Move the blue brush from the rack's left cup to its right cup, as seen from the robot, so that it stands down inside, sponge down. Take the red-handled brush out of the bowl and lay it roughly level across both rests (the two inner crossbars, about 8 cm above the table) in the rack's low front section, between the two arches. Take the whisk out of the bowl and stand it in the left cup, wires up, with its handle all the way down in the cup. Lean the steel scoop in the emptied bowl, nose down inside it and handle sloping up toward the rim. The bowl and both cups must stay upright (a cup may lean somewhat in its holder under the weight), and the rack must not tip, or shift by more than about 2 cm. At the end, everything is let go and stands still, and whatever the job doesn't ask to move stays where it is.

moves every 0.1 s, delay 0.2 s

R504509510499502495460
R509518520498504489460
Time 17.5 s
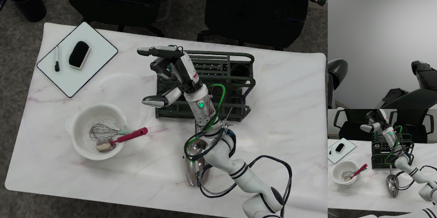C573 R490672329408466479492466594095e576734256

R513522527497506486471
R515521527497506486486
R512518521497505489494
R513518522496505489500
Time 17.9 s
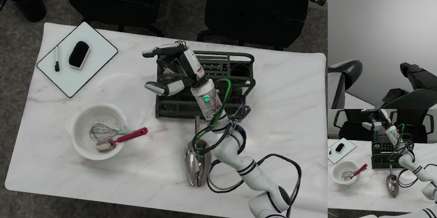C573 R493680338403482486492471595055e581732257

R515520523495505488500
R515517521496504488500
R516517521496504488500
R518520522496505487500
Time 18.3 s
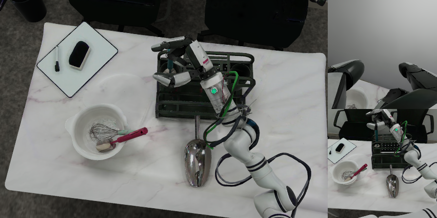C573 R499688346400498493494477597055e584730258

R517518520496505489500
R518517519495504489500
R520519520494505488500
R519517519495505488500
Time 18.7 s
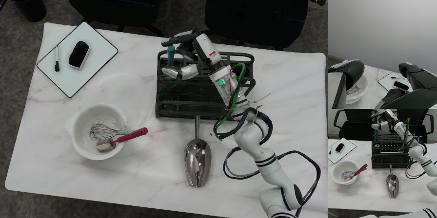C573 R505696354401515498496484599055e587727260

R519517517495504489500
R520517517495504488500
R518517516495505489500
R509510509497503494500
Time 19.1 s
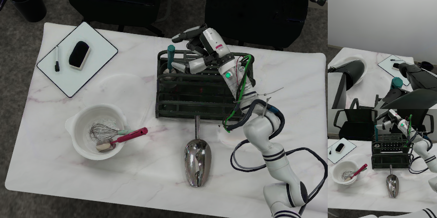C573 R513704361405531503501492600055e589724262

R506507506498502495500
R507508506498502493500
R507508506497502494500
R506507506498501495500
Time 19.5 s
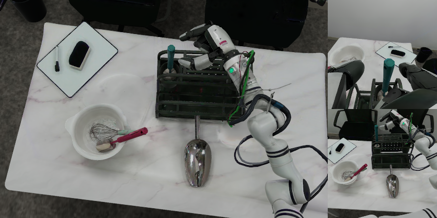C573 R517708365409541506504495600055e589721264

R505506505498501496500
R504505504498501496500
R502505503498501495500
R501506503498501494500
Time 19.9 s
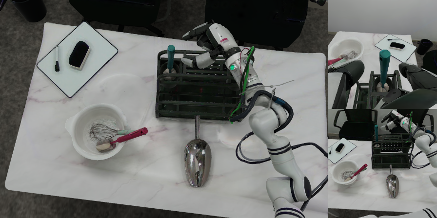C573 R519711367412547506506498600055e589719266

R498506502498501494500
R497505501498501495500
R497502500
R498499499
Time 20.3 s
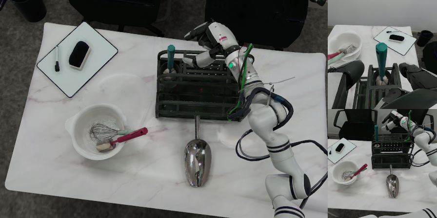C573 R519713368416554507508500600055e588718267

hold
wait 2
R490505500
R482511501
R485510500
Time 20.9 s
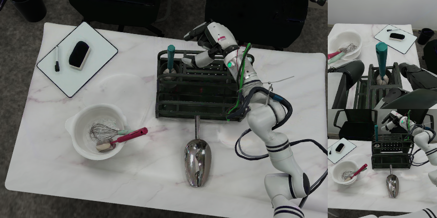C573 R518714368417555507509500600055e587718268

R489510500
R489509501
R487510500
R492506500
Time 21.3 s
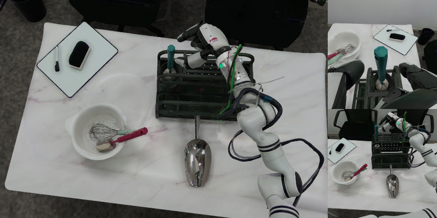C573 R512717369417555507508500600055e583719268

R494505501
R494505501
R494505500
R495505500
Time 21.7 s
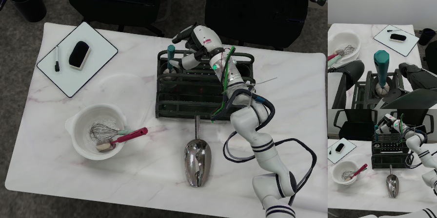C573 R509719369417555506508500600055e580721268

R494505501
R494505501
R497503501500499501460
R500502500500500501460
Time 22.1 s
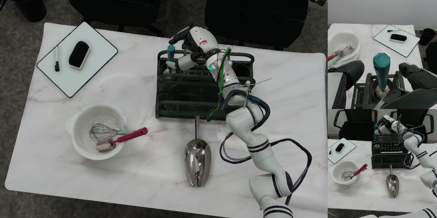C573 R507721369417555506508500600055e578722268

R502502501500501499461
R500501500500500500478
R500501500500500500485
R501501500500500500485
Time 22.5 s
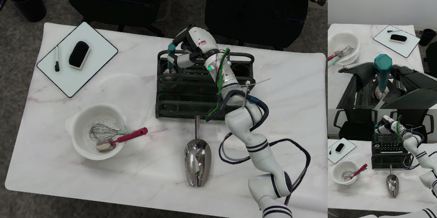C573 R507721369416554506507500600018e578722268

R501500500500500500485
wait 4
R500484500
R500468500
R499449501
R499442501
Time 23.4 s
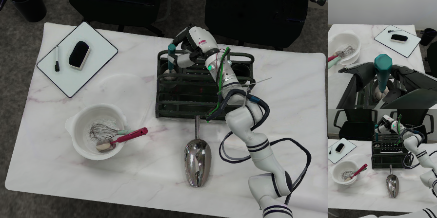C573 R507717369417555506507501600018e578718270

R500438501
R501438500
R501439501
R501441501
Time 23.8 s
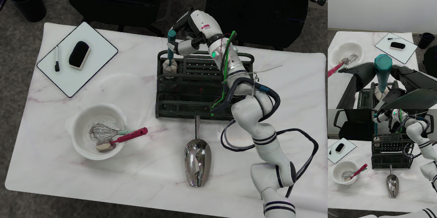C573 R507694369416554506507500600018e577707275

R514459499
R528478498
R540490501
R525492501
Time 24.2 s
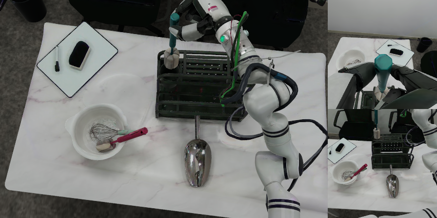C573 R511678368416555505506500600018e578696279

R524493500
R530496498
R540496501
R526498501
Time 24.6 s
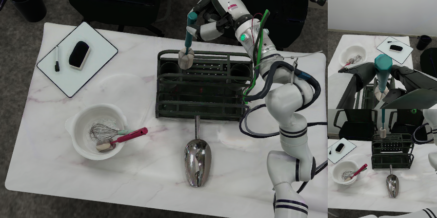C573 R523676367417555505506500600018e585695277

R525499500
R530500498
R541499501
R526499501
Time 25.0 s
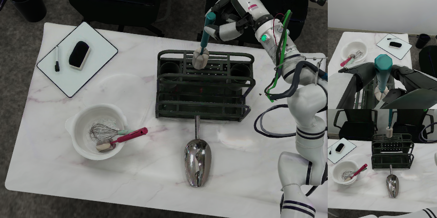C573 R534676367417555505506499600018e591694275

R525499500
R530499498
R541499500
R526498500
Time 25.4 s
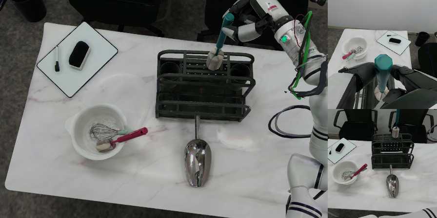C573 R546676367417555505506500600018e596693273

R523498500
R524498498
R528498500
R521498500
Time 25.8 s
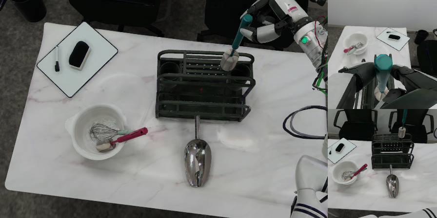C573 R557677366417555506507500600018e600692271

R512498499
R510499499
R509500499
R510501500
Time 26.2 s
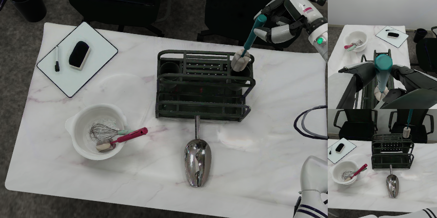C573 R563677366417555506507500600018e602691270

R508500500
R508500499
R507500499
R508500500
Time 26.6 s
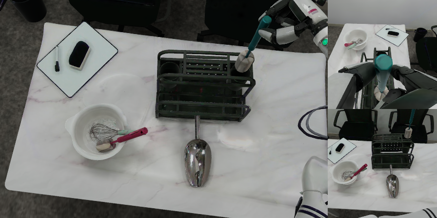C573 R566678366417555506507500600018e603690269

R506500500
R503498499
R500497499
R499498500
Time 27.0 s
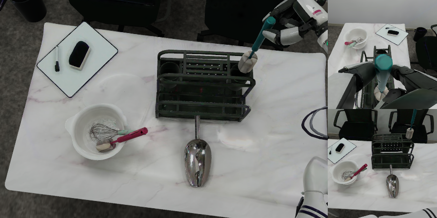C573 R568679366417555506508500600018e603691269

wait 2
R499514499501500499490
R499529499502500499490
R502526500
R503526500
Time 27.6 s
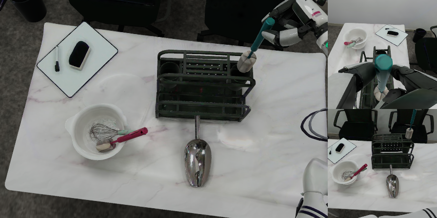C573 R568683366417555507507498600018e604694268

R501528500
R502533501
R501534500
R500533500
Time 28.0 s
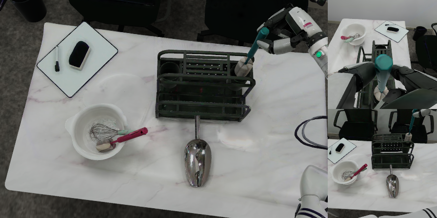C573 R568695366417556507507498600018e605702265

R500532500
R500529501
R500524501
R500524500
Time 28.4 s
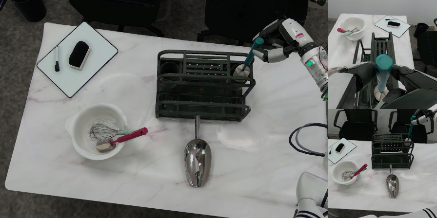C573 R568706366417556507507498600018e605709262

R500515500
R500512500
R499510501
R499512501
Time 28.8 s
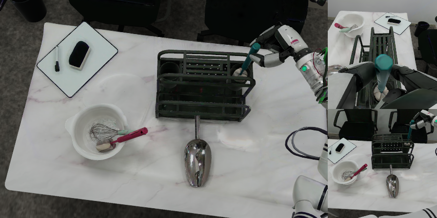C573 R568713365417555507507498600018e604713260

R499509500
R500508500
R500508500
R500509500
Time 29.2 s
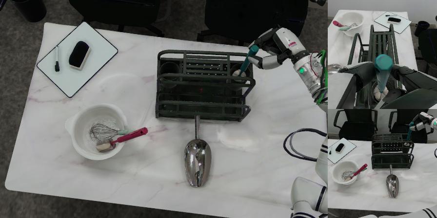C573 R568717366417555507507498600018e603714260

R500508500
R499504501500500500538
R499501501500500500538
R499501500500500500528
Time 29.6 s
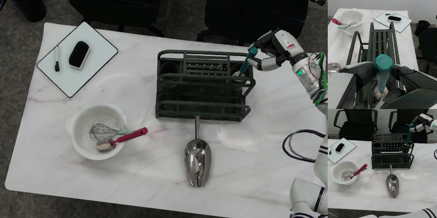C573 R568719366417555507507498600021e603715259

R500500500501500500517
R500500500500500500511
R499501500500500500507
R499501500500500499506
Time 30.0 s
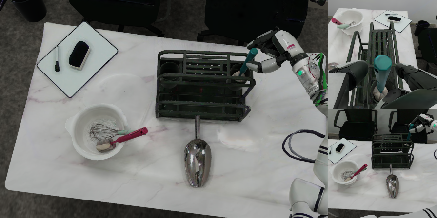C573 R569719366417555507508498600044e603716259

R499501500500500500505
R500501500500500500505
hold
hold
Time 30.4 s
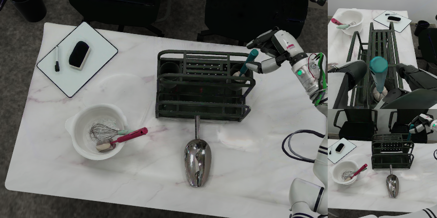C573 R568719366417555507508498600045e603715259

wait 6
R511488499
R522477498
R528473498499502500495
R524477497496503500495
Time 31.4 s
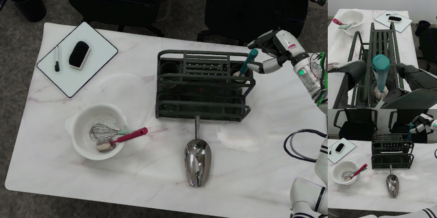C573 R572715365417555507507498600046e605713259

R517489490490506498500
R511495484486509498500
R501503477486508496500
R493507472485508496500
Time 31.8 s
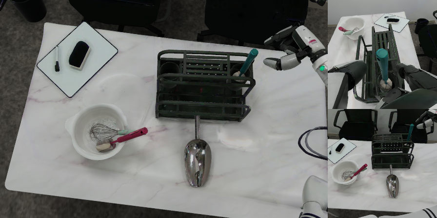C573 R580709362416554508517512598046e610707258

R482513471486508497500
R475515472488507498500
R476515477490504498500
R475515481492504498500
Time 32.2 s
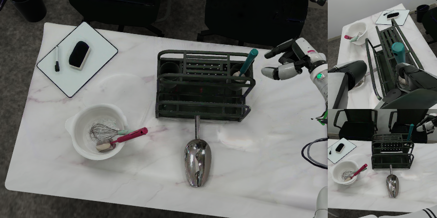C573 R575712352417555509531532590046e616705252

R472515484494506500500
R465517482494504501500
R476514486495502500500
R476513489497502500500
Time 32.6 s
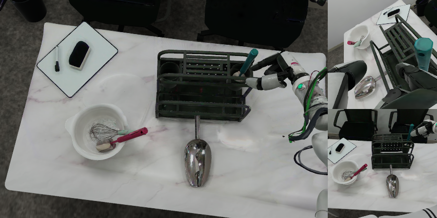C573 R564717346417554512538541583046e615706252

R473513491498505502500
R463518486497503502500
R475514489
R475513490499501501500
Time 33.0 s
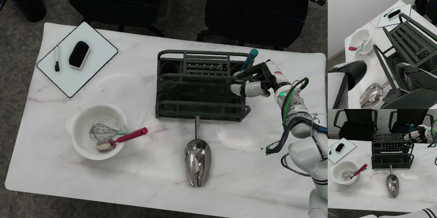C573 R554722343416552516542545579046e611710255

R473514493500504503500
R463519487498502503500
R475514489
R476513489500501502500
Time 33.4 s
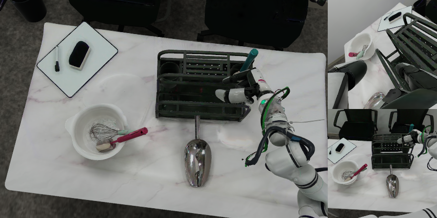C573 R544726340415549519544547577046e606715257

R474514491502504504500
R463521484500501504500
R473516488
R476515488500500503500
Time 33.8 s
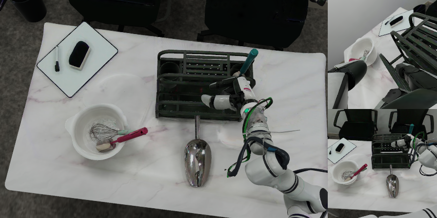C573 R534731337414544524545547576046e599721258

R475514488502503505500
R465522480500501506500
R475517485499500503500
R477517484500500503500
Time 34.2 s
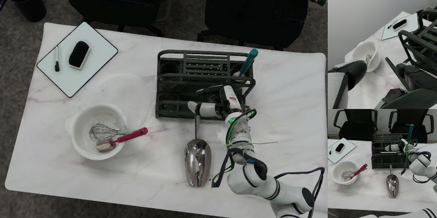C573 R524736333412537528545548576046e592729256

R477515484503503506500
R467523475501500507500
R476519481499499504500
R479517481501500504500
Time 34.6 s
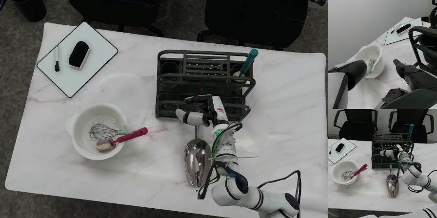C573 R515741327410529533543549576046e585736249

R480514480505502506500
R471523470502500507500
R478520477500499504500
R482516481501498504500
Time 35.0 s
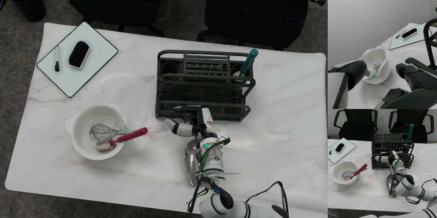C573 R507745320409519537541548577046e581742240

R486509485504500505500
R484513482503499504500
R486512485502499503500
R489510488501499502500
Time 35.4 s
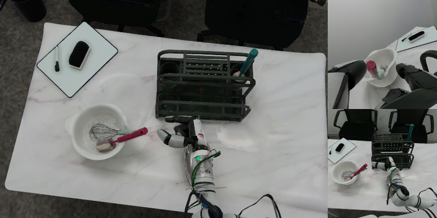C573 R501749314408511537538547580046e579746232

R491507491501499502500
R492505494502499502500
R492505495503500502500
R492505495503500503500
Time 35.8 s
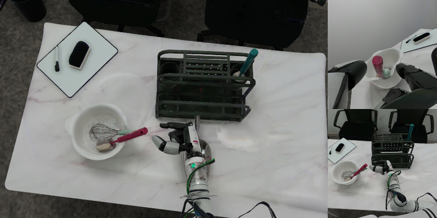C573 R498751311407506537536546581046e578747227

R492506495502499503500
R493506496502499502500
R495503497
R497503497
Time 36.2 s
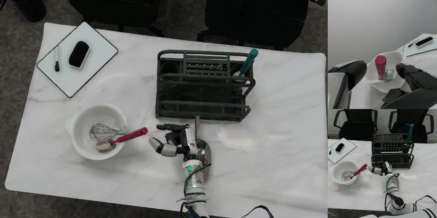C573 R495752310407500538534544583046e577747226

hold
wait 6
R491503502
R483505504
R481504505
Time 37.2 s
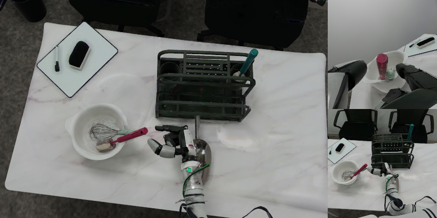C573 R494753310407500538534544583046e575747225

R489502504
R492501503
R491502503
R490501503
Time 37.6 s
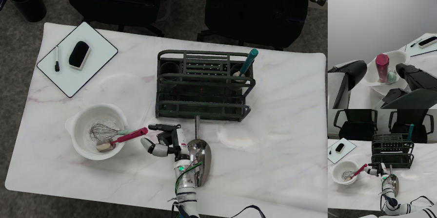C573 R488755311407501537534545583046e570748226

R492501503
R493501502
R493501502
R492501502
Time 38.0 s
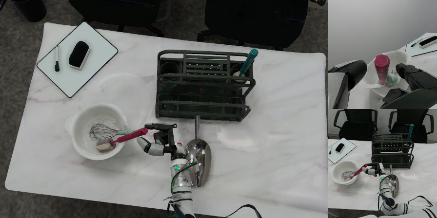C573 R485756311407500537534544583046e567748227

R495500502
R498499501500500500460
R499498501500500500460
R500498501500500500472
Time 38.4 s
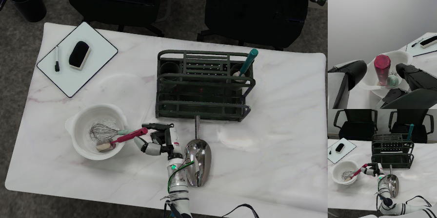C573 R483757312407501537534545583031e566748227

R500499501500500500483
R500499502500500500483
R500499501500500500483
hold
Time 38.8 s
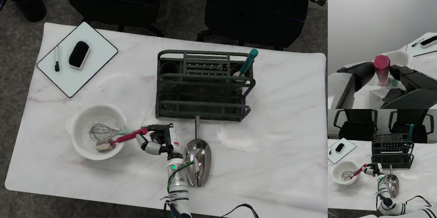C573 R483756312407501537533545583021e566748227

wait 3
R502484501
R504467501
R506450502
R507444502501501503490
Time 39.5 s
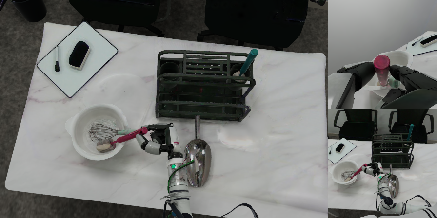C573 R484751312407503536534544583021e565748228

R507441502501501504490
R507442502501501503490
R508464503495499508490
R509486505489498514490
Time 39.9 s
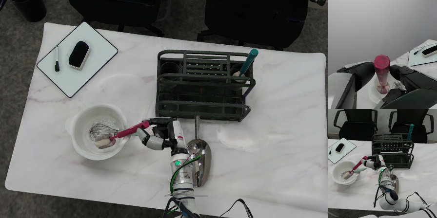C573 R486731312407503536534544583021e561747231

R518506509487499512490
R525513512486500510490
R530518512485501509490
R533520512485503508490
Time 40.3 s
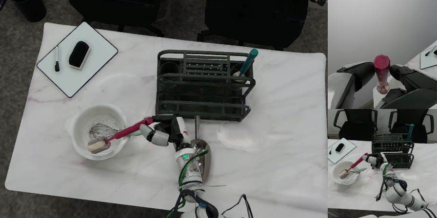C573 R490731314406493532520565574021e562746233

R525512510492503504490
R524514506491503504490
R526519503487502506490
R527518505490503503490
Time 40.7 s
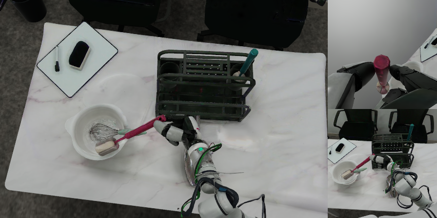C573 R498737316407489535514578561021e569746234

R529516506490504502490
R528520500487503504490
R529518503489504502490
R530520503489505501490
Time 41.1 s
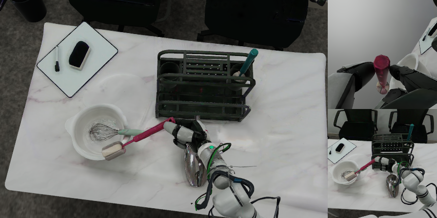C573 R508745316408490539510588546021e574746234

R529523500487505501490
R528521501488505500490
R527521500488505501490
R529521500487506501490
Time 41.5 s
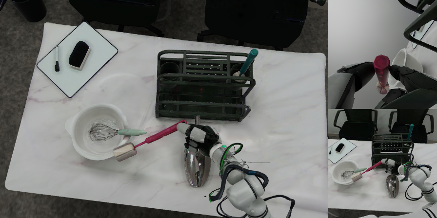C573 R518753316411496545510595530021e579745235

R527520501488506500490
R526520501488506500490
R528521501486507501490
R524517501489506500490
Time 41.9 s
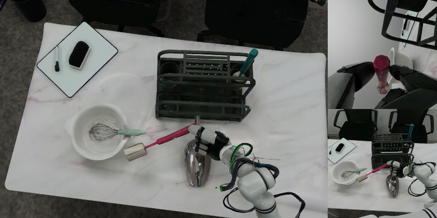C573 R527760316414502551510599513021e582744237

R525516502488506500490
R527519502485508501490
R523514503490507500490
R521512503489507501490
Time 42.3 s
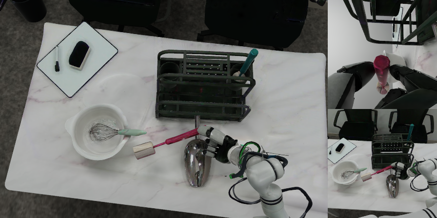C573 R538768316419512558509599493021e584742240

R525514503485509501490
R531514507484511501490e513485519
R527511507485511502490e515484518
R520508505491507500490
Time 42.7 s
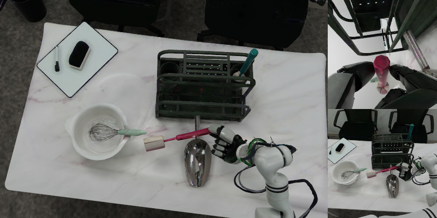C573 R546773318426521564505596474021e586738246

R516505503491507501490
R515505503489508502490
R516503505491508502490
R513502504492507502490e511487509
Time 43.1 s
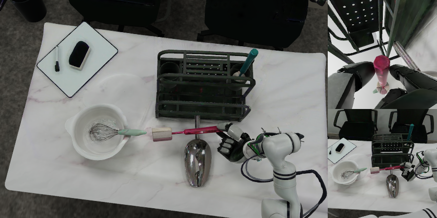C573 R554775320433529568500592460021e589734251

R512501502493507502490e513487508
R513502503494505499490
R509502502495504500490
R505501501496503500490
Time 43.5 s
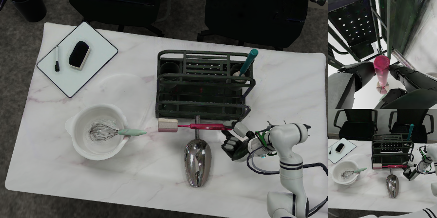C573 R558776321438534571493587452021e592729255

R506501500496504501490e509491503
R508501500495505501490e511489504
R512502501495505499490
R506501501497502500490
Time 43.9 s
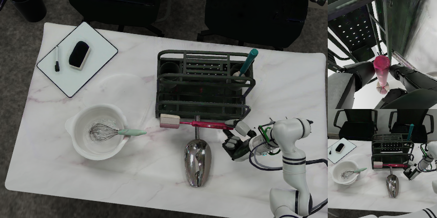C573 R560776322442537572489584447021e593727257

hold
R502501499
hold
hold
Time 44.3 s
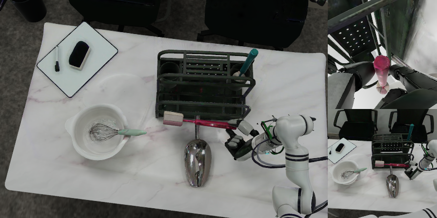C573 R562776322443539572488583446021e594725258

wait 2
R500503508500502500490
R500505516500504500490
R499505519500505500490
R498504517500504500490
R498503510e500493506
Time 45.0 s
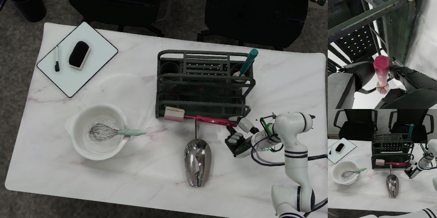C573 R563777327447539575486583446021e593724260

R498502508e501492506
R503503509499501498490
R502503509
R498501505500501499490
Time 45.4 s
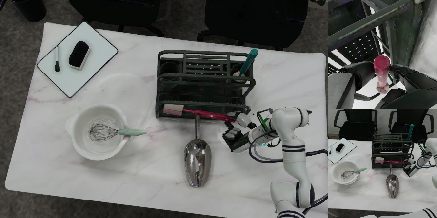C573 R563779331449540576485583446021e592721262

R499502504499500497490
R499502506499499496490
R498501506499499496490
R498501505499499495490
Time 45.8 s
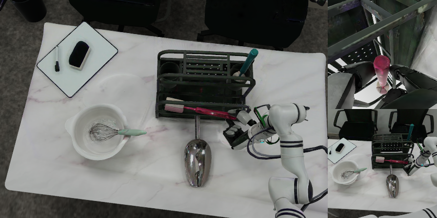C573 R563779333451543576488583445021e590719265

R498502504499498493490
R497501502499499495521
R497500501499500498521
R499501499500500500517
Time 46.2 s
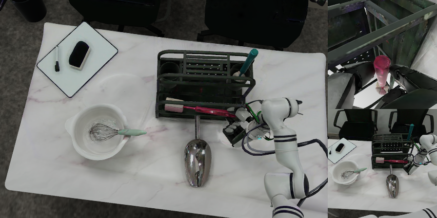C573 R562780335453547575495583444021e587717268

R500500499500500500510
R500501499500500500507
R501500500500500500505
R501500500500500500505
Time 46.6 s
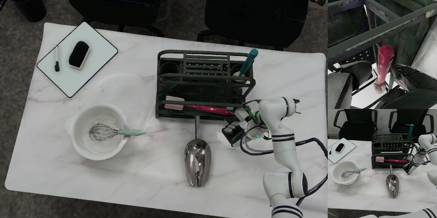C573 R562780335453547574495583444031e587717268

hold
hold
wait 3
R500499502505499499484
R500498505510499497484
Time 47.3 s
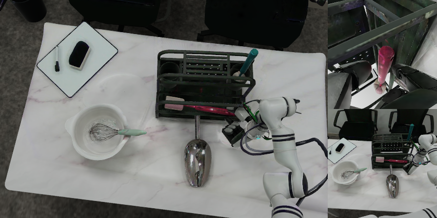C573 R562780335453547574495583444032e587718267

R500498505513499497490
R498496505515498497500
R499498503509498498500
R498499502507498498500
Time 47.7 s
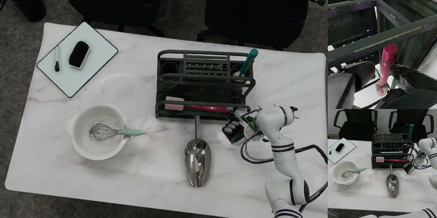C573 R563779337454536581499591459020e590723262

R500498504509499498500
R499499501506499499500
hold
hold
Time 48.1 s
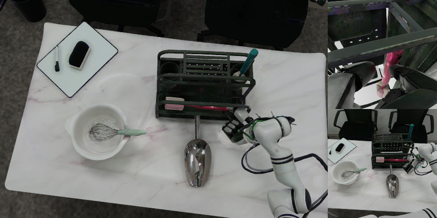C573 R562778338453529583502595468020e592727257

hold
hold
R499500485
R498499470
R498501474
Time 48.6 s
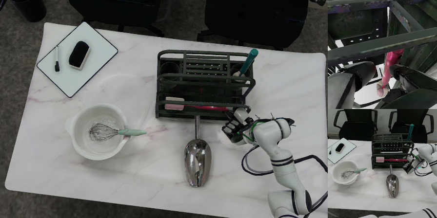C573 R563778337454528584502595469020e593728255

R498500475500498499529
R498498470501498499529
R496500475504491496521
R496500488507486493513
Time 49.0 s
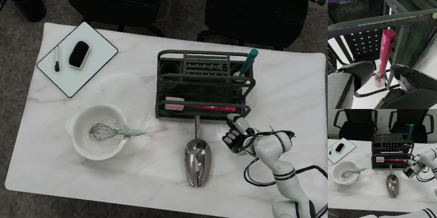C573 R562777325453529583503595469032e597731248

R494500496509485493509
R491501495509484493507
R489502495509484492506
R487501496509484492505
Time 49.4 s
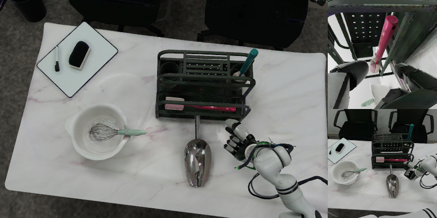C573 R560777322439524575518597483041e601732242

R484501496508484492500
R484502496508484491500
R483502495509484491500
R482502494509484491500
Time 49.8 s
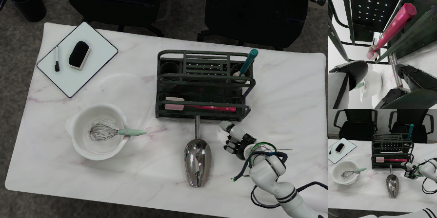C573 R555777322427524564532595501042e604732238

R480502493508484491500
R479502493508484491500
R479502493507485491500
R478502492507485490500
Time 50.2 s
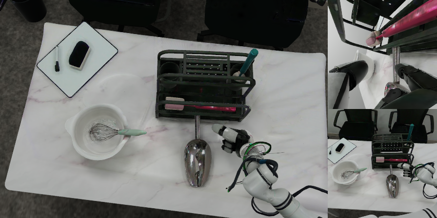C573 R549777321418527550543588522042e605732237

R476501493508485490500
R474499493508484491500
R473500492507485490500
R474499493507486489500
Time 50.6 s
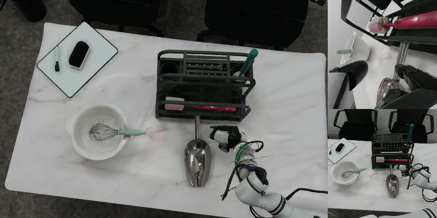C573 R541777318414535536549577542042e604733237

R472498492507485489500
R472497493507485489500
R471496494507486489500
R471496494507487489500
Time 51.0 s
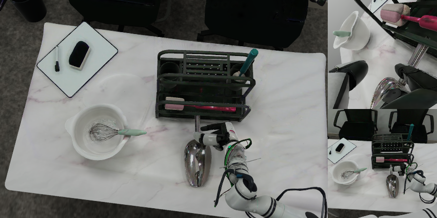C573 R532776317415547523551562560042e600734239

R470494495507487488500
R470493496507487487500
R469490498508488487500
R469489499507488487500
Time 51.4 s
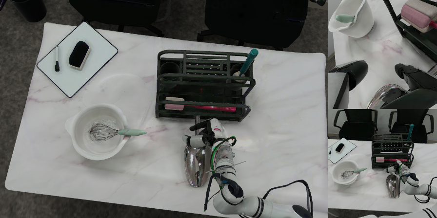C573 R521773315421560514548545575042e593736245

R468488498506488487500
R469485500507489486500
R468484500507489485500
R468484499506489485500
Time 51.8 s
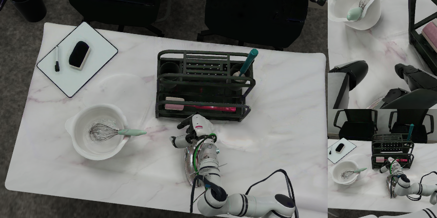C573 R510768315433574509542528587042e581736252

R470483499505489485500e462494514
R472483498505489485500e462493511
R476485498504492488500
R482489498503494489500
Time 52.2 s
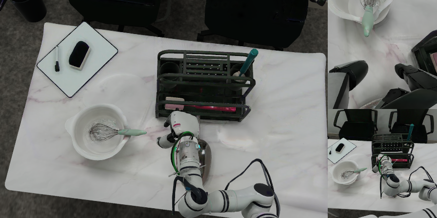C573 R498762314451587505531512594042e568733259

R487493498502495491500
R491495499501496494500
R493496499501496493500e488499498
R493496499501495492500e486500497
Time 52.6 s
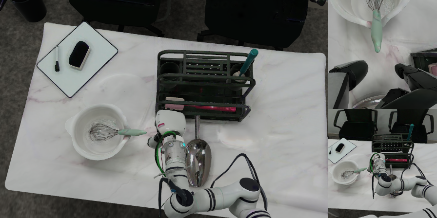C573 R493759314462592505525506597042e559730261

R490497497500495494500
R492498498500496494500
R493497500501496492500
R494499499501495490500
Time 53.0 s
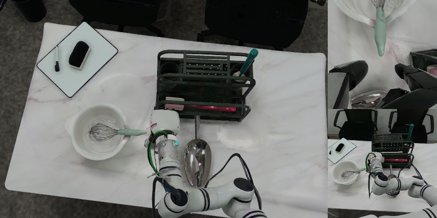C573 R491758313472596503519502598042e554729261

R496499500501497494500e492499498
R498499500e497503496
R498501499
R499501498
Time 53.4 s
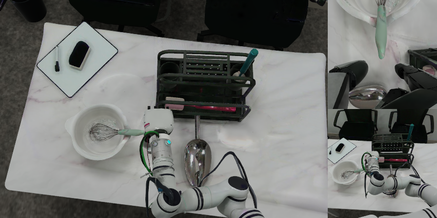C573 R489758313480598504516499599042e551727262

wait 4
R491509501
R483516503
R487513501
R490511501
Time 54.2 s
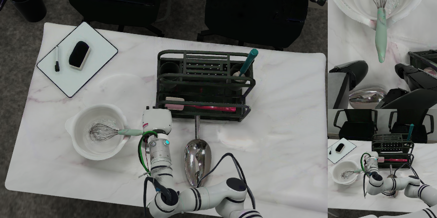C573 R486761313479598503516500599042e549728260

R488512503e491507489
R487513501e491508487
R492510499
R494507501
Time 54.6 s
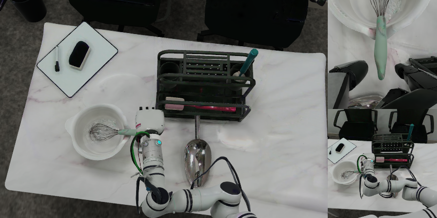C573 R481765314480598504515499599042e546729258

R494506502
R493506501
R494506501
R494505501e495505492
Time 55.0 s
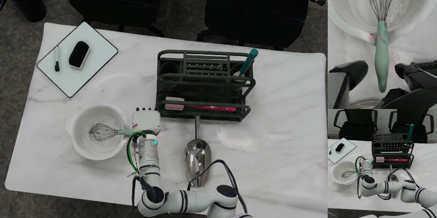C573 R479768314480598503516500599042e544730255

R494505501e495505491
R494506499
R498503500499500501460
R499501501500500501460
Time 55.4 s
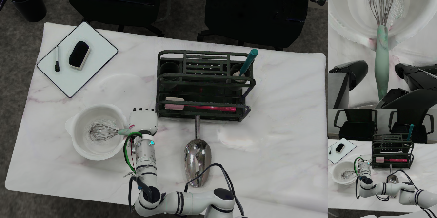C573 R477770315480598503515500599042e542731254

R500500501500500500472
R501500501500500500483
R501500501500500500483
R500500501500500500483
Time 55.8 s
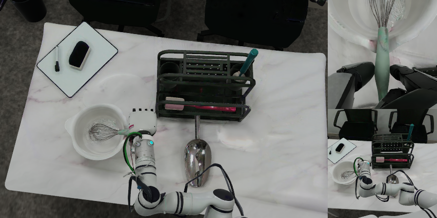C573 R476770315479598503515500599021e541730254

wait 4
R500484500
R500467500
R498448502
R496440501
R497438501501500503490
R497441501501500504490
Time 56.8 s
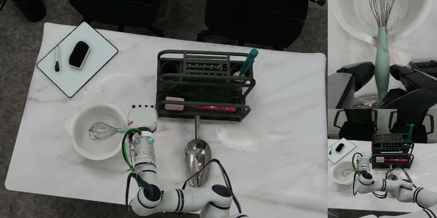C573 R477754315481598502515501599021e539725257

R503463504499498511490
R508485505497495517490
R524502509497497518490
R532506511498498519490
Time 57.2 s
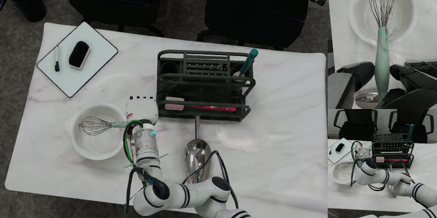C573 R478740315469595498510505599021e541722261

R523505507499499512490
R524506505500500509490
R526508502501500511490
R537513504500502511490
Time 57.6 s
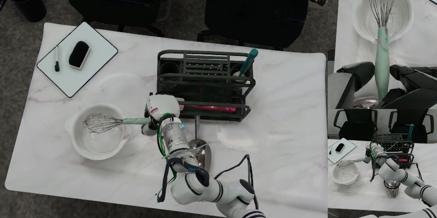C573 R487742318451587494505510599021e559732259

R523508501500500508490
R524506501501502506490
R528508498501502508490
R536513497500503508490
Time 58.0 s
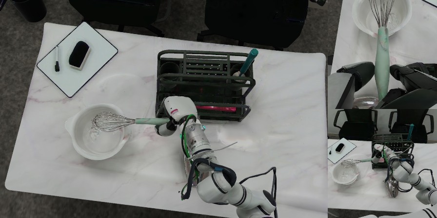C573 R499746319441580495506510599021e575738251

R525509498501502505490
R524508498501502504490
R528508495501502506490
R537512496501503506490
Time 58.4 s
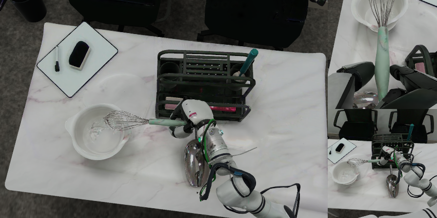C573 R510750318433575497508511599021e588740240

R524508496501502504490
R524508495501502503490
R528508494501502505490
R536513494501503504490
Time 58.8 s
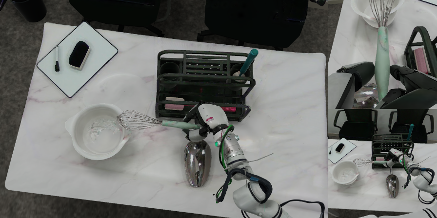C573 R521754317428570501511511599021e600738229

R524510496500502502490
R524510495500502501490
R528508494501503503490
R536513493501504503490
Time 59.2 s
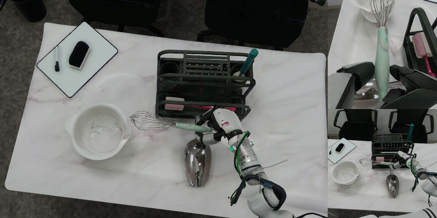C573 R532757315425566504514511598021e607734217

R524510495
R524510495500502501490
R528509493501502501490
R536513492501503501490
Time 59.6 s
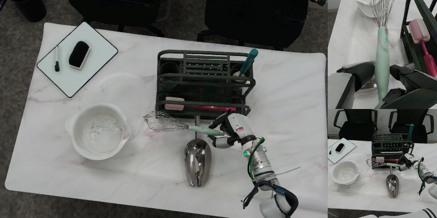C573 R543761313423563507518510598021e610730208

R524509494
R524509493500503501490
R527509491501503501490
R534513490500504501490
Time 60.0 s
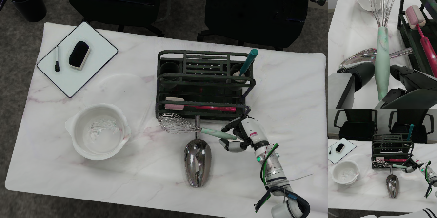C573 R554765311423562511521509597021e612727201

R523509493
R523508492500503500490
R527508489501503500490
R533512487501504500490
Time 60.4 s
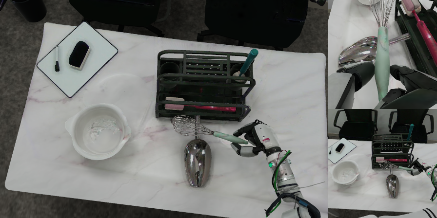C573 R565769308423562514525509596021e611725195

R522509491
R521509489500503500490
R526509487501503500490
R533513484500504499490
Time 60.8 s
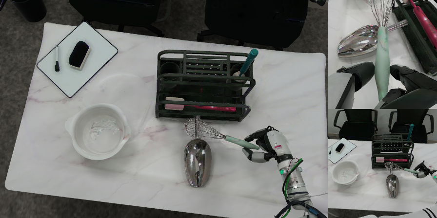C573 R576772304424562518529507595021e610723190

R522509489500503499490
R520508488501503499490
R524509485501503499490
R531514481500505499490
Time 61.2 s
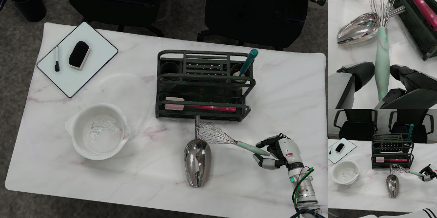C573 R586776299425563522533506594021e609722187

R521510487500503499490
R519510486500503499490e498498496
R522512483501504498490
R527517479500505498490
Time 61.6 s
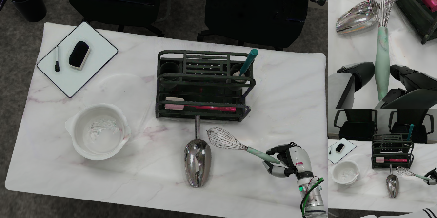C573 R596780294428564526538504592021e607722184

R517512486500503499490
R515514486501503499490
R517518484502504498490
R517519484501505498490
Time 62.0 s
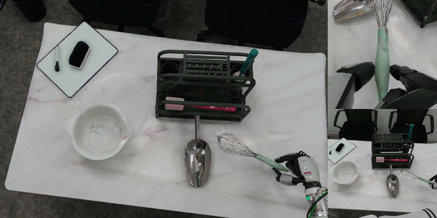C573 R604786287431566530543503590021e605723183

R511519489501504499490
R505518493501503499490
R503517495
R499514497
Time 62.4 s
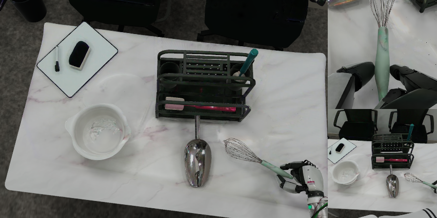C573 R610794282435568535548500588021e602727184

R498512500
R497511500
R498506500
R498505500
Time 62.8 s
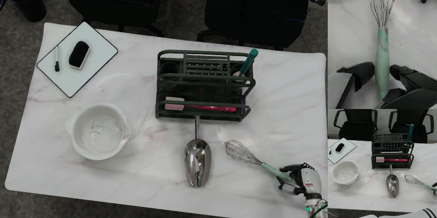C573 R610799281435567536549500587021e601730187

R497506501
R497508501
R498507501
R498506500
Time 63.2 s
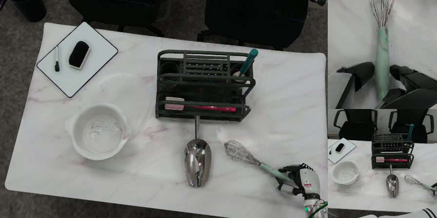C573 R610802281435567536549501587021e600732190

R498503500501500499531
R498501500500500499531
R498500500500500500522
R498500500500499500514
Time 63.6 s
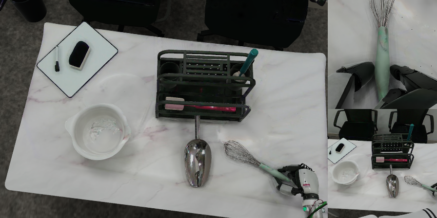C573 R610803282436568536549500587032e600733191

R498501499500500500509
R498500500500500500507
R499500500500500500506
R500501499500500500505
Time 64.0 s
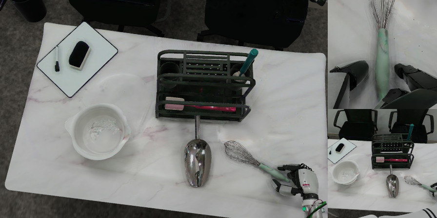C573 R610803282436567536549499587041e600733191

hold
hold
hold
hold
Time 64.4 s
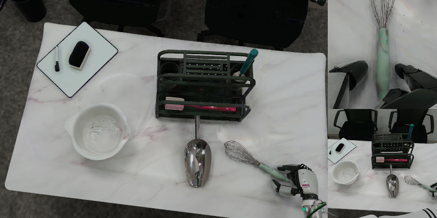C573 R610803282436568537549499587042e600732190

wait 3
R500487500499500500540
R500474500499500499540
R496475503496500492540
R490484505493499487528
R481487510492499486518
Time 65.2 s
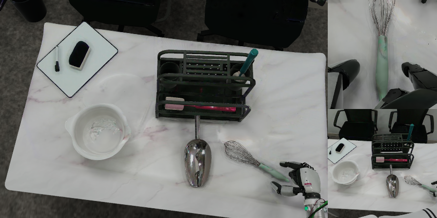C573 R610797282440572534549499587075e599729184

R477488514492500485511
R473488516492500485508
R471489517492501485506
R470491518492501486505
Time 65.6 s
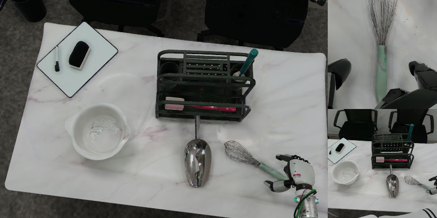C573 R602793287458588524548499588088e595727178

R468490519492500487500
R468490519492500487500
R467491518492500487500
R467491518492500487500
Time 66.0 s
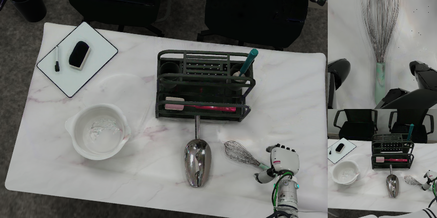C573 R592791293481598512547498588089e588733182

R467491517493500488500
R475493512496500494500e473519526
R477496509496500496500e472514524
R483497508494501492500
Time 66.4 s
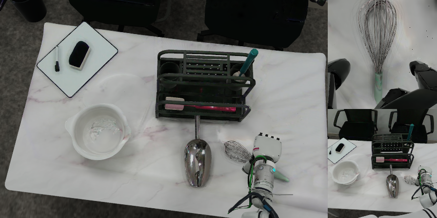C573 R581787299500600503547498588089e579743195

R478497509495500494500
R482498506497500497500
R487500504496500496500
R490501504496500495500
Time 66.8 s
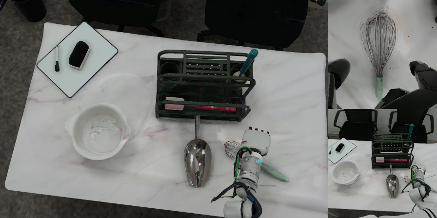C573 R576786302510599496547498588089e569747203

R488501504497499496500
R490502503496499496500
R492502502497500496500
R493503503496500495500
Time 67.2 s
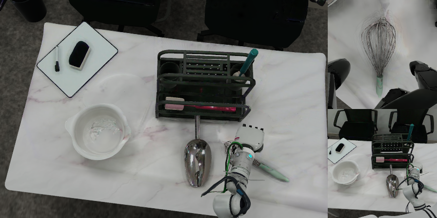C573 R573786304518598491547499588089e563748208

R492506502495500493500
R494504501497500496500
R494504500
R499502499
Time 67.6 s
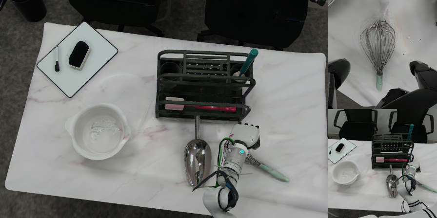C573 R571787305526596487547499588089e559748212

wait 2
R500511500
R500522500
R502518498
R504516498498501499500
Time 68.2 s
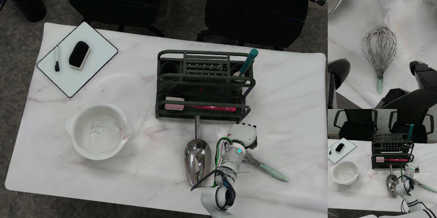C573 R570790305525596488547499588089e558748212

R503516500
R502517500
R502511500
R503509499
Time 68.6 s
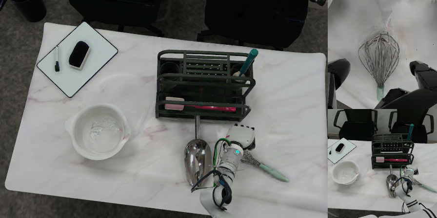C573 R571796305525596486548500588089e559748212

R502509499
R502509499
R502509499500501499500
R503508499
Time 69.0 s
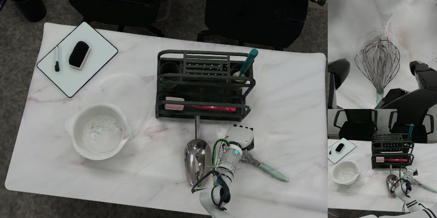C573 R571800305525596486548500588089e559748211

R501510499
R501507499
R501503499500500500460
R502501500500500500460
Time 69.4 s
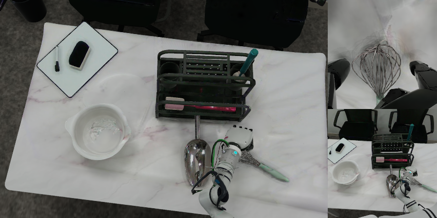C573 R571803305526596486549500587089e559748211

R502501499500500500460
R502501499500500500460
R502501499500501500460
R501501499500501500460
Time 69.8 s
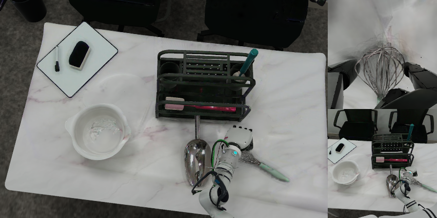C573 R571803305526596486548500587065e560748211

R501501499499500500460
hold
hold
hold
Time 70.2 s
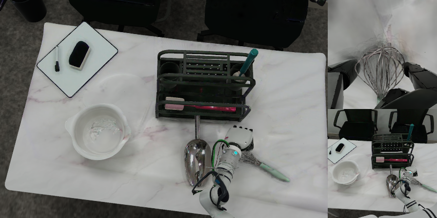C573 R572803305526596486549500587065e560748211

hold
R501488499503500505490
R502476498506500510490
R509462499510501513490
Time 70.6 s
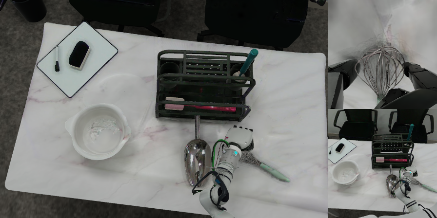C573 R571802305522597486549502587065e562748210

R512456499511501515490
R504449505506503512490
R494445512501505508490
R477443523501506509490
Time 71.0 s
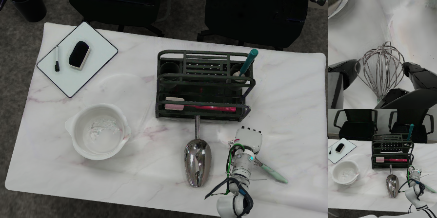C573 R573788303502600493550505587065e565748210

R469446526501505508490
R464448525502502509490
R464448525503501510490
R468447523503500510490
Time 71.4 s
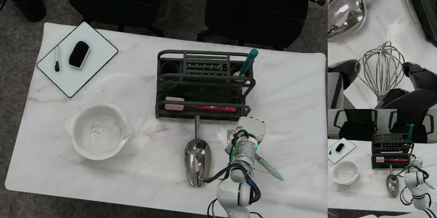C573 R562768311491599492554512583065e555746229

R470446523504499511490
R472444522506498512490
R475444520506497513490
R478443519507496515490
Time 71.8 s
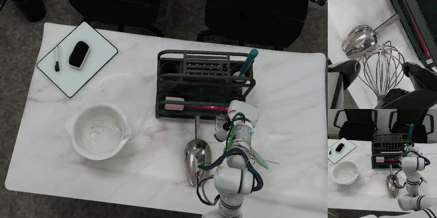C573 R550748319476597496551516584065e545735249

R481442519508496516490
R485443519509496517490
R486444519509494517490
R491447519509495517490
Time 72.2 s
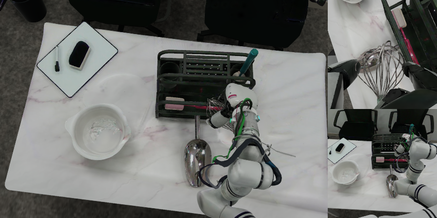C573 R540726326454589502539519590065e542722262

R492450519509495517490
R492454520509495517490
R492455521509495517490
R491458524509495517490
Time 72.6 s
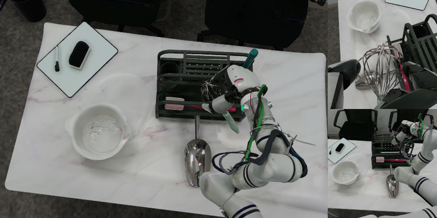C573 R534707333434575505525516595065e543711270

R490461526509495517490
R489465528509495517490
R488467530509495517490
R487475531508496515490
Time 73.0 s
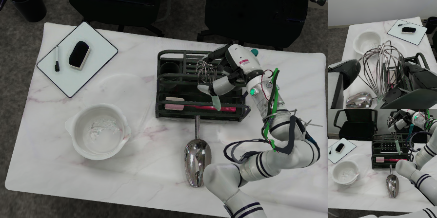C573 R528690342417555506513508599065e544707272

R487481530508496513490
R489488524506497511490
R490495521504498509490
R491497519504498508490
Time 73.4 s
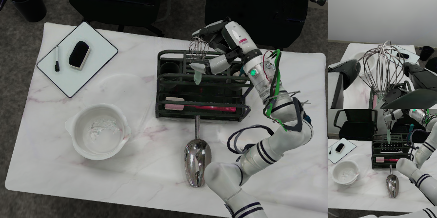C573 R522681353407537505505498600065e544707272

R491498517504498507490
R494500515503499506490
R497500510501500504490
R499502509501500503490
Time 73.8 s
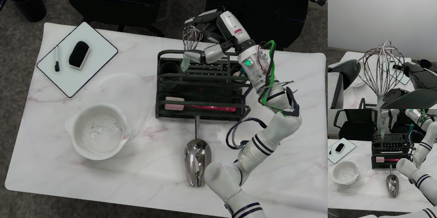C573 R517680359404528503501493600065e544708272

R498501508502500503490e505505500
R499503509502500503490
R499504508502500502490
R499503508501500503490
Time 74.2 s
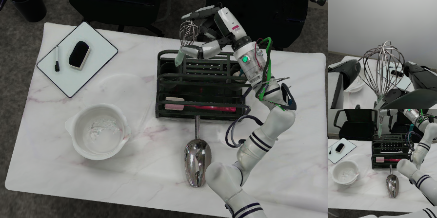C573 R516680362403523502500491600065e545709272

R499502508501500503490
R501501506
R502501503
R503499502
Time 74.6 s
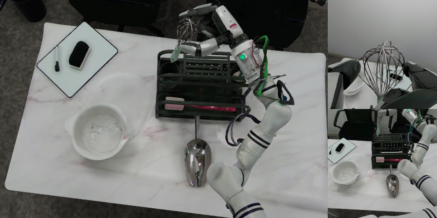C573 R515681364402519501499490599065e545710272

R502499502
R502499502
R502499501
hold
hold
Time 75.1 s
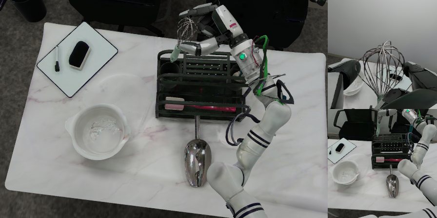C573 R515681364402519502500489599065e545710272

hold
hold
R487503503499500494490
R474505506497500489490
R474512502498498492490
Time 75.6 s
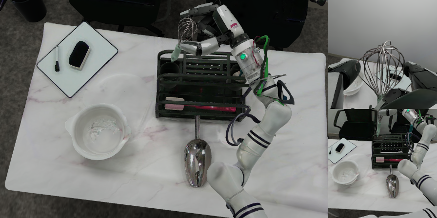C573 R515683366403523503501491600065e545710272

R484523500500498496490
R493531502
R495534500
R498535499
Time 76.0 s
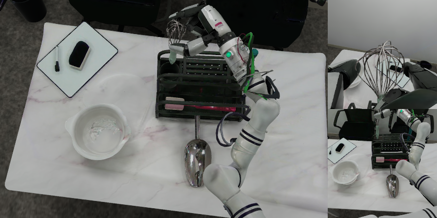C573 R508691366405532501499492600065e543711270

R500535500
R503534497500501501490e507523488
R506534493502500503490e509527485
R508532495
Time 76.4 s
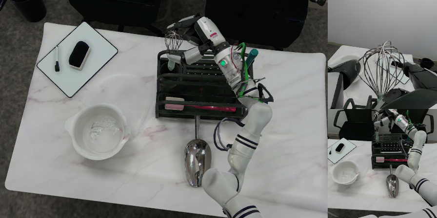C573 R507702365404529502499490600065e544718267

R508528495500501502490
R507520494502501503490
R507524495500500503490
R503516496
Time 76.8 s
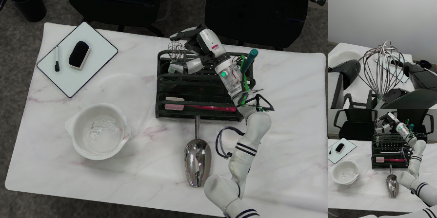C573 R510713363404528504500487599065e546725263

R503513497500500501490
R503510497
R502511497500500502490
R502509498
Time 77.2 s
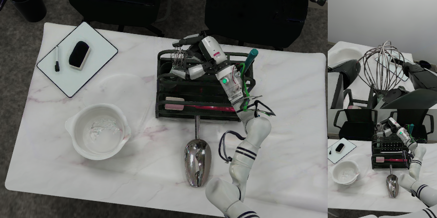C573 R512718362404526504500486599065e547727260

R501509499
R501508499
R500507499
R500507499
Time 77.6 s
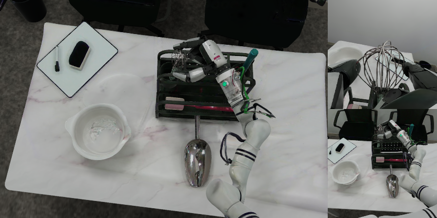C573 R512721362403525504500486599065e547728260

R500504499500500500534
R500504499500500500534
R500503499500499500526
R500501500500499500516
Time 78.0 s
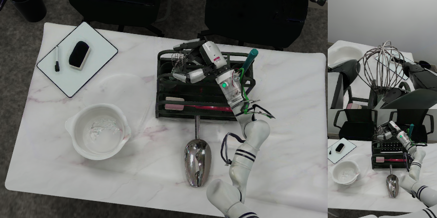C573 R512723362403525504501485599077e548729259

R500500500500500500510
R500499500500500500507
R499500500500500500505
hold
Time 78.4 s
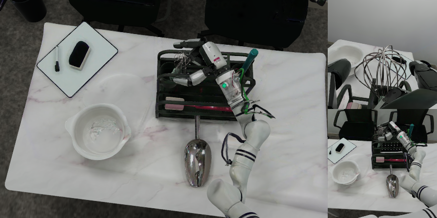C573 R512723361403525504500485599089e548729259

hold
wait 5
R511488498
R522476497
R530467497
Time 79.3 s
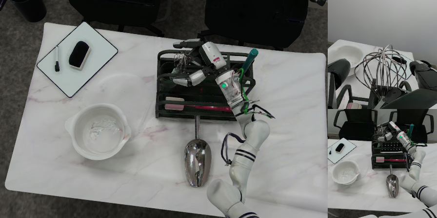C573 R513722361403524503500487599089e549729260

R530467496
R521479495505497493460
R514490494509494488460
R512498489510492486468
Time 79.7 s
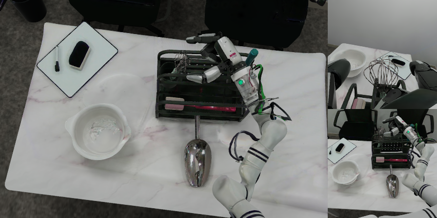C573 R524711360404527503499483599081e554727263

R514503484510492485483
R514507480510491485493
R513510478510491486500
R511514476509491486500
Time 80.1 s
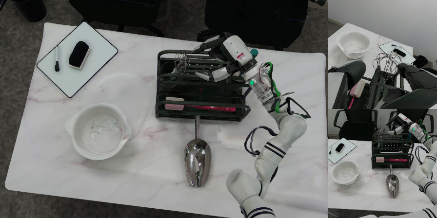C573 R529711354411546499483470594049e564726266

R509517474509490485500e524502496
R507522473509490485500e523503495
R506526474508490485500
R503528474508489486500
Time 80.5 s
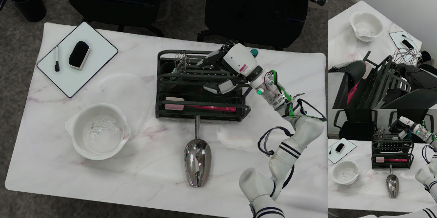C573 R533715344422563497465460585049e573726266

R502527474508489486500
R500530475508489486500
R499530476508489486500
R499532477507488486500
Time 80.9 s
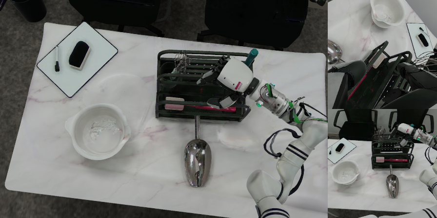C573 R533726335437577496445458572049e578726264

R499532477508488486500
R498533478507488486500
R498534479508488486500
R499535481508488486500
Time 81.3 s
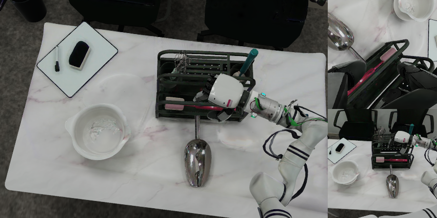C573 R533738326454589498426463556049e579727263

R499537482507488486500
R500537483507488487500
R500537483507488487500
R501537485506488486500
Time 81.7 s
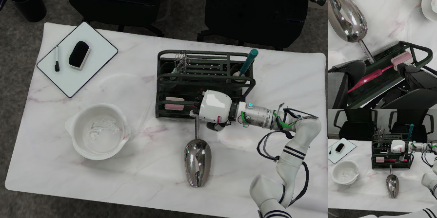C573 R532752321471596505412471538049e580728262

R501537487507487486500e505502496
R501537489507487487500e505502496
R504537490506490487500
R503525493503494491500
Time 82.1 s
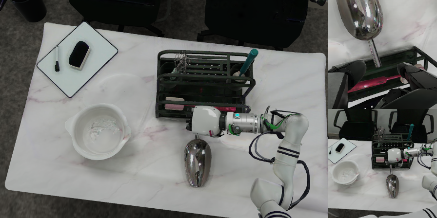C573 R532766316488598514403485519049e581729261

R501519496503494493500
R501519499504494493500
R501518497503495494500
R500514498502496495500
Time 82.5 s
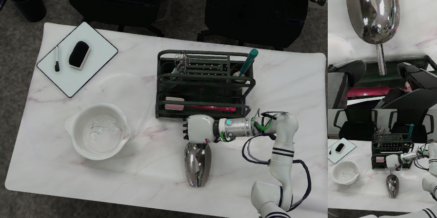C573 R533775315498598520401496509049e581730260

R501513498501497496500
R500510499501497497500
R500509500501498497500
R500508500501498497500
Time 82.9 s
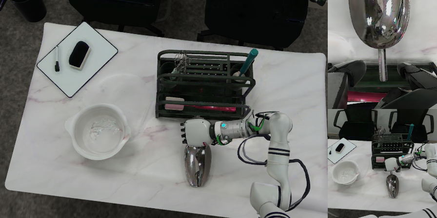C573 R533780315502597523400501504049e580730260

R501508500502498497500
R501508500502498497500
R500506499
R500504498
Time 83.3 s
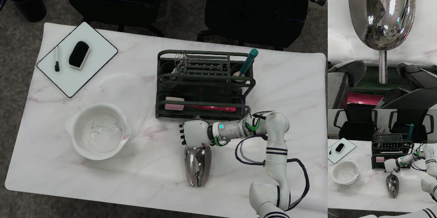C573 R534783315505597526400504502049e579730260

R501502498
R501502498
R501502499
R501502499
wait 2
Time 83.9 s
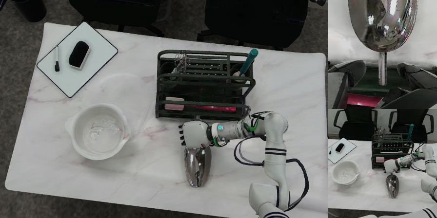C573 R533783315505597525400505502049e579730260

hold
R501510501
R501517502
R501519501
R499511500
R499508500
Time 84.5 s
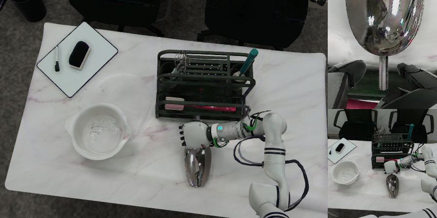C573 R534789316506596526400506501049e579730260

R499508502
R499508501
R499507501
R498506501
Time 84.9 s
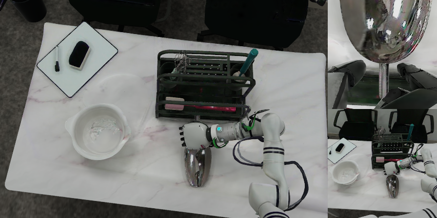C573 R534792316506597526400506502049e579730260

R499507501
R499507501
R499504501499500500460
R498500500499500500460
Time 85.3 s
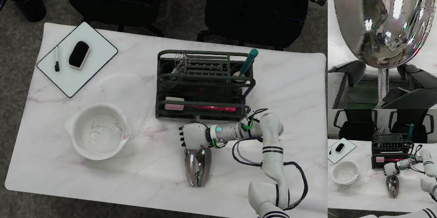C573 R534795316506596526400505501049e579729261

R498498501500500500468
R499499500500500500487
R499499500500500501487
R498500500500500501487
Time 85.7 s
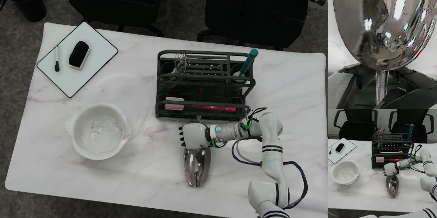C573 R534796317506597525400506501017e579729261

R499499500
hold
hold
hold
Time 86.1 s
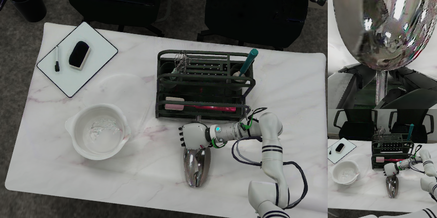C573 R534796317506597525400506501017e579729261

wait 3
R500498490497500500490
R500496480494500500490
R500494476497499500490
R500494477
R498487480501498500490
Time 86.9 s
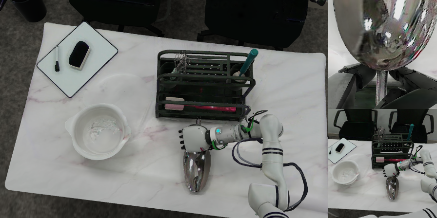C573 R534794310505598519400505502017e579732258

R496480483501497500490
R485469492503495501490
R477463496504494501490
R466457502506495502490
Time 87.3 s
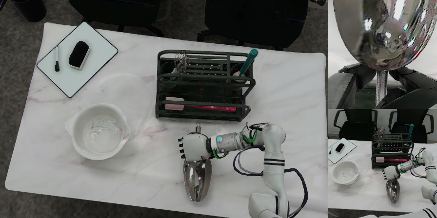C573 R532787302505598519400505499017e579736254

R462456506507495501490
R459457510508496501490
R459457512509497501490e484489516
R459458514509498502490e485487516
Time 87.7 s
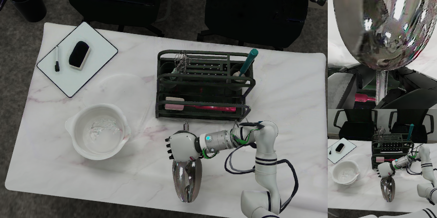C573 R518770303501597525400503494017e572734257

R459459516510499501490
R459460517509500501490
R457458517510500502490
R457460519511502501490
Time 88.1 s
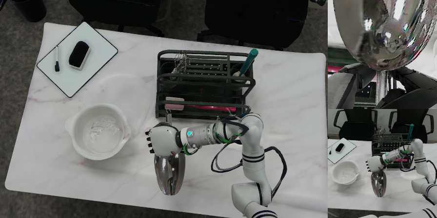C573 R502754309500594535400502493017e564729263

R456461519511502501490
R455462520512502502490
R455464521513503501490
R460472518511503501490
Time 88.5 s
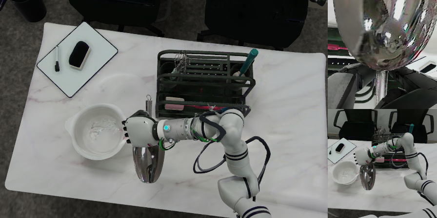C573 R485740317500588548400502498017e554722267

R464477515510502501490e486486504
R469482516509503500490e488487504
R480488511507502500490
R478491510507501500490
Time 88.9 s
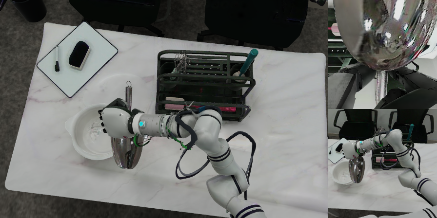C573 R471731324503580560400501503017e546716269

R473492514510503499490
R466489515511503500490
R476492508507501501490
R480496508507501500490
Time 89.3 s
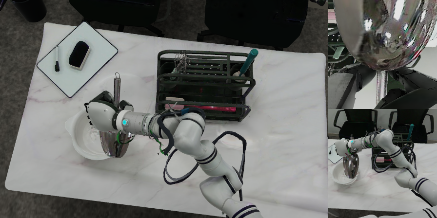C573 R461728329505573569400501507017e541714268

R480499511509502499490
R477500507508502500490
R481500505506502500490
R487500504504501499490
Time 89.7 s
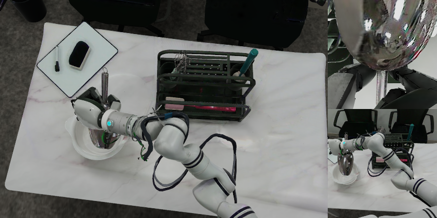C573 R454727333508565575400501510017e537713266

R489500504504500500490
R491498505505501500490
R492500503505501500490
R491501502504500500490e501499502
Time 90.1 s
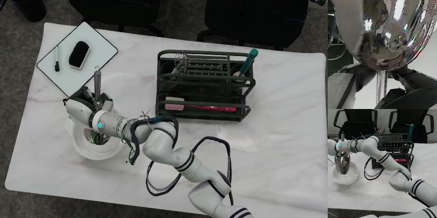C573 R450728334509561578401501511017e534712265

R491501502504501500490e502497503
R494499506505501499490
R496498505504500499490
R497497502
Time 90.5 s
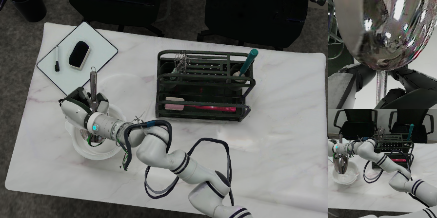C573 R447729335510558581401500512017e534712265

R498496501
R499496501
R499496501
R499497501
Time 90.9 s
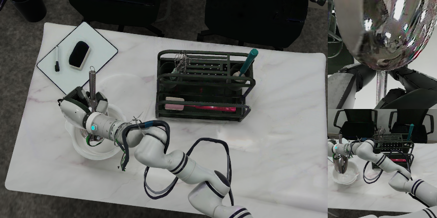C573 R446729335510557581401501512017e534712265

R499497501
R499498501
hold
hold
hold
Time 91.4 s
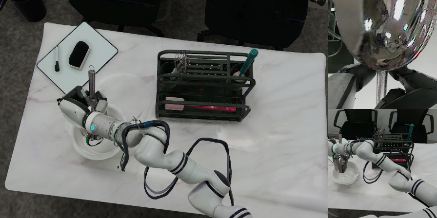C573 R446728336510557582401500512017e534712264

hold
R500515500
R500530500500500499490
R502528499
R503528500499500498490
R501531501
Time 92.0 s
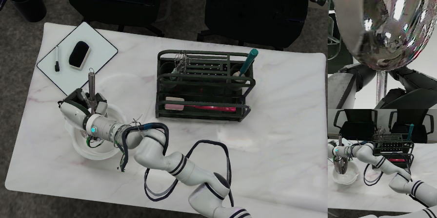C573 R446736335511557582401502512017e534715263

R503535500
R504536500499500498490e508508500
R502535500e508506500
R504530502500499498490
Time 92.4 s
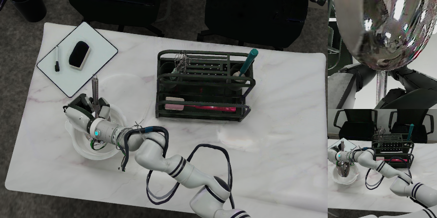C573 R445746335509556582401501510017e536719261

R504527501
R503523502
R503523501499501499490
R502515500
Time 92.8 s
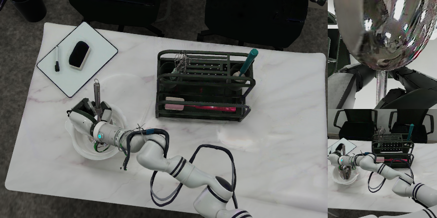C573 R445756336509555583400503509017e537721261

R500510499
R500510499
R501512499
R501509499
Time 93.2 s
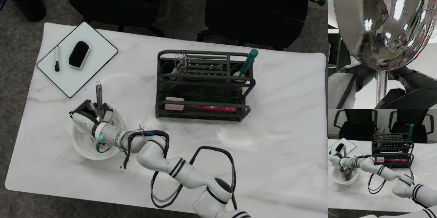C573 R446761336510555583401503510017e537722260

R500508499
R500508498
R501510498
R500509499
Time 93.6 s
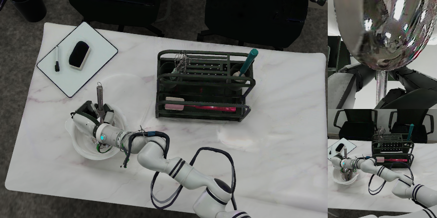C573 R446764336510556582401504510017e537722260

R500506499499500499535
R501503499499500499535
R500500500500499500525
R501502499500500500516
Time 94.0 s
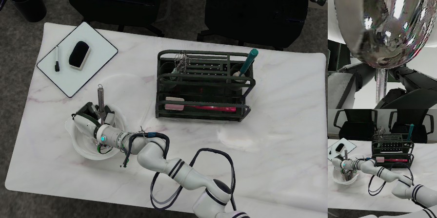C573 R446766336510556582401504510030e536722259

R503503500499501499510
R502503500499500499507
R501502500500500500505
R501501500500500500505
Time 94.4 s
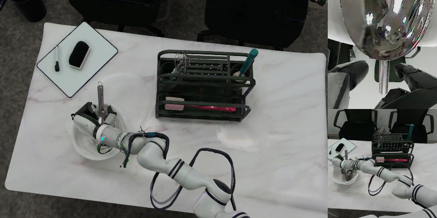C573 R446766335510556582401504509041e536722259

R501501500500500500505
hold
hold
hold
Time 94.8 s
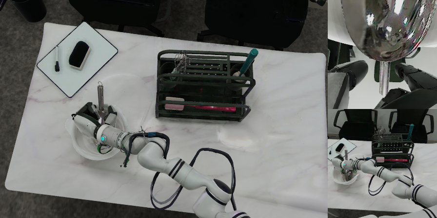C573 R446766335510556582401504509042e537722259

hold
R499488493
R498475487
R490463477
R488460472
R483465467
R480469467
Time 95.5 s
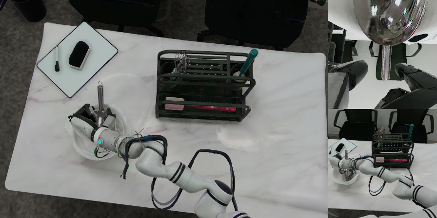C573 R445755329512556582401505511042e536723258

R482477470e489494498
R484481474e492492500
R492488488
R495494495
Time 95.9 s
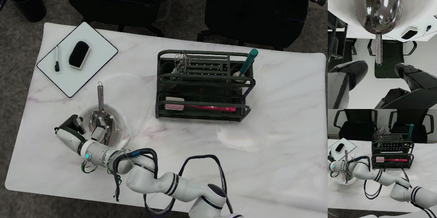C573 R439745317511557582401504510042e533723256

hold
hold
hold
hold
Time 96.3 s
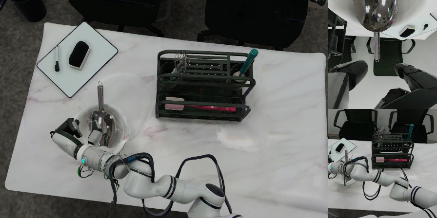C573 R438744316510556582401504509042e532722256

hold
hold
hold
hold
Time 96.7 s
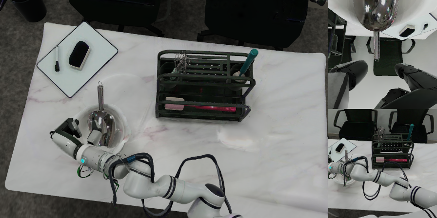C573 R438744316510556582401504509042e532722256

hold
hold
hold
hold
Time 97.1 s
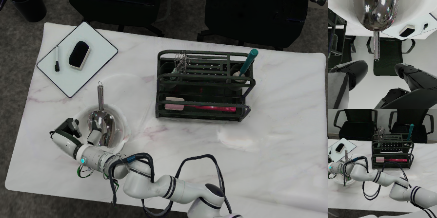C573 R438744316510556582401504509042e532722256

hold
hold
hold
hold
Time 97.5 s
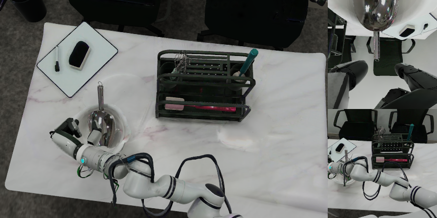C573 R438744316510556582401504509042e532722256

done
